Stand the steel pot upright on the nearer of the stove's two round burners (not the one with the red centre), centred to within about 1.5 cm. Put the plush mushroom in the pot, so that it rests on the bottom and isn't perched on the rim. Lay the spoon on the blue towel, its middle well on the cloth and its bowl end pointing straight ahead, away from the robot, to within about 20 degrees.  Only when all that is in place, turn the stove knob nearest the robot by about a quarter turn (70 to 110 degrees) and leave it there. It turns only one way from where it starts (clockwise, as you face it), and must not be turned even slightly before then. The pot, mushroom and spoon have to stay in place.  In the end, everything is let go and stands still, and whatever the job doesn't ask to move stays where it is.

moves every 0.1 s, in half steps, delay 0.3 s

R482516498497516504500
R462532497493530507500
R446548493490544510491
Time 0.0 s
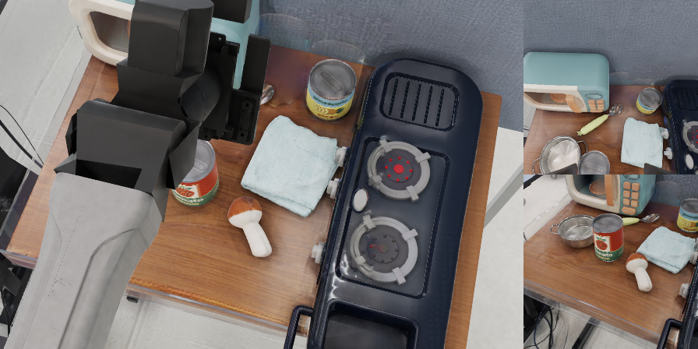C565 R481655347516566574597501477074

R449564488485554513491
R459578480483564515493
R464588477479568514500
R463592472479570514493
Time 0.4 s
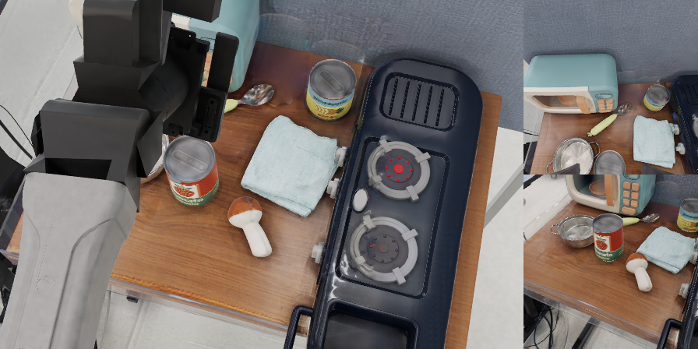C565 R473655349520566573595504470065

R463588470479570514500
R463584470481570515493
R463576472485568513500
R462566476489568514494
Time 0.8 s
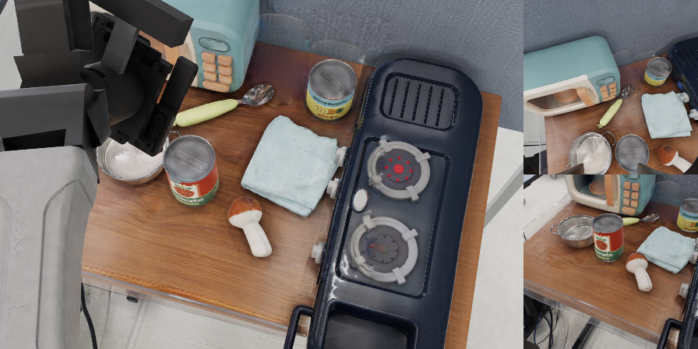C565 R463664348532572562584510446058

R459558480495566513500
R461558482497566514493
R461560482497564514500
R479544484496550509500
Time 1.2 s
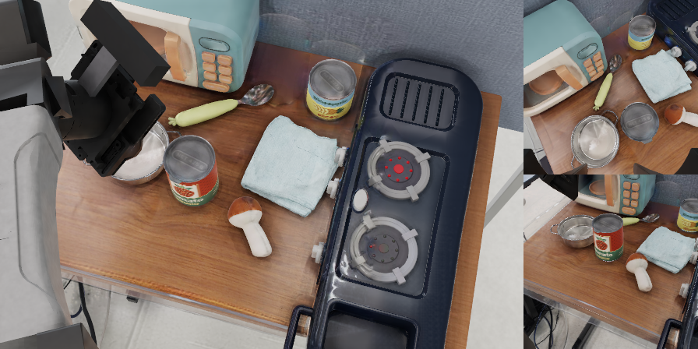C565 R454675346541579546564511424049

R484542487498546508500
R488538489501542506500
R485542491499538506500
R487538491497530504500
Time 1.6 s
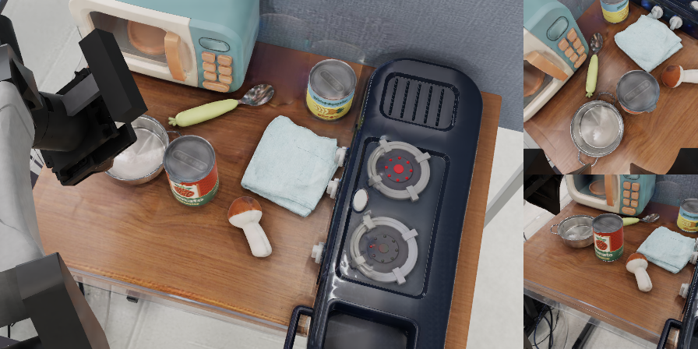C565 R447683345545583534541514410043

R493536493497526504493
R497532493497522504493
R500532492497520504500
R500534490495518503500
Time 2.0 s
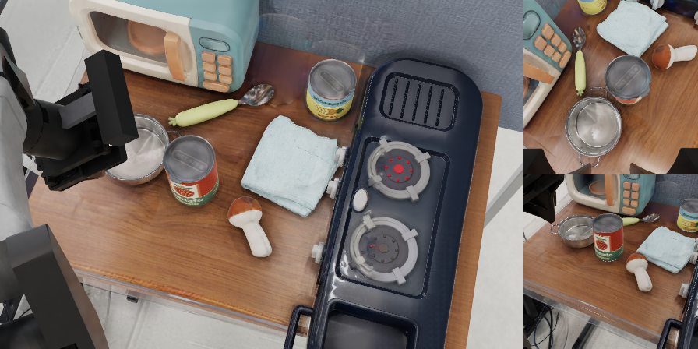C565 R445687345547584527525517405041

R500538490493516503500
R500542488491516502500
R500542488491516502500
R501536486491512502500
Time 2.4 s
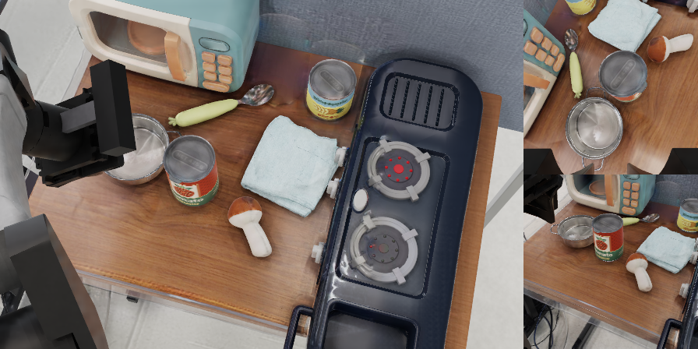C565 R445689346548584525516520403036

R503530486492508500500
R503526484492504500500
R503526484492502500500
R503526484492502498500
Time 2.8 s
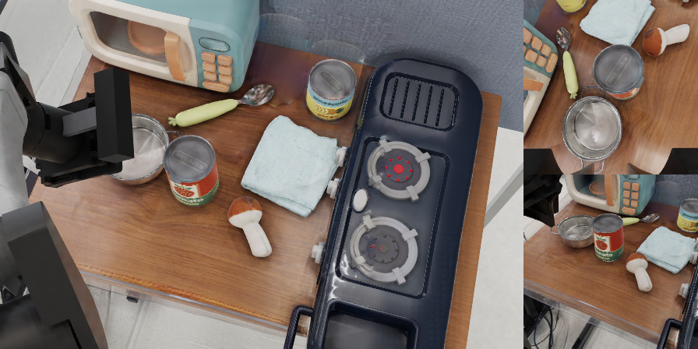C565 R444691346548585523511520403036

R503526482490502498500
R503520484492502498500
R502514490494502499500
R502508492
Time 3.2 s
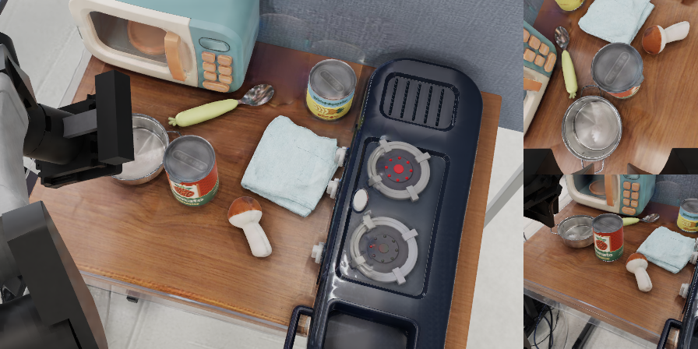C565 R444692346548585522510520403036

R501502496
R503502496
R503500496
hold
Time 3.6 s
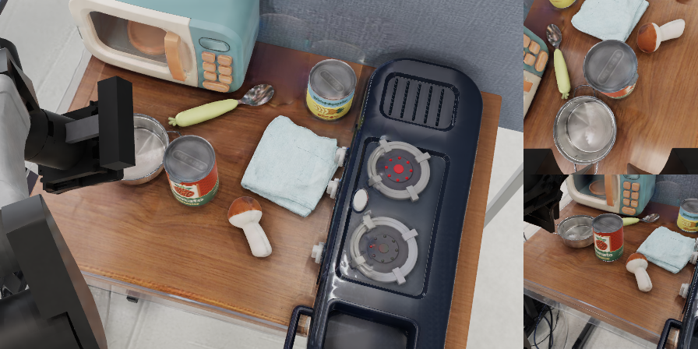C565 R444694345548585520509518402036

R513516498
R526530501
R533542507
R533540517
R524532525507496504500
R515526527507496504500
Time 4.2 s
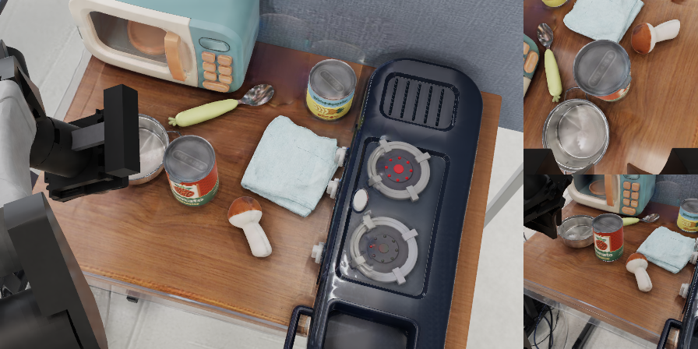C565 R447698342549585517508515401036

R509516526507496504500
R507514526506496501500
R506512522506496501500
R507514518504496501500
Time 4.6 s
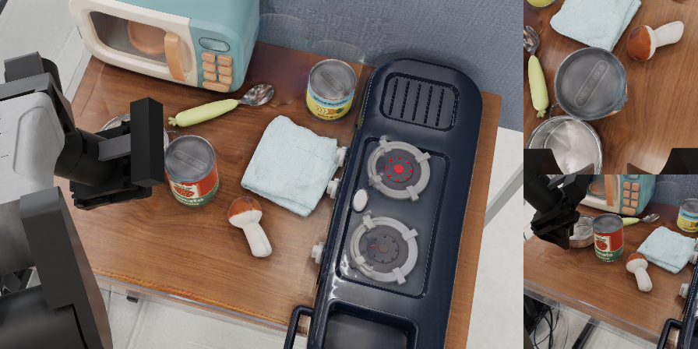C565 R451704343549586516507514401036

R509514514
R509514516
R509514516
R505508515
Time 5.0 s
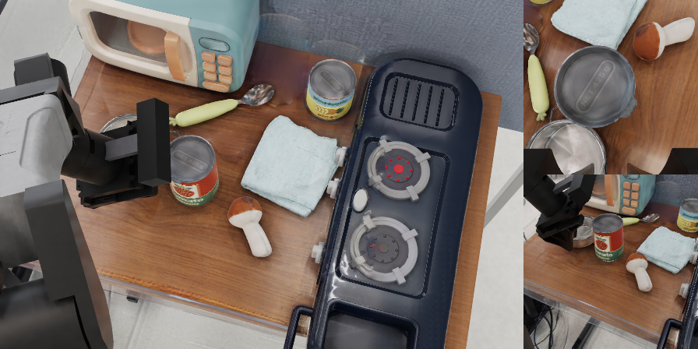C565 R452706344549586517507515401036

R504502513
R502498513
R502498511
R502498511
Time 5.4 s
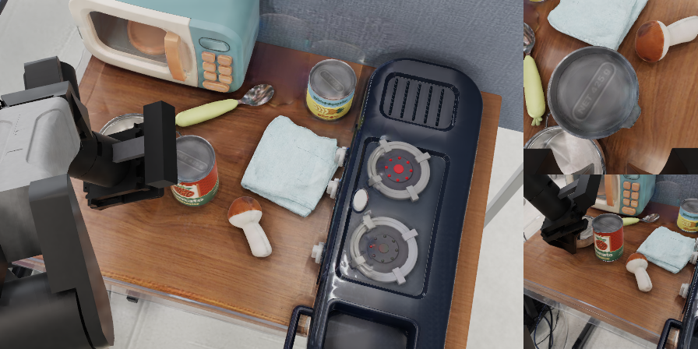C565 R454708345549586517508515401036

R502498509
R500498508
R501498506
hold
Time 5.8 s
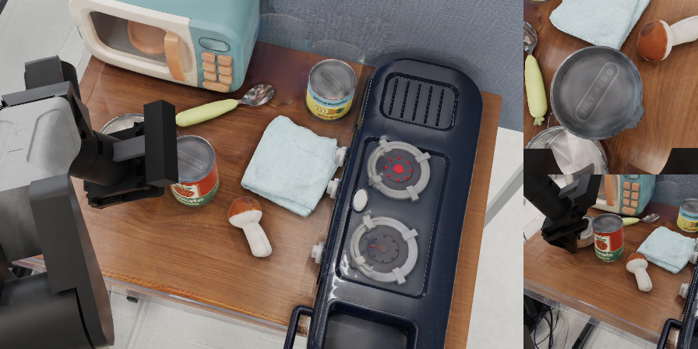C565 R454708345548586518508516402036

hold
hold
hold
R500498500502500500464
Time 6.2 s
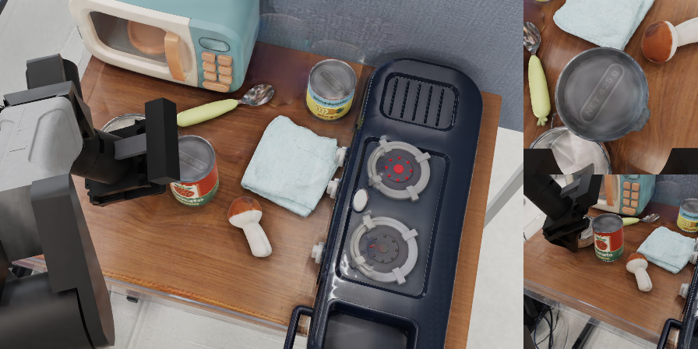C565 R454708346548586519509517402036

R498498500502500500464
R500498500500500500478
R500498498500500500494
R500498498500500500494
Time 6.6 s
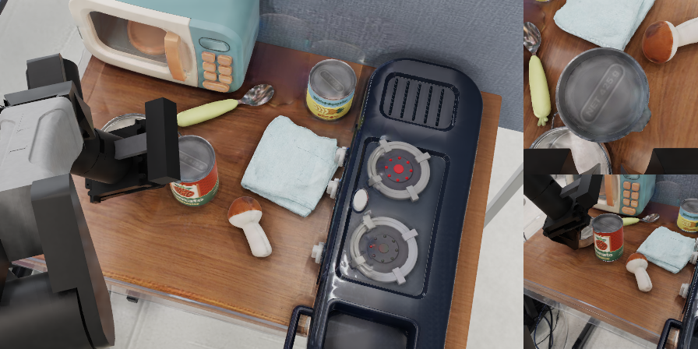C565 R454708346548586519509517402014

R500498498500500500494
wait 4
R500466498
R500436498
R500390500
R498352510506498501494
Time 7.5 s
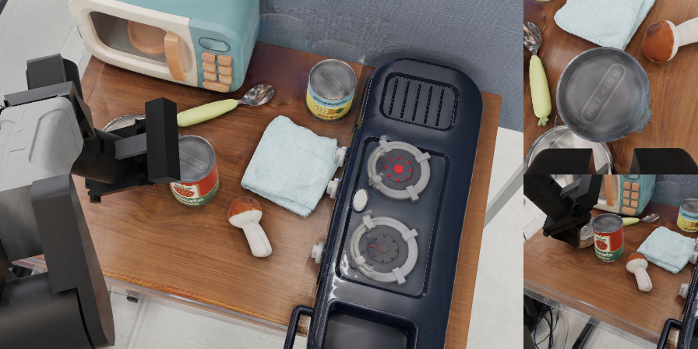C565 R454708346548586519509517402006

R518344503508486502494
R542356486502474498494
R570404467496468497494
R580442465493466495494
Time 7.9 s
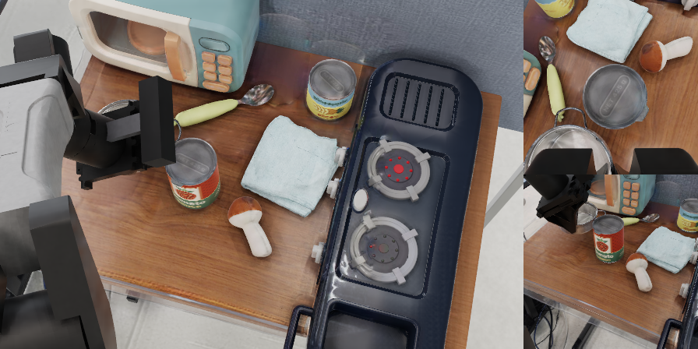C565 R454694347547586520510517402006

R580466469494464497494
R551486481494470497494
R549492489498470498494
R556492497502468498494
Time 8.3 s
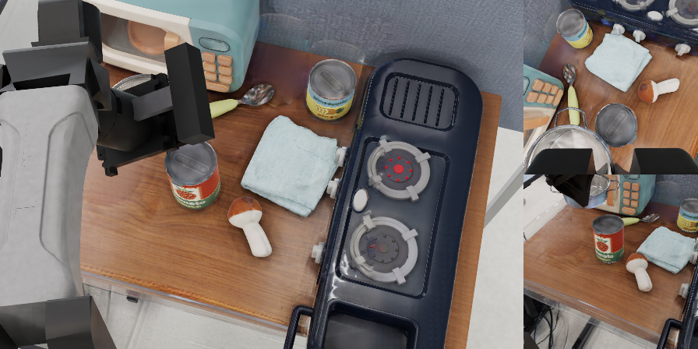C565 R465679343545586526520519404006

R567492491504464499494
R555486499507472497494
R553484502509470498494
R556486503509466498494
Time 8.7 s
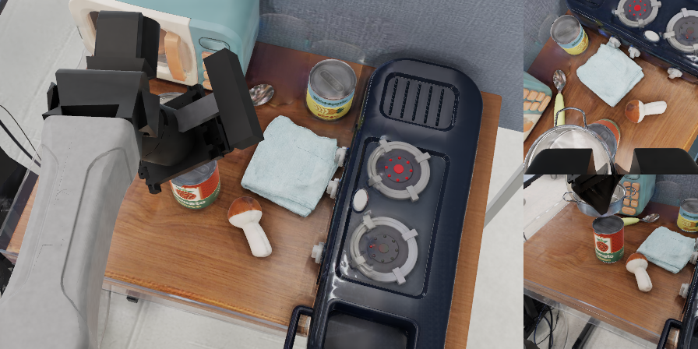C565 R475679338541587527531514406006

R572490496506464499494
R557488499507472497494
R553488502507468495494
R555488501507464495494
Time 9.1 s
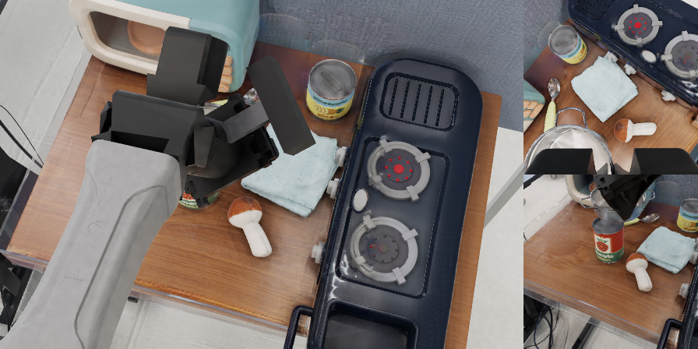C565 R486678334537587531540515410006

R573488494509464498494
R562488496507472495494
R559490501507468495494
R560490504505464495494
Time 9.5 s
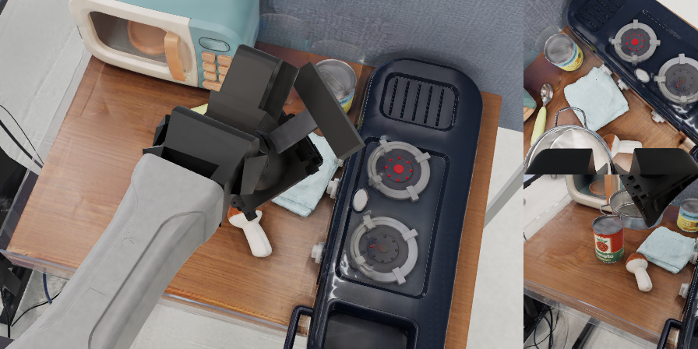C565 R496678331533587536550516415006

R577490503507462497494
R568486505507472495494
R569480510507470493494
R570478508507466493494
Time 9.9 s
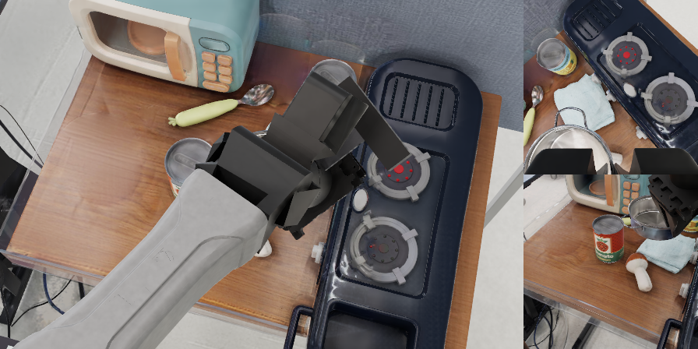C565 R506679327528588539559517421006

R585480502507464495494
R568486497505474495494
R562494494503472496494
R561498492502468498494
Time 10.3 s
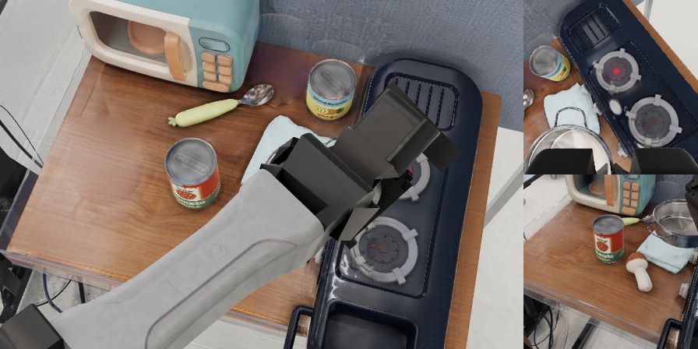C565 R517678325524587543567517428006

R577500493504464499494
R565500492503474496494
R556514493503472496494
R545524497502470498494
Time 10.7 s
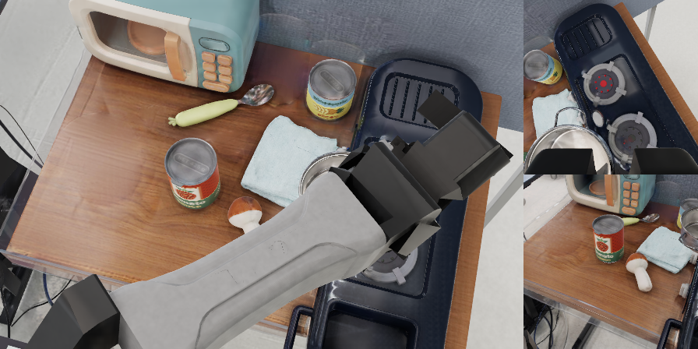C565 R528679322519586547575518436006

R549530499504470499494
R550530496502476498494
R537516499503482496494
R527512507503484496494
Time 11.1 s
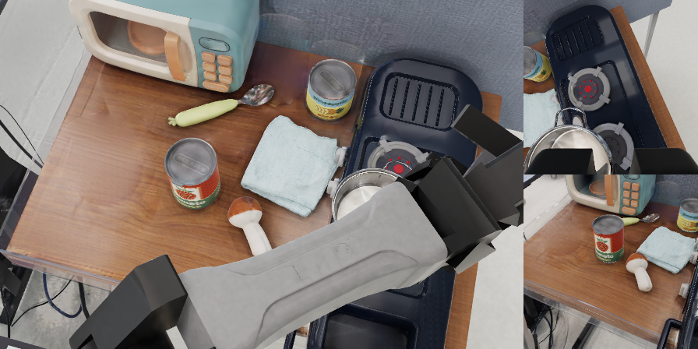C565 R537682319514586549582518445006

R518510512505486495494
R516516511505488497494
R517518509505492497494
R517522507502494498494
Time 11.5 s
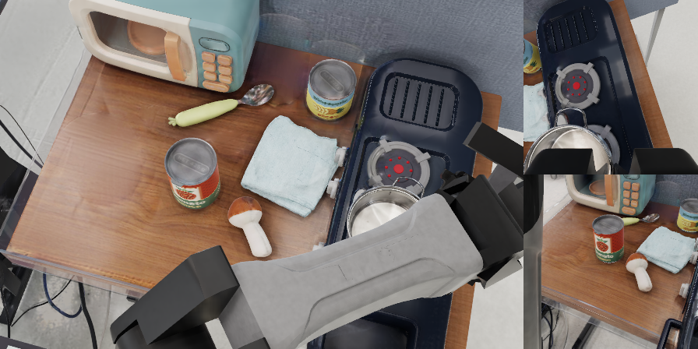C565 R542687318509586549586518452006

R515526507502494500494
R513530505502494500494
R511530504502494500494
R511524504
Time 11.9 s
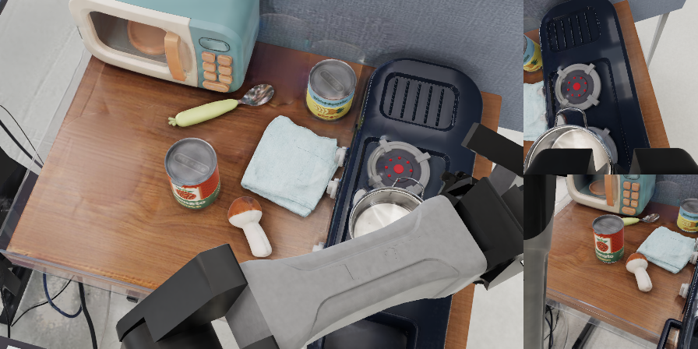C565 R543688318508586551588517456006

R509518506
R509512508
R509512506
R507512505
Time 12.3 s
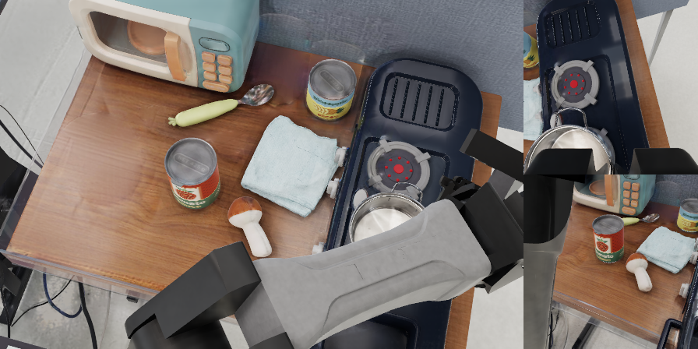C565 R543691318507586551589518458006

R507512505
R507510505
R506506503
R504500503
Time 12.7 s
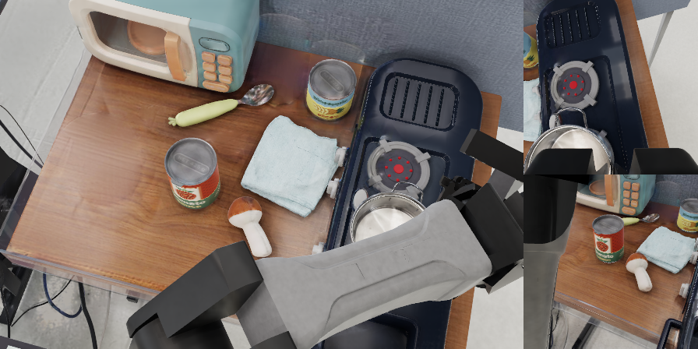C565 R543691318507586551589518458006

R502496500
R502496500
R502496500
R502496500
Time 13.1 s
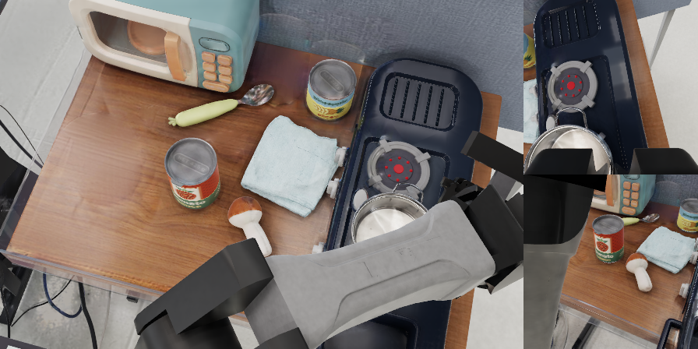C565 R544693319506586551589518459006

R502496500
R502496500
hold
hold
R502496500
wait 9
R496506499
R494512497
R494518497
R493524495
R489528494
R487526493
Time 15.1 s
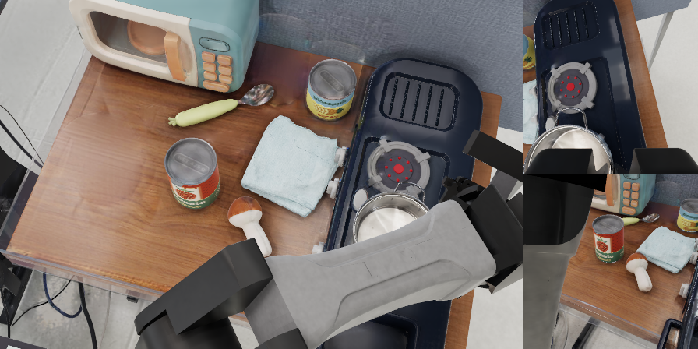C565 R544692319507585552589518459006

R491520494
R493512496
R494510497
R493510496
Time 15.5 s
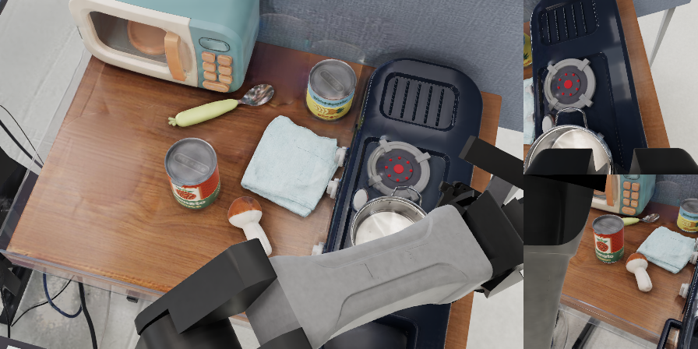C565 R544695318507585552589518459006

R491510496
R493508496
R496500497
R496502497
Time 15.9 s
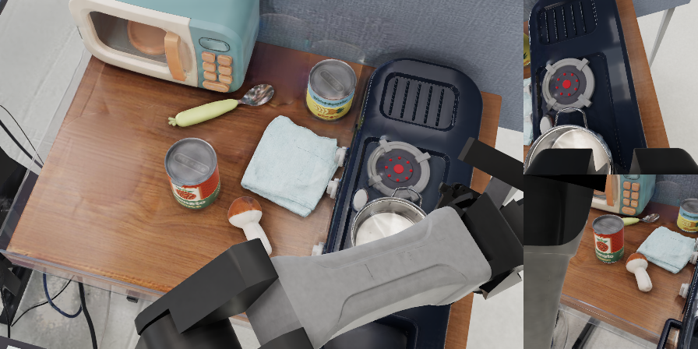C565 R544696318507585552589518459006

R496502497
R496502497
R496502497
R496502497
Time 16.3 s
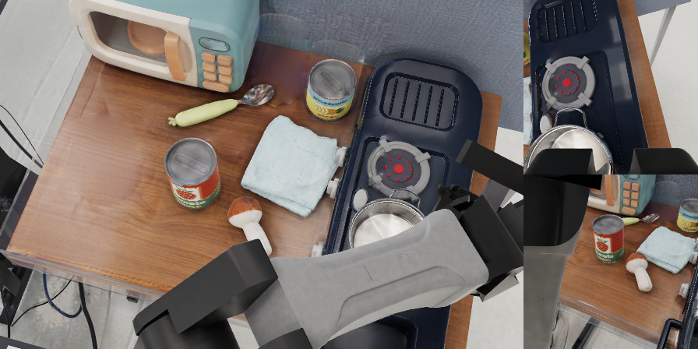C565 R544696318507585552589518459006

R496502497
R496502497
R496502499
R496502499
R496502497
R496502497
R496502499
R496502497
R496502499
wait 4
R496500499500500502522
R496500499500500502522
R498500498500500502520
R507496504
R515494507501500494500
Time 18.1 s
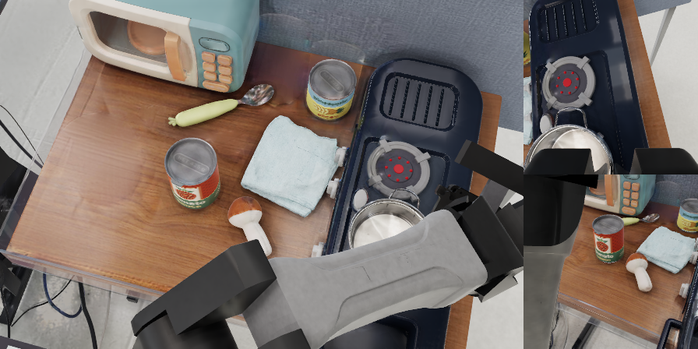C565 R543697318506585552589518459017

R515494507503500494500
R515494507503500494500
R515494507503500494500
R515494507501500494500
R513494505
R509494504
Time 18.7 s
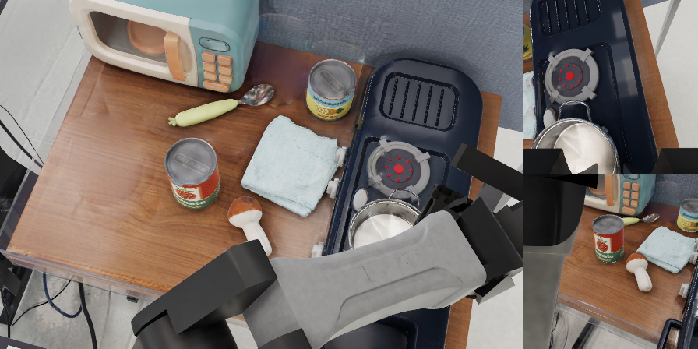C565 R541697317504586551589520458028

R506498501
hold
hold
hold
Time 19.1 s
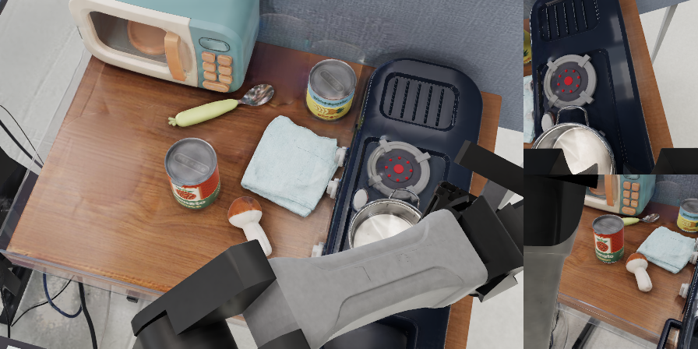C565 R543696318506585552589518459028

R497476483
R494448468
R470436464498482500500
R448434465496466497500
R416450481494452497507
R399468496494446497507
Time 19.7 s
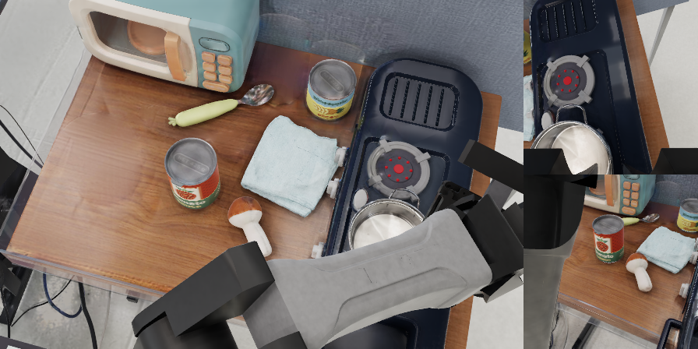C565 R544694316507586551589517459028

R390490511494442497509
R383508514492442498500
R386518512492442500506
R394518510492444498500
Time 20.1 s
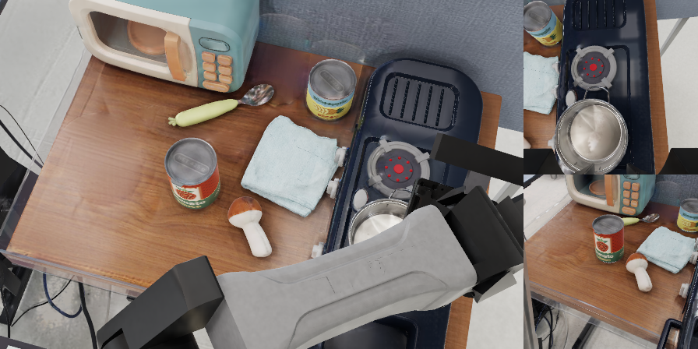C565 R537685314502587550597511477035

R401518507495446495507
R405518506495446493505
R431514499497462495500
R442514497497466495500
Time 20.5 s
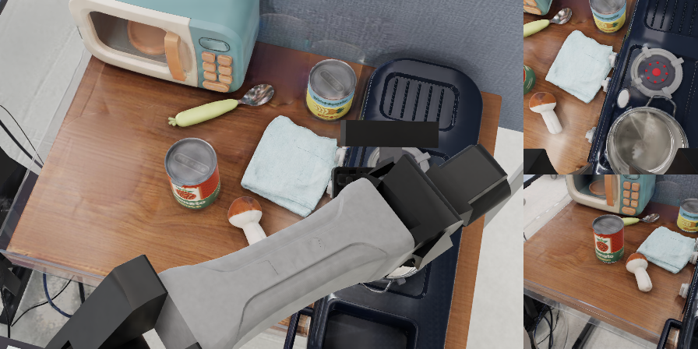C565 R521687318490588546599508506042

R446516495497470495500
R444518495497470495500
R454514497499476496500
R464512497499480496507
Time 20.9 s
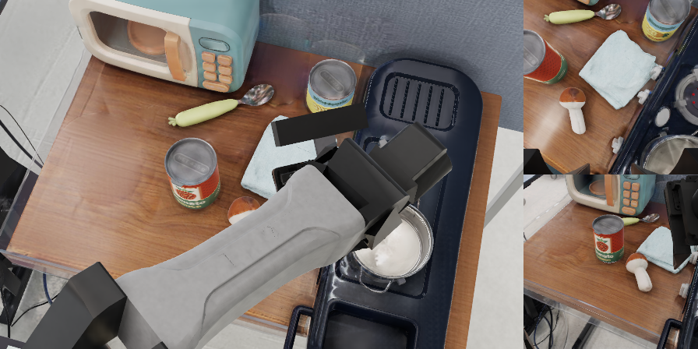C565 R511689320483589542596505528046

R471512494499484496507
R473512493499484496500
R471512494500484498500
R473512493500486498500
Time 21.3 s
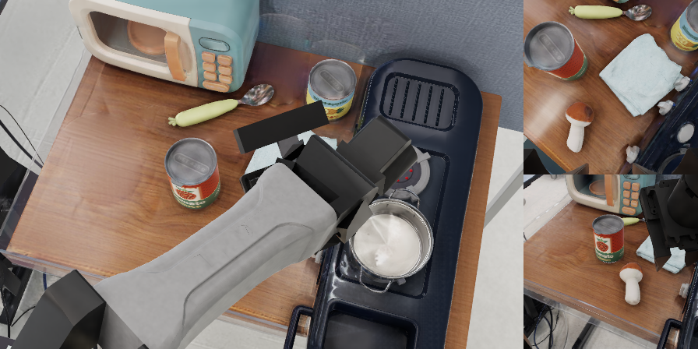C565 R504691321480590539592503539051

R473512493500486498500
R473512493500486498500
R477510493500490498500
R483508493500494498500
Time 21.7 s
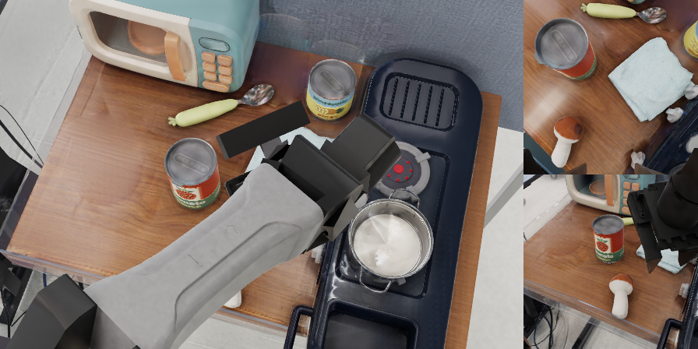C565 R502692321479590538589502546053

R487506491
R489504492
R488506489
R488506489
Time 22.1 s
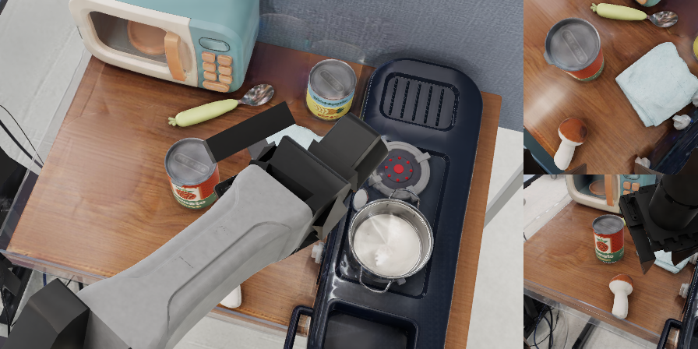C565 R500692322478590537587501549053

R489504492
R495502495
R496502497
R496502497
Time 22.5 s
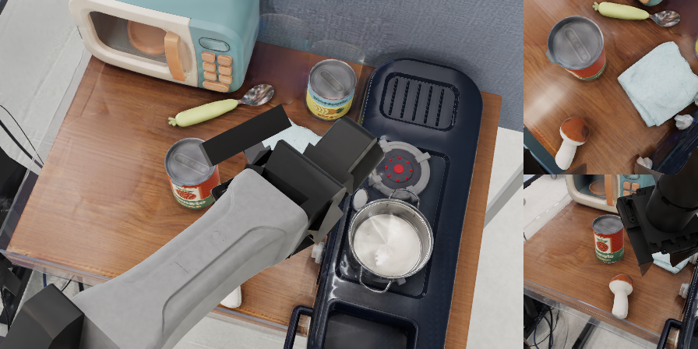C565 R499693321478590537587500550053

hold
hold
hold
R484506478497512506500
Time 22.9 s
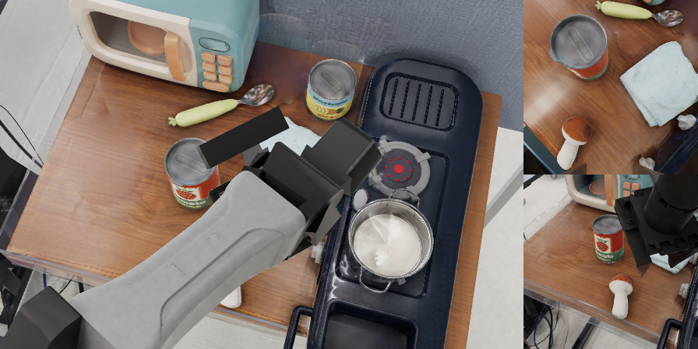C565 R498693320478590537586500550053

R468514457494526511500
R453524440493538517500
R449530437492546521500
R467522459495538515500
R471532480497540518500
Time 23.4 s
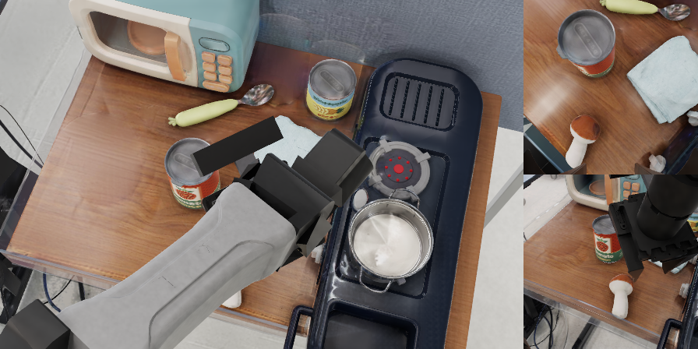C565 R495695316478591536589503546053

R474536497500540518500
R477534502501536516500
R483530513502526511500
R495524527505516505500
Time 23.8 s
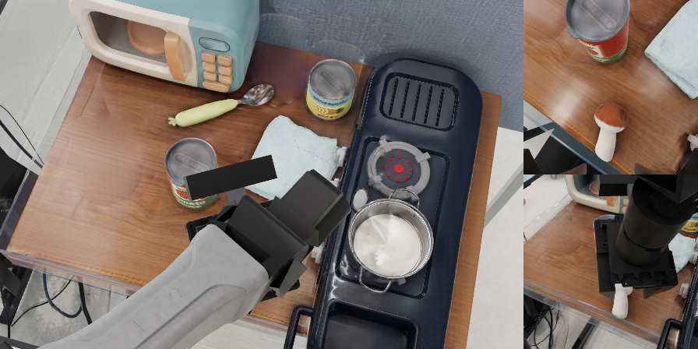C565 R488700308477591536595512530053

R500522531507510504500
R499522526506508503500
R498524520503506505500
R497522518503506505500
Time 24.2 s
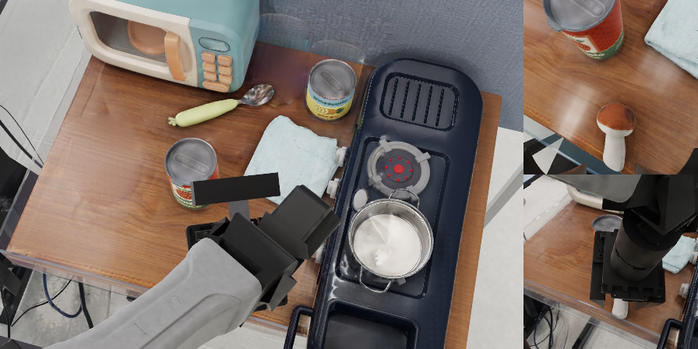C565 R485705308478590537597516519053

R497518516501504504500
R497518516501504504500
R497518516501504506500
R497522514499504506500
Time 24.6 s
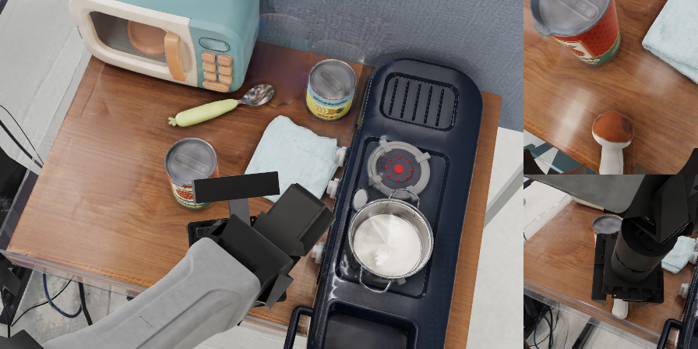C565 R485707310479590539597515518053

R496518509499504506500
R496512507
R497508506
R497508506
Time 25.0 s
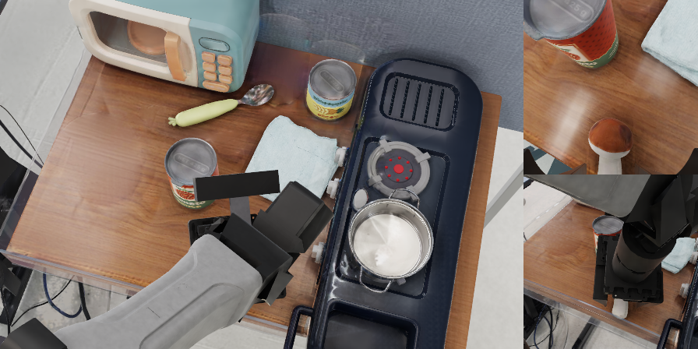C565 R485710311479589539597515518053

R497508504
R497508504
R497508504
R497508504
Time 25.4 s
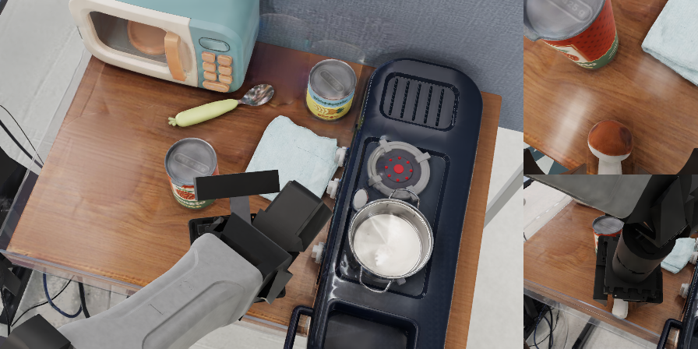C565 R485710312479589539597516517053

R497508504
R497508504501500504460
R497508504501500504460
R494506501499500504470
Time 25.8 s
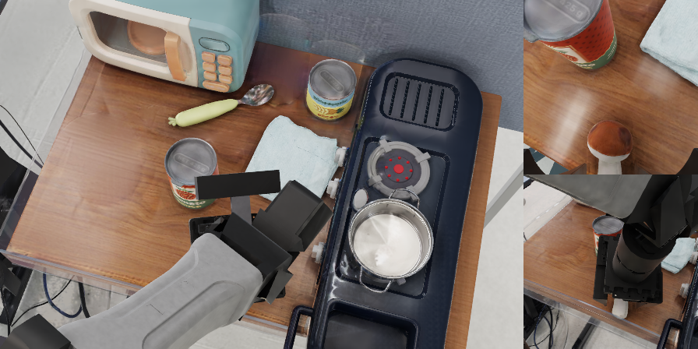C565 R485710312479590539597516516053

R489502496499500506491
R491502496499500506494
R491502496499500506494
R491502496497500506494
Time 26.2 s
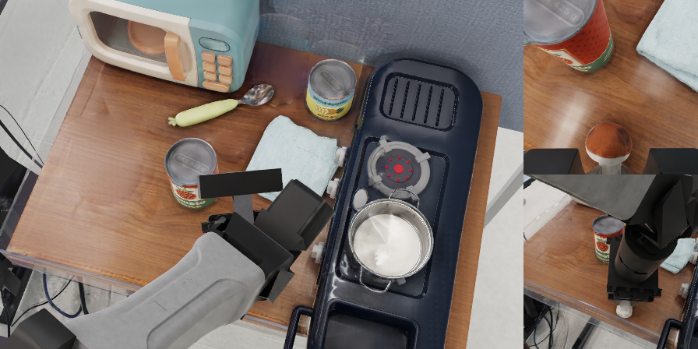C565 R486711313480589540598515517016

R491502496497500506504
R491502494
R491502494
R491502494
R491502494
R491502496
R491502494
R491502494
R489472494
R489442494
R495410495500516502500
R507384504503532494500
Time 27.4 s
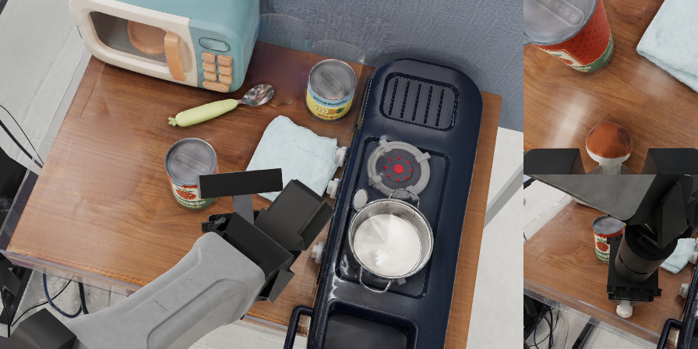C565 R486711313479589540597515517015

R525378507504544491500
R534384503500550490500
R553404498494556491500
R568416495492558490500
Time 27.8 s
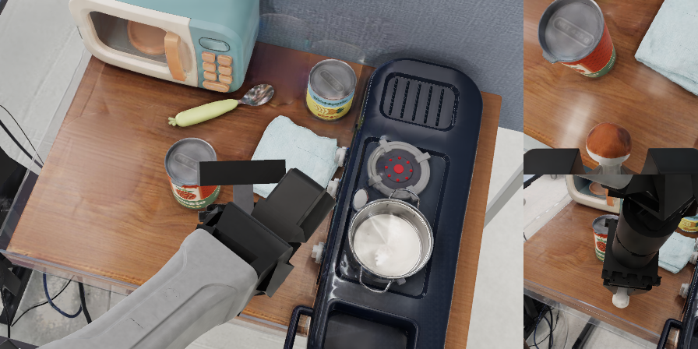C565 R485700313481588543598517509015

R587434495492558490500
R595450496492556490500
R573468494493542493500
R574476496493542493500
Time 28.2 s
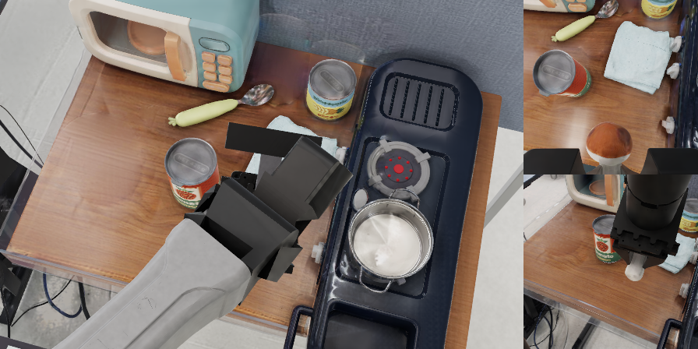C565 R492686316495589546598513486015

R583478502494542489500
R577478505496538489500
R586478507497540485500
R594478510499542485500
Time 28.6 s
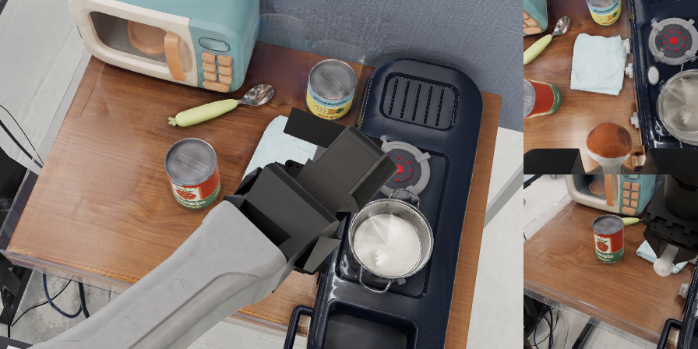C565 R503683316505590543593512464015

R588478511499538484500
R595486513499540484500
R596492511499544484500
R586490509499538484500
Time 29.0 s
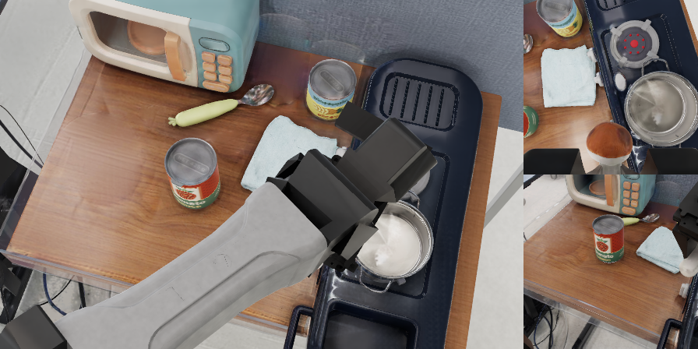C565 R513684317513592538585509448015

R576506507499536484500
R560516504499532484500
R554522505499528485500
R545522501498524487500
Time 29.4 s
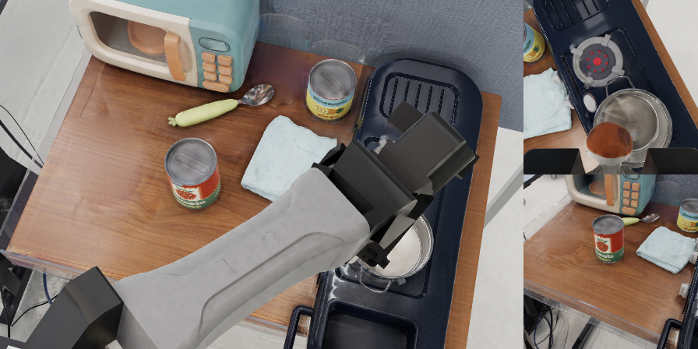C565 R523687319521592533575506434015

R531524496498518489500
R525520495500512490500
R520520494500508492500
R516516493497506493500
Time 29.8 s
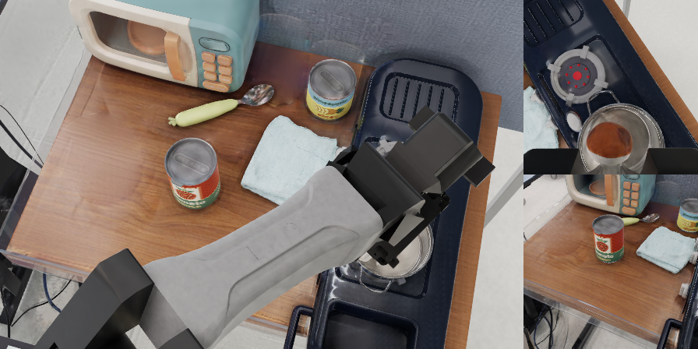C565 R528691321527591530568504426015

R516514491497506495500
R516514491497506495500
R514514491497506495500
R514514491497506495500
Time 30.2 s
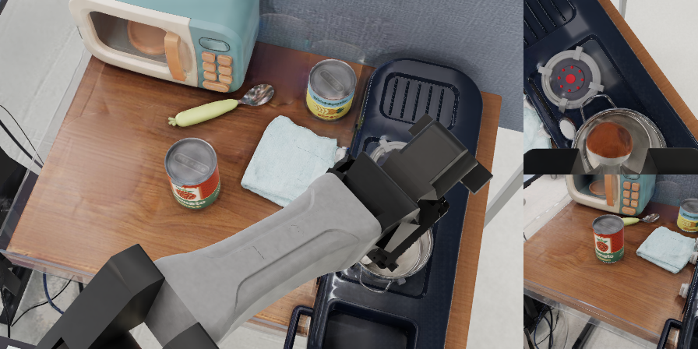C565 R529695321529591530566503425015

R512508490497506495500
R512504490497506495500
R512500490497504495500
R512498490497504495500
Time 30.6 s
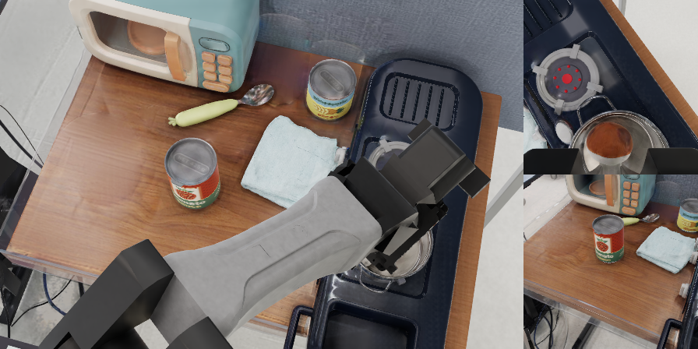C565 R529697321530591530566503425015

R513498488497504495500
R513498488497504495500
R510498490497504495500
R508498491
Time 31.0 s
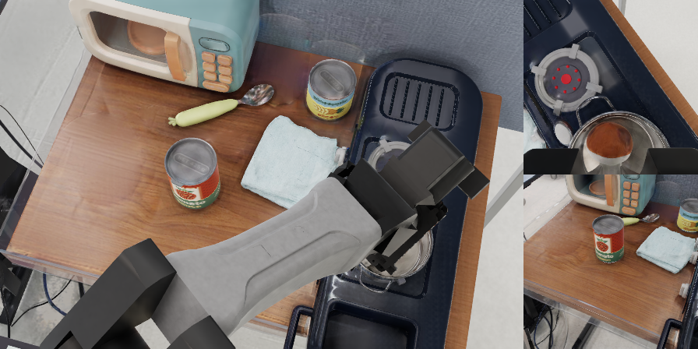C565 R530698321530590530566503425015

R503498494
R501498496
hold
hold
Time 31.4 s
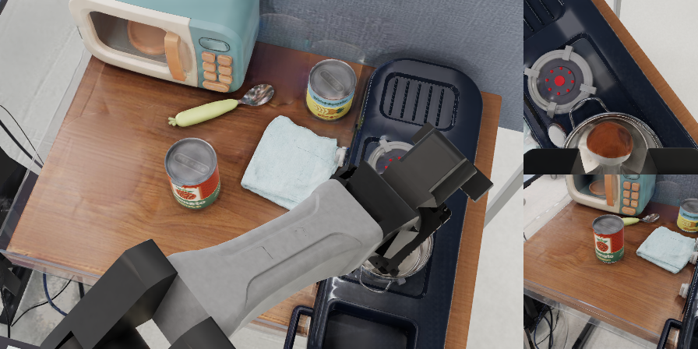C565 R531698320532590529565502424015

R500496500500500500515
R500496500500500500515
R500496502500500500510
R498496502
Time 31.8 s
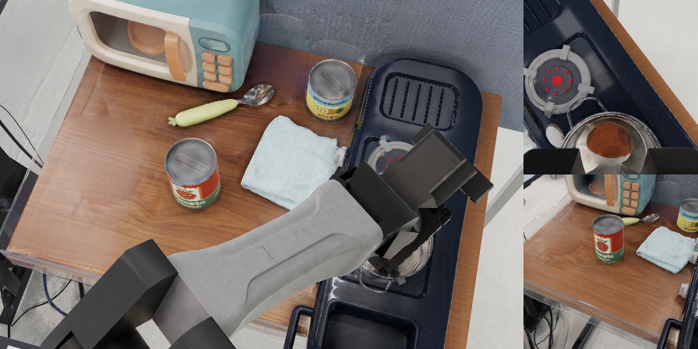C565 R531698320532590528564501423017

R498496502
R498496502
R498496502
R500496502
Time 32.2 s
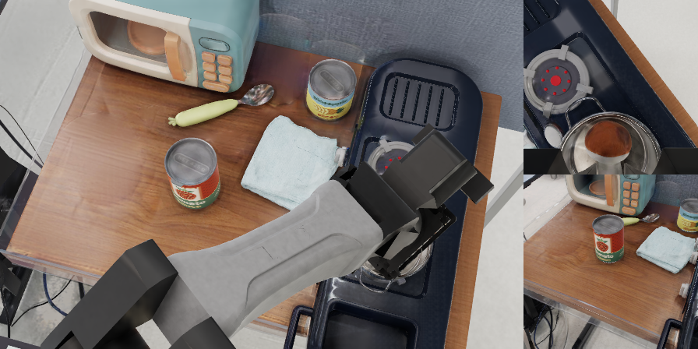C565 R531698319533590528564500423029

R499496504
R499496504
R499496504
R502496502
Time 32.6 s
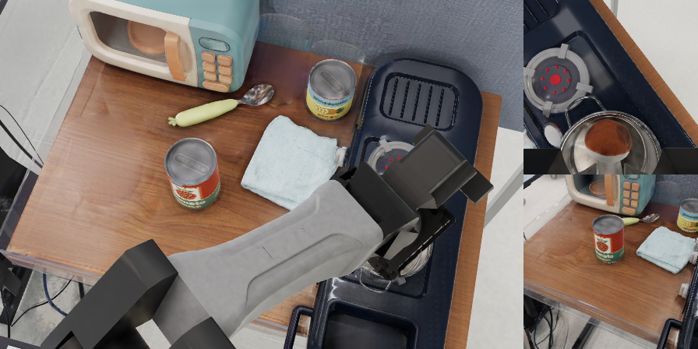C565 R531698319532591527564500423029

R502496502
R502496502
R501496504
R502496502
R502496502
R504496503
R503498505
R504498503
hold
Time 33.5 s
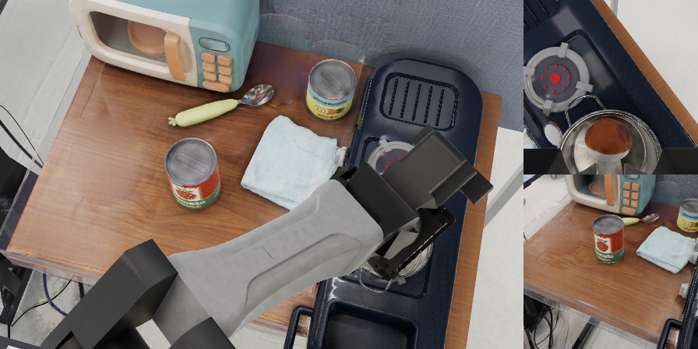C565 R531698319532591527564500423029

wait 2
R502470502
R500442502
R481412515507506497500
R459400522513512494500
R430426533513516496500
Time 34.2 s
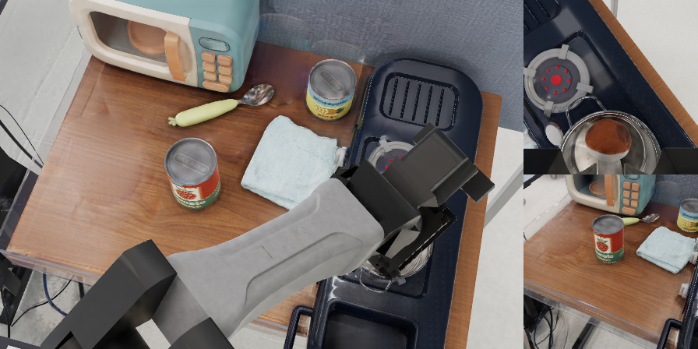C565 R531696320532591527564501423029

R419458539513516498500
R421486539510520500500
R424508534508522500500
R426518532506524499500
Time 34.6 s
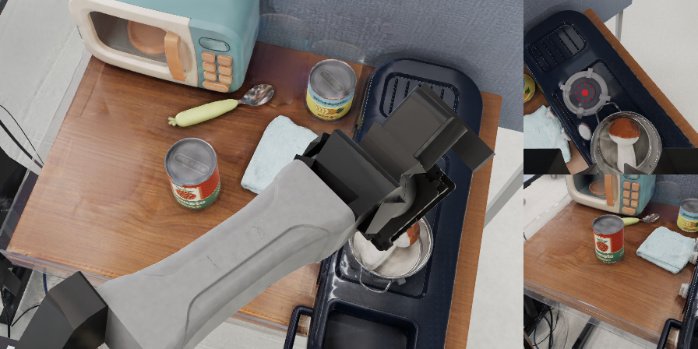C565 R526681326538586535562504421029

R432518536509526496500
R437512541512526492500
R441510543512528490500
R445508542513528488500
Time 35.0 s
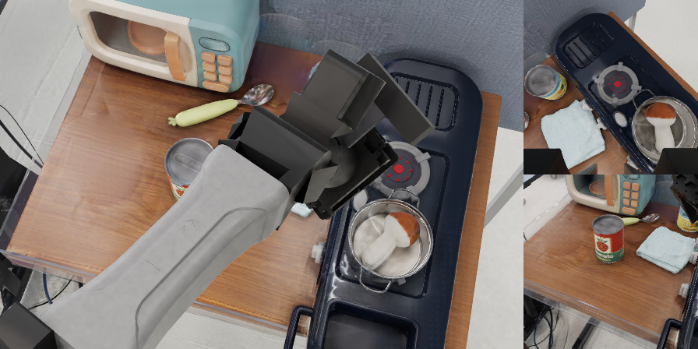C565 R513679334541583537558508419029

R444510544513528488505
R445512542513528488505
R447516541511526488500
R447520541509528487500
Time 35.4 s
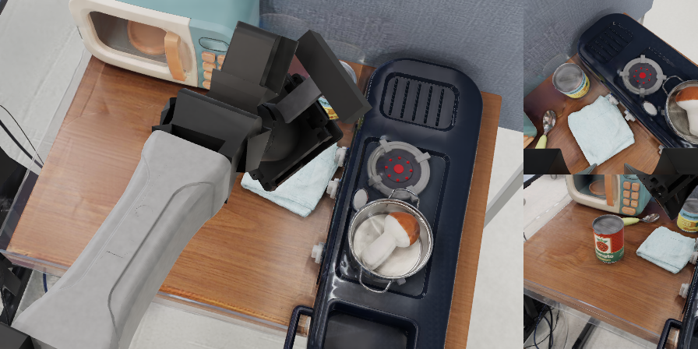C565 R500678342547579539552511415030

R448524545507528487500
R450518547507526487500
R450514549509526485500
R450516545509526483500
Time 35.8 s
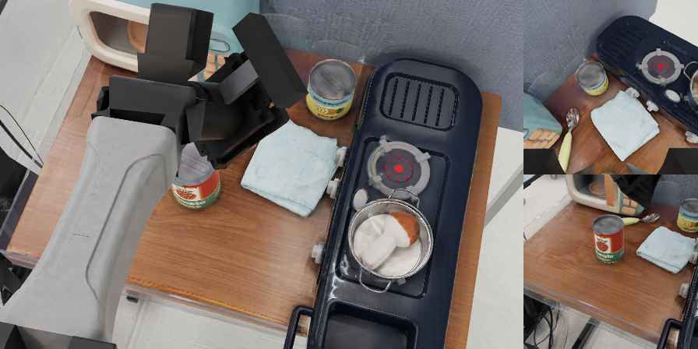C565 R488678350554574540546514412034

R451522541507526483500
R454538536505526483500
R463544531503524482500
R475546524503522484500
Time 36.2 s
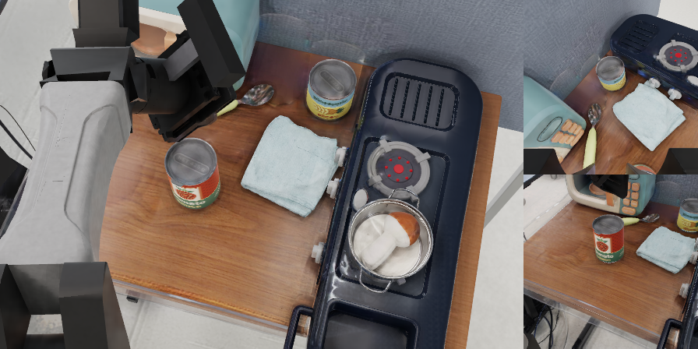C565 R477680359561568540540517410034

R482540517501518486500
R494528509500514488500
R496526507500512490500
R499528504500510490500
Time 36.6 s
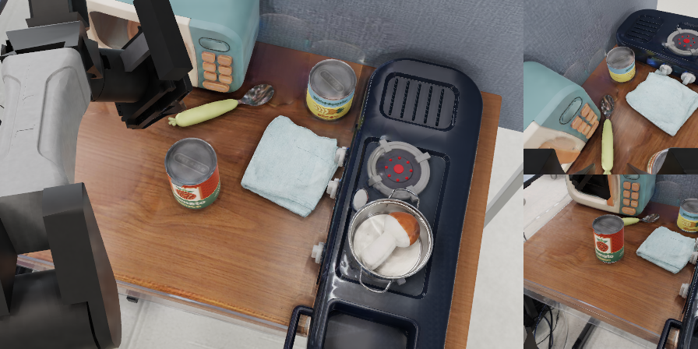C565 R468685366568564537533518407034

R497534504498508489500
R496534501498506491500
R498532502496504491500
R498530502498504491500
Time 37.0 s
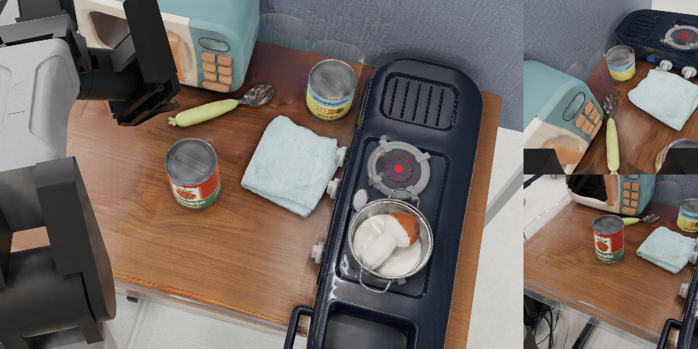C565 R467688368572561535529519406034

R497528504498504491500
R497528504498504491500
R500524502497504493500
R502520500495502493500
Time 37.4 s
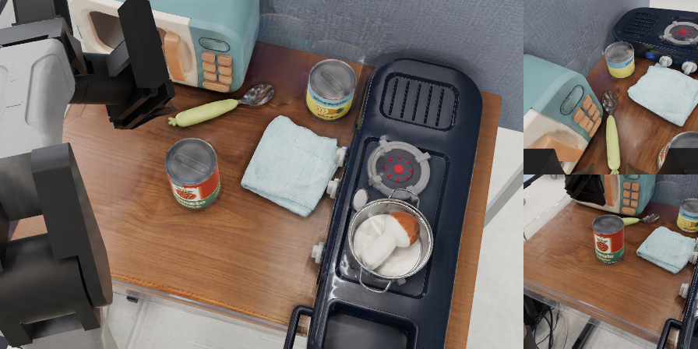C565 R466691368573559533528519406034

R505516497495502495500
R505514497495500495500
R503516496495500495500
R503516494495500495500
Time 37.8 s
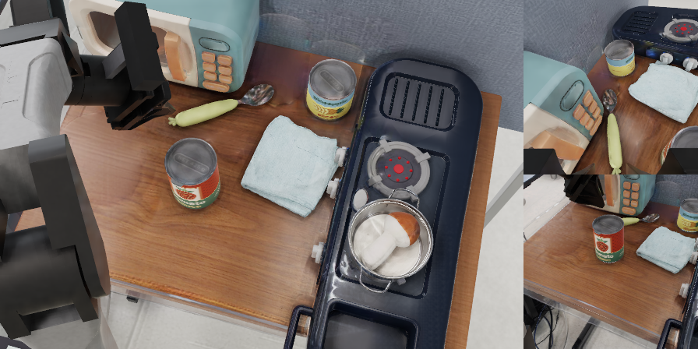C565 R465692369574558533527520406034

R503516496495500495500
R503512496494500497500
R501508496
hold
hold
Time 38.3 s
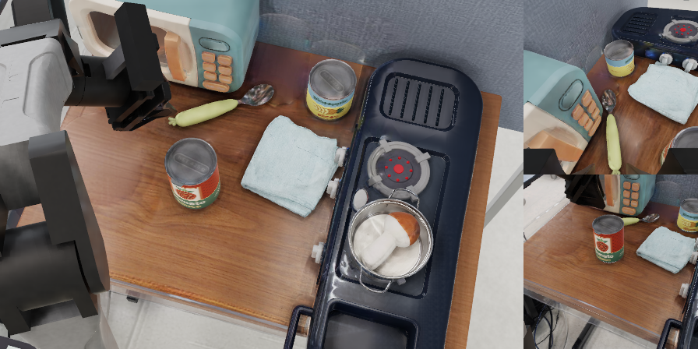C565 R465693369575557532527518405034

hold
R509516506
R520536512500502500500
R527552518
R531562516
R528550512
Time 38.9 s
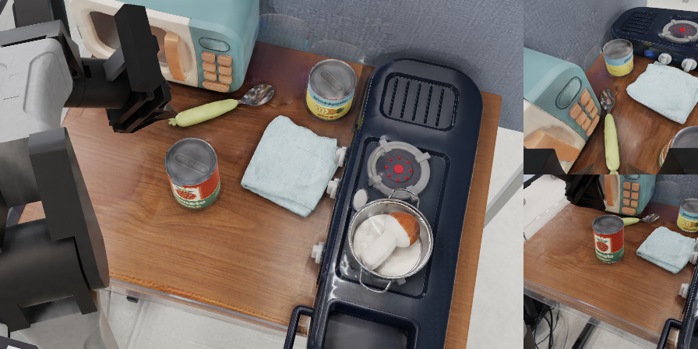C565 R465694369576557532527517405034

R522540512
R516532513
R515532509
R517534505
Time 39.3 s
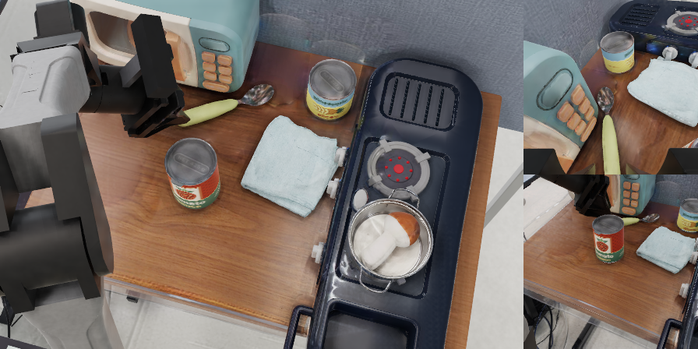C565 R469702371577557530526516405034

R516532503
R514530503
R510524502
R510526500
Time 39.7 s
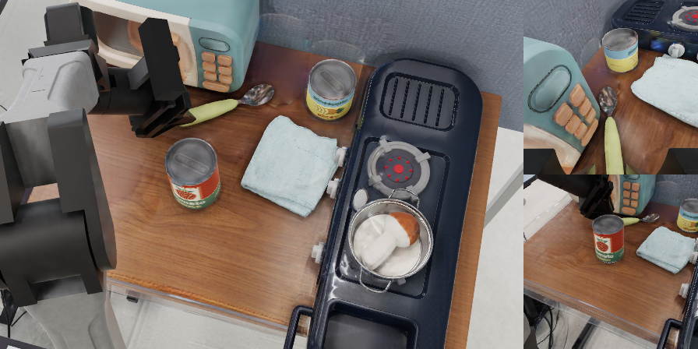C565 R471705373577556531526517405034

R512528500
R511528498
R509524496
R505520495
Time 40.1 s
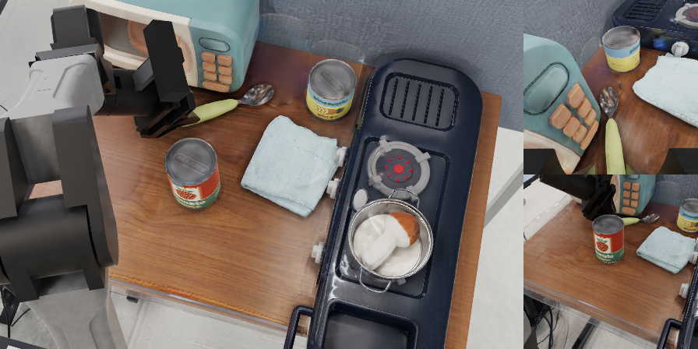C565 R472707374577556532526518405034

R505516495
R505516495
R505516495
R503514494
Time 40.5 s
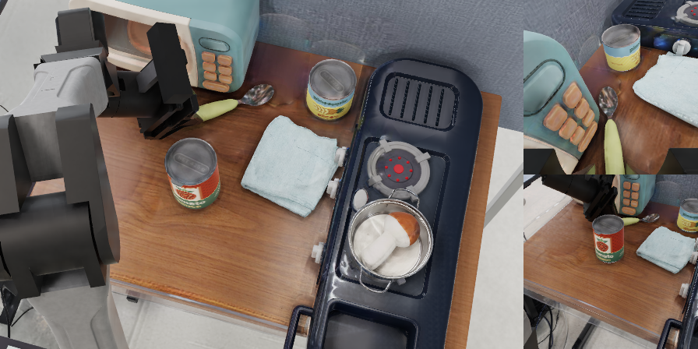C565 R472708374577556532526518405034

R500510498
R498506500
R498504502
hold
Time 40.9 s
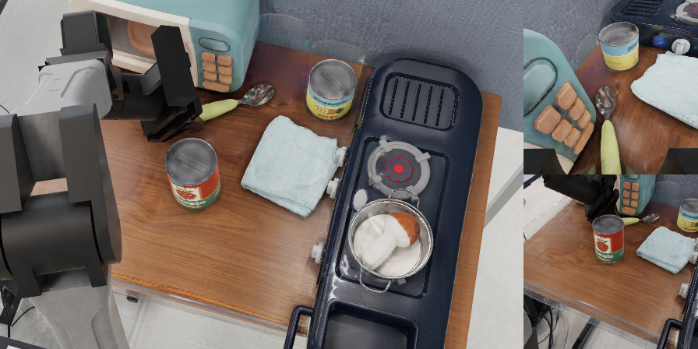C565 R473709373576556531526517405034

hold
R500502500500500500475
R500502500500500500475
R500500500500502500487
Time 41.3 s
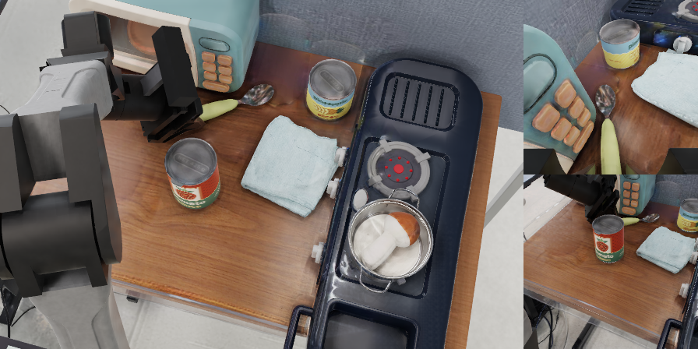C565 R473710373576557531527517405034

R500500498500502500491
R500500498500500500491
R500500498498500500491
hold
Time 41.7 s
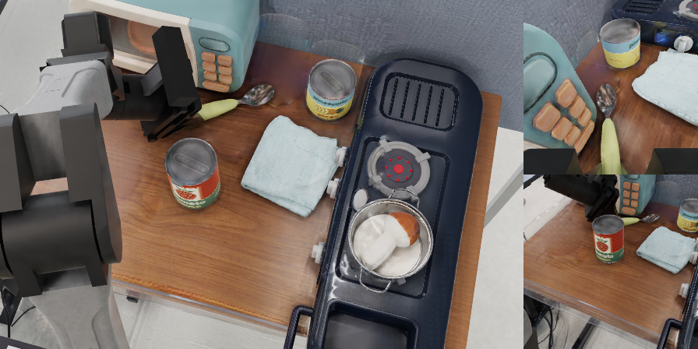C565 R473710373576557532527517405018

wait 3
R499472496
R499444494
R513408486
R525372485506500499490
R546374485510488500490
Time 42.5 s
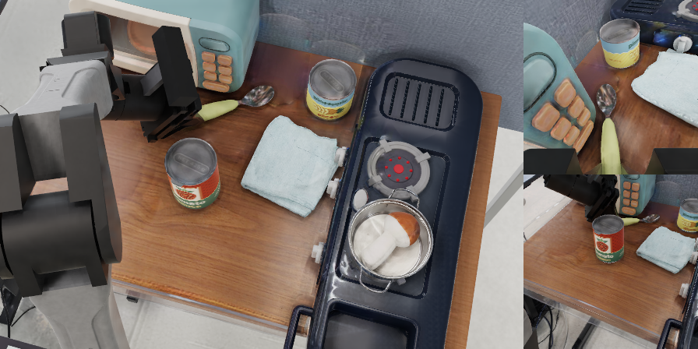C565 R473710373576558530527515405018

R560392487511472498490
R564432484505458497490
R560466483499450494490
R550476494499442494490
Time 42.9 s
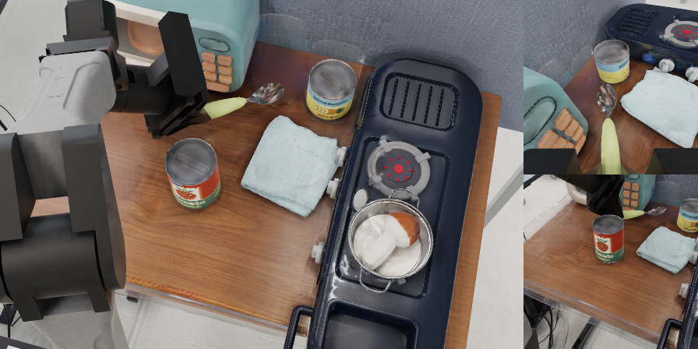C565 R478699369575559530528513405018

R543470498504438493490
R538466491506438491490
R534454492510436490490
R527448487513436488490
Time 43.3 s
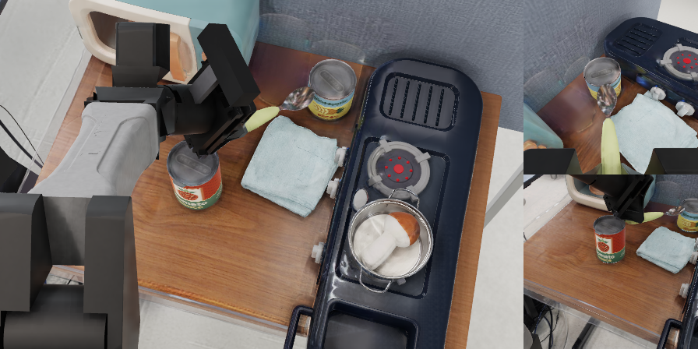C565 R489698361568561540545507411018

R523450484513436488490
R517460477513436486490
R514470472511436486490
R506488479509438485490
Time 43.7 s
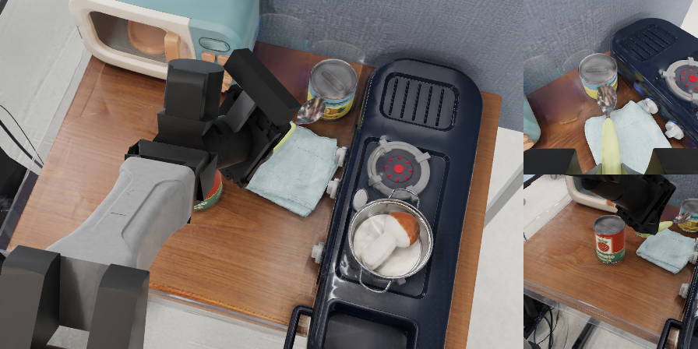C565 R496698353556563554566505425018

R502494490511444484490
R497496504511450484490
R495494513513462486490
R498486522517474487490
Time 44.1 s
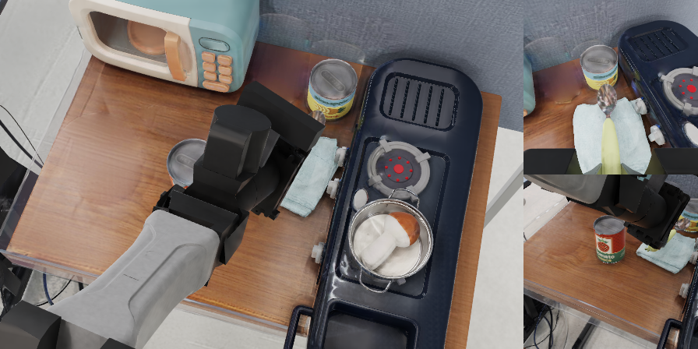C565 R500700345541564565583504444018

R502486523517482487490
R502492519513488488490
R506496513510492490490
R507494514510494490490
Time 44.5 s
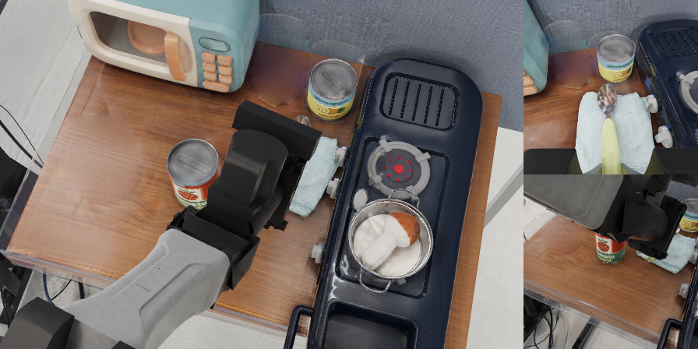C565 R499703344531562572591503459018

R508496512512494492490
R508494510510496492490
R507492505507498493490
R506492503505500495490
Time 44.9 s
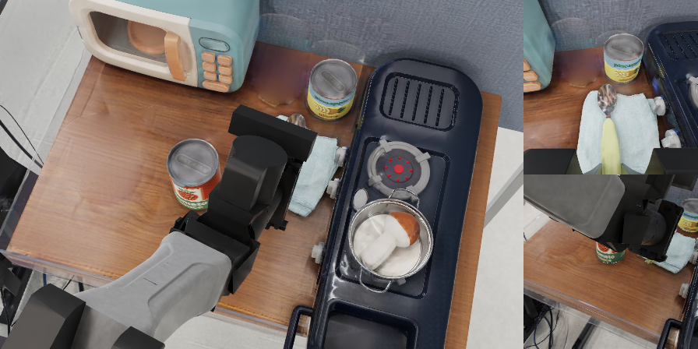C565 R499705345528561574593502463018

R504492501503500494490
R504492501503500494490
R504492501505500495490
R504492501503500494490
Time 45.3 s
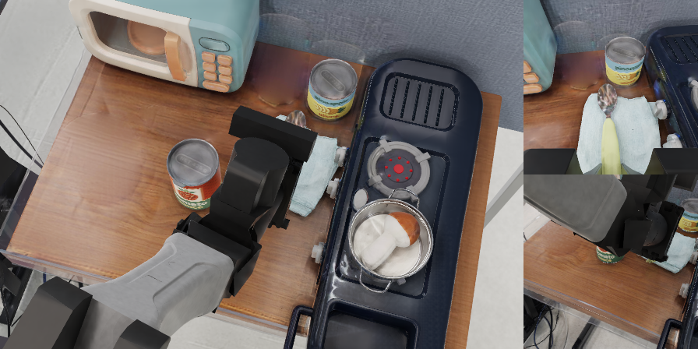C565 R499705346528559576593502464018

R504492501
R504492501
R504492503
R502492502
R502492502
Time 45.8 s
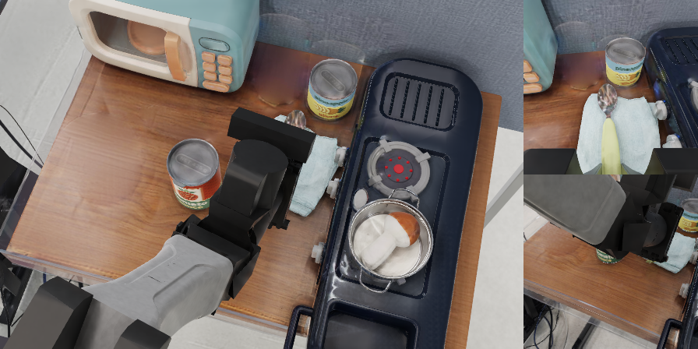C565 R499705346528558576593501464018

R502492502
R502494502
R502496500
hold
hold
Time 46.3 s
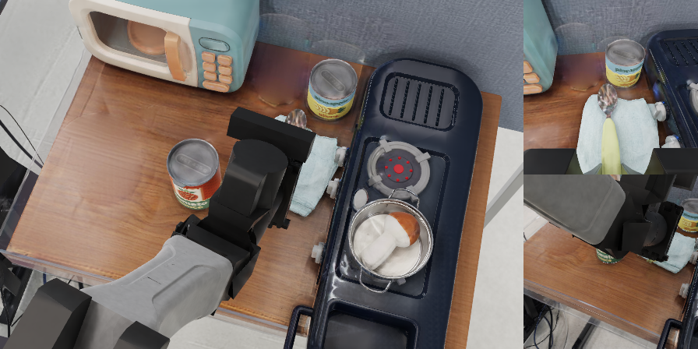C565 R499705346529558577593501464018

R500498500502500500518
R500500500502500500518
R500500500502500500516
hold
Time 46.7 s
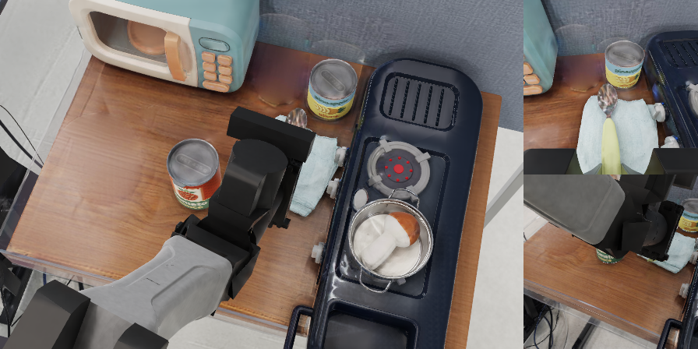C565 R499705346529557577593501464019

hold
hold
hold
hold
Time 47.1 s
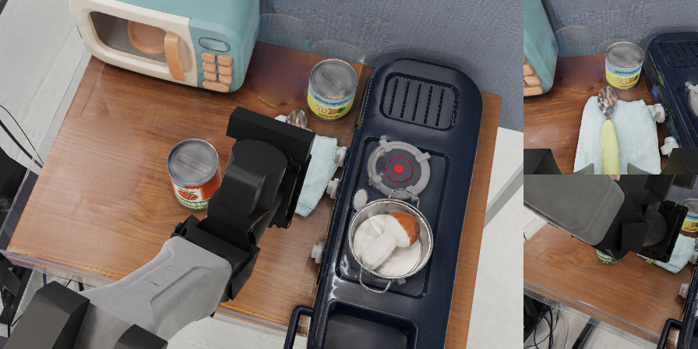C565 R500704346529557577593501464037

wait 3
R502474498498502500500
R507448495496506499500
R509442496492520498500
R513444498489536496500
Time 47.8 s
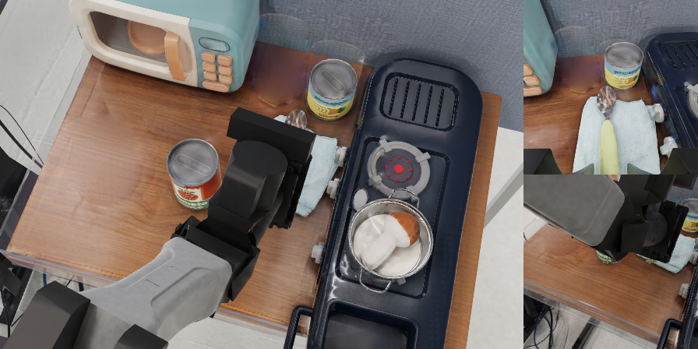C565 R500704346529557577593501464037

R512464492482548498500
R506484479477554502500
R513490466475560501500
R520490459474562499500
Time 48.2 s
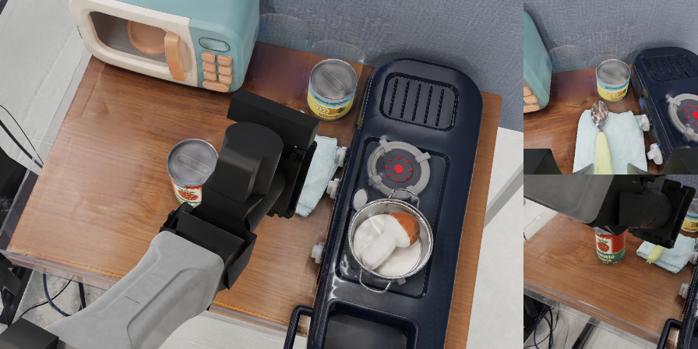C565 R501695346537556574590498456037

R519496455474562499500
R520504451471562500500
R517510446471562500500
R513512445471562500500
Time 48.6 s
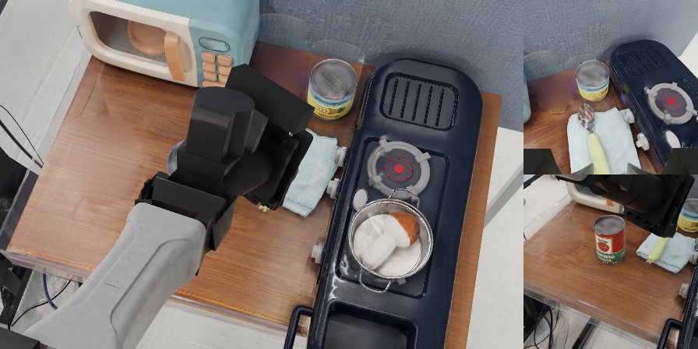C565 R502691345554561558576493436037

R510512447471560500500
R508512449472560499500
R508512451472558499504
R506514450472558499500
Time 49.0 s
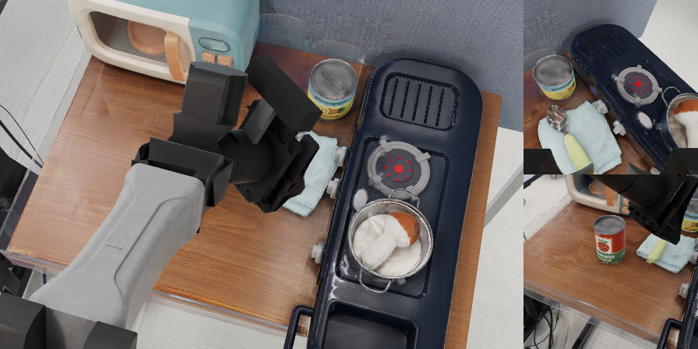C565 R505692340567566534556485418037

R503516452473556501500
R501516453473556501500
R501518455473556503500
R498518459473556503500
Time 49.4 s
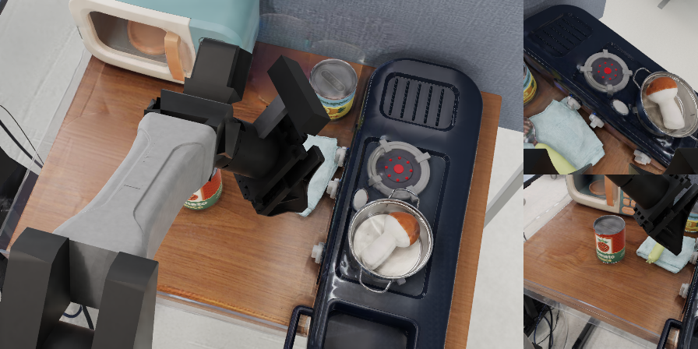C565 R506694335572569506531475408040

R499516461473552503500
R499514463475546501500
R498510469477540502500
R495508475481536502500
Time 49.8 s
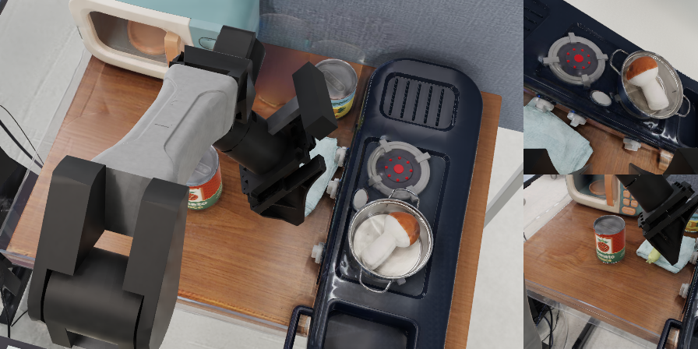C565 R506698332568570480508465407040

R494510478481536504500
R492512480482536507500
R491510484487528506500
R489506486489518506500
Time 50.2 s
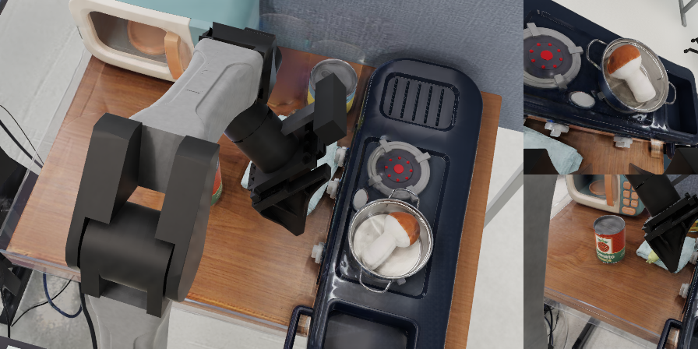C565 R507701330562568461490457410040

R488500489493510505500
R491500496495506503500
R494502499495504503500
R494502501
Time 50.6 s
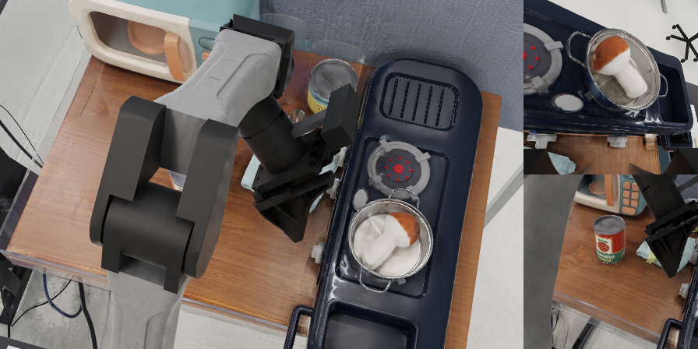C565 R507702328556566450480452414040

R496504501
R496502499
hold
hold
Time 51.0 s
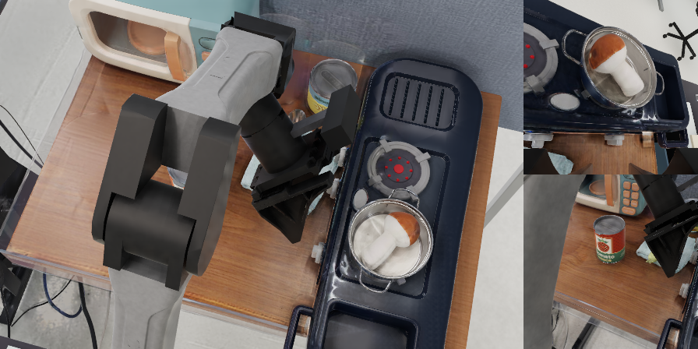C565 R507702327554566448479451415040

hold
hold
hold
R512508492498500500500
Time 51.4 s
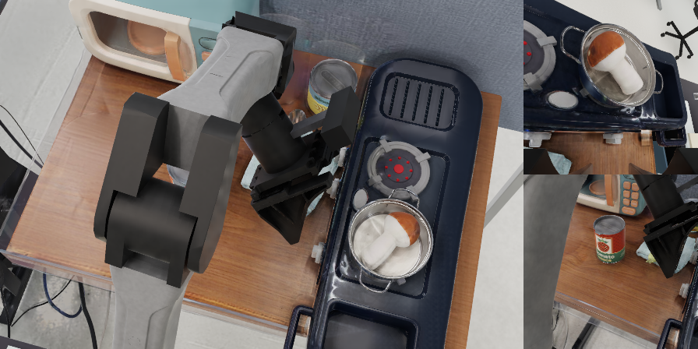C565 R506702327553566447479450416040

R520512483496502501500
R525516476494502501500
R522516480494500501500
R518518479494498501500
R516518483494496501500
R518518481494496499500
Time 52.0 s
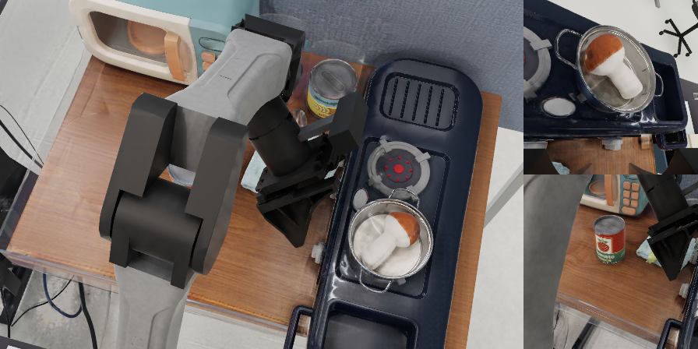C565 R508703326552566445477449417040

R520518482494496499500
R520518480494496499500
R520516482494496499500
R518514483494496497500
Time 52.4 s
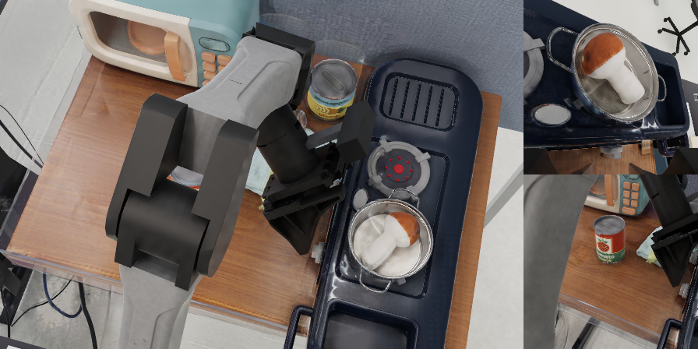C565 R510705324551566444477448418040

R513510486494494497500
R510508490496494497500
R508506489496494497500
R510504492496496497500
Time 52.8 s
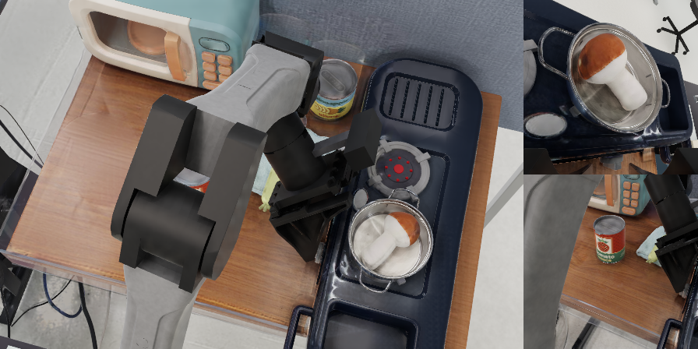C565 R511706323550566444477447418040

R508502491496496497500
R507500493
R505500495
R505498497
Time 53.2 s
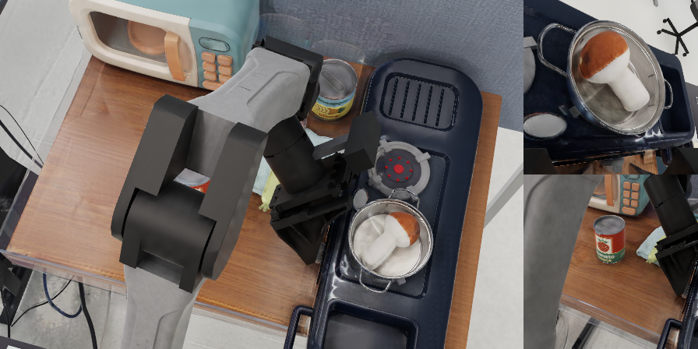C565 R512707322551565444478447418040

R502496500
hold
hold
hold
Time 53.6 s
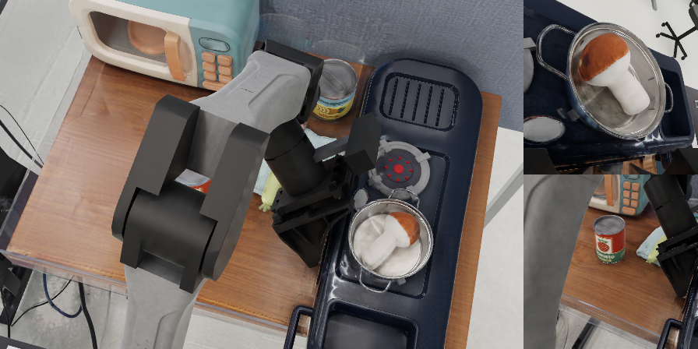C565 R513708321552564444479446419040

hold
R500498500500500500476
R500498500500500500476
R500498500500500500487
R498496500500500500492
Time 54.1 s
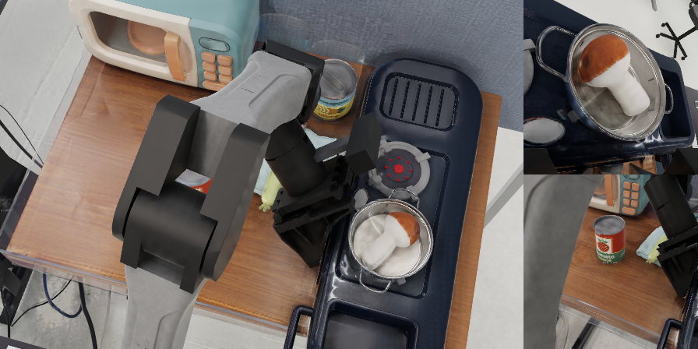C565 R513708321552564444479446419034

R498496500500500500492
R500496500500500500492
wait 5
R500498502513500496490
R501498506526500491490
R500498508539500489490
R502498511543500488490
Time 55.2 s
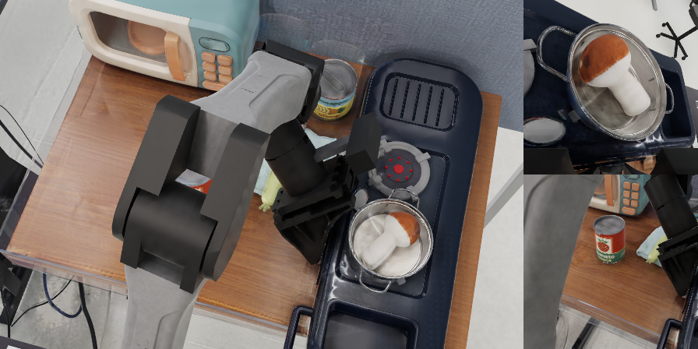C565 R513708321552564444478446418024

R506498513545500487490
R507498516545498487490
R509498516545498487490
R509498516548498485490
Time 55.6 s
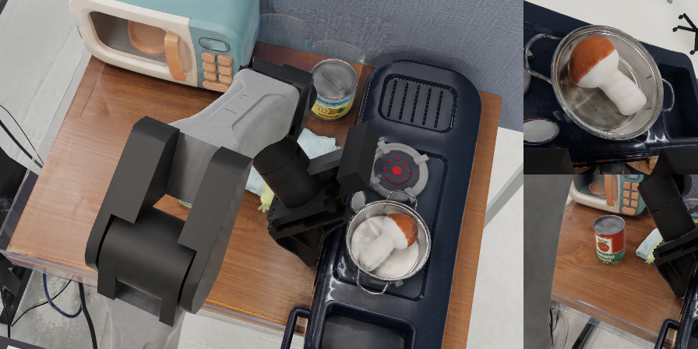C565 R512708321556570456476462410024

R511498516548498485490
R511498518548498485490
R512498521548498485490
R512498521548500485490
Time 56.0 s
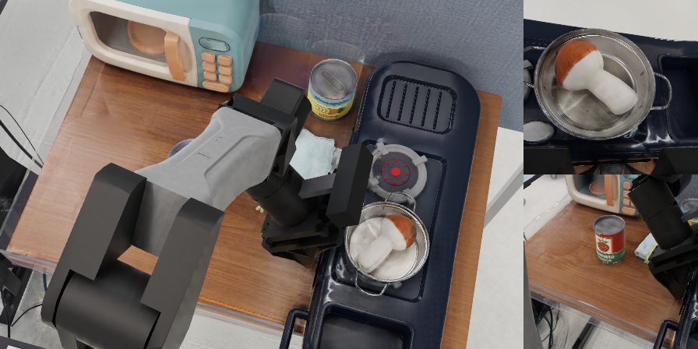C565 R511708321560575472474485404024

R512498521548500483490
R512498521549500481490
R512498521549500481490
R512498521547502479490
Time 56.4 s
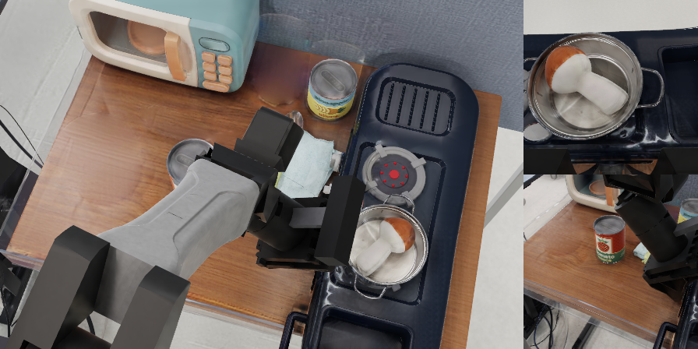C565 R511708320565575489474508404024

R512498521547502481490
R512498521547502479490
R512498521549502479490
R512498521549502481490
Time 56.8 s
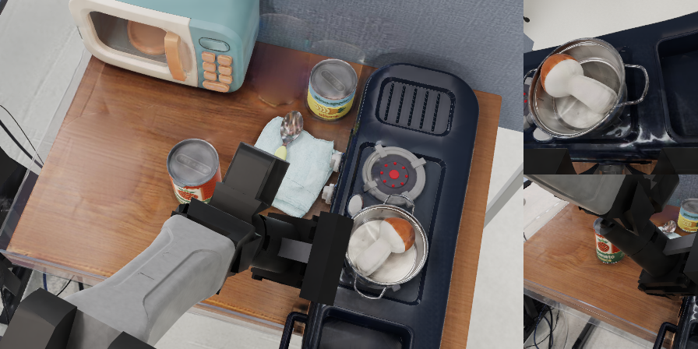C565 R511708320572569505476532408024

R513498519549504481490
R509498516548504483490
R506498511550504483490
R502498509548502483490
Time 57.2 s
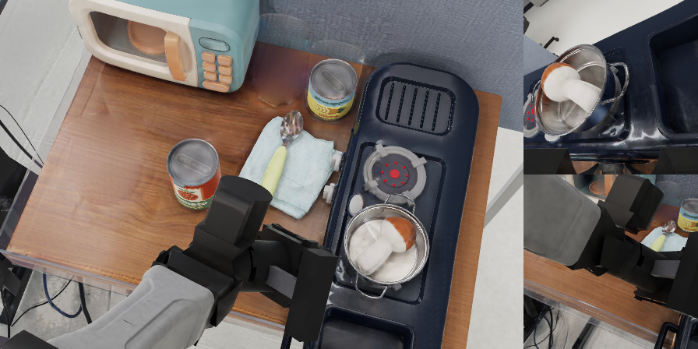C565 R512707321579559518479554418024

R503498507535502489490
R503498507522500494490
R501500506508498500490
R501502506
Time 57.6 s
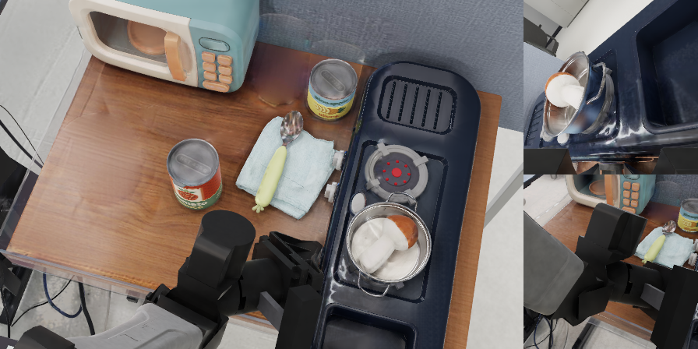C565 R513707321584545528483573434024

R501502506
R501502506
R499502504
R499502504
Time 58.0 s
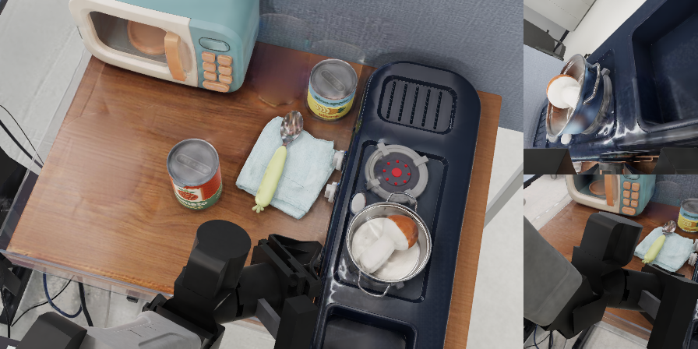C565 R513707321585543530484576438024

R497502504
R497502504
R498500500500500500514
R500500498500500500511
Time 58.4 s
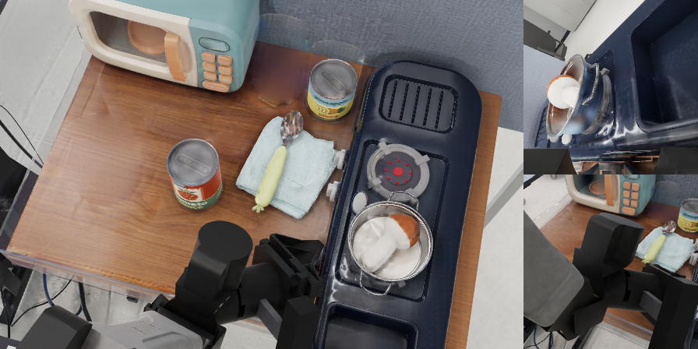C565 R513707322585542531484577439024

R500498500500500500510
R499504496
R499504496
R499504496
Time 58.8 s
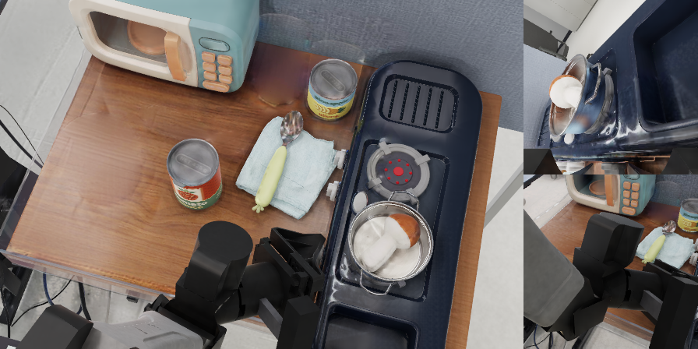C565 R513707322585542532484578440036

R499504494
R495504495496502499505
R488504498496502501505
R484502497
R482504497
R479494484
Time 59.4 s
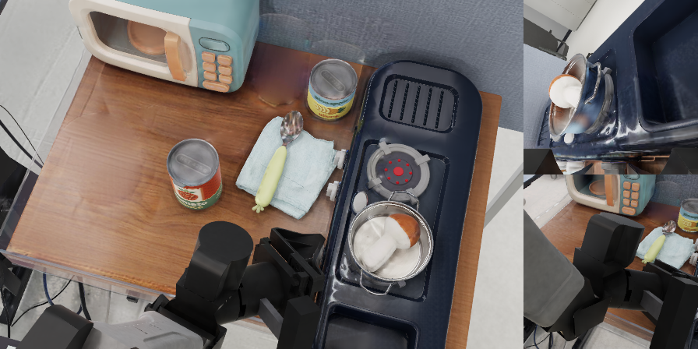C565 R513707322585542532484578440037

R479484471
R482458466
R489446463496506501500
R492452468489504504500
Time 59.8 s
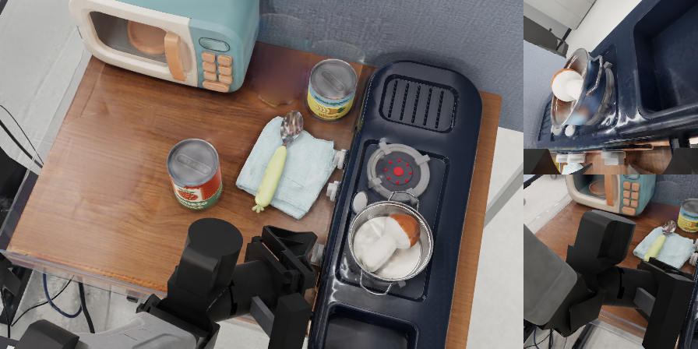C565 R510705322585542532485578439038

R494458476487504504500
R495482483485504505500
R495502485487504506500
R498510487489504504500
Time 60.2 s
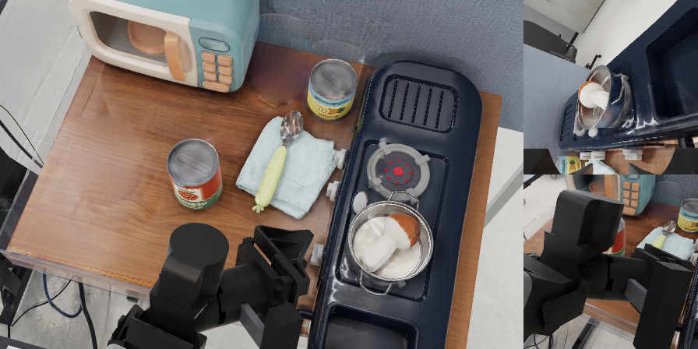C565 R509694320586539534486581443038

R500502492494504501500
R502494498
R502490500
R504488503
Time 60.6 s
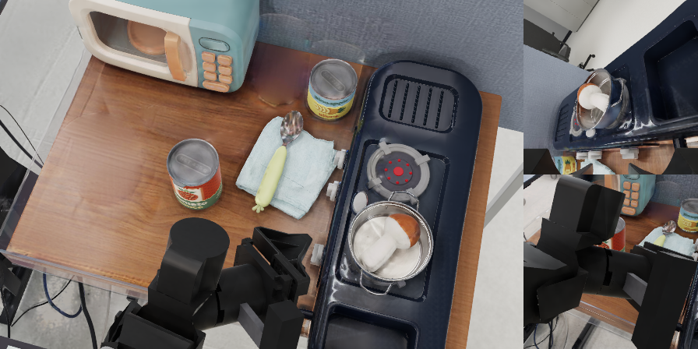C565 R508694318585543531484577439039

R504488503
R504492503
hold
hold
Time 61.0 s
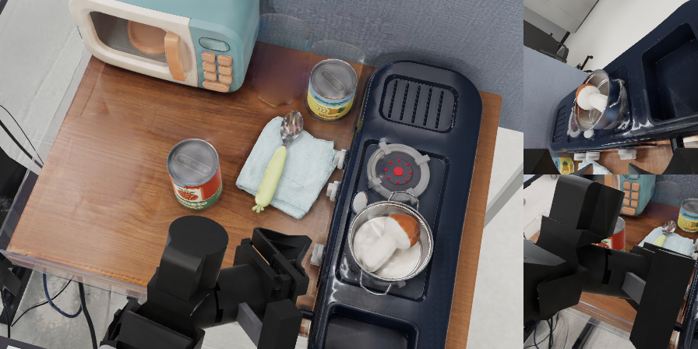C565 R508694317585543530483577438039

hold
hold
hold
hold
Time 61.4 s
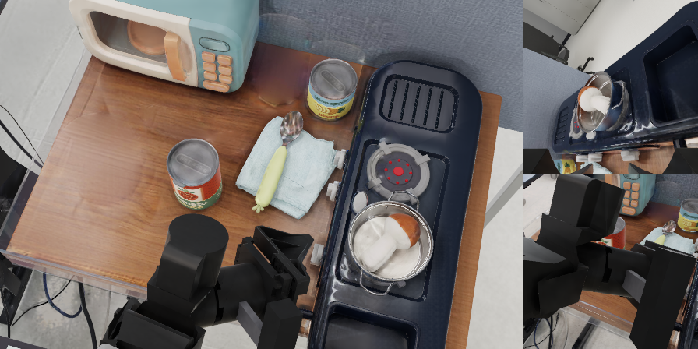C565 R508693317586542529483577438039

hold
hold
hold
hold
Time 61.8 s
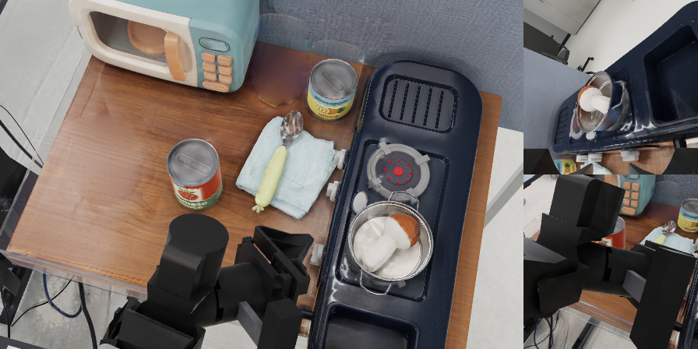C565 R508693317586542529483577438039

hold
hold
hold
hold
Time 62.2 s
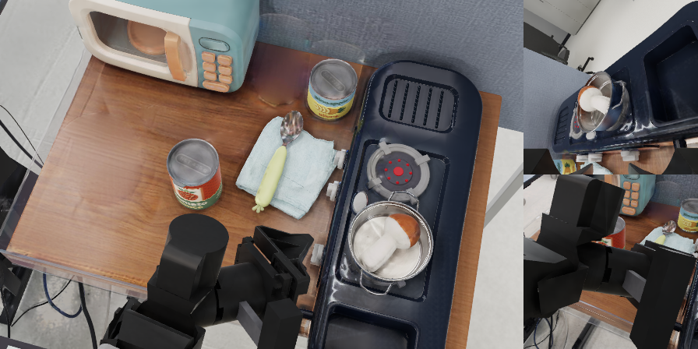C565 R508693317586542529483577438039

done
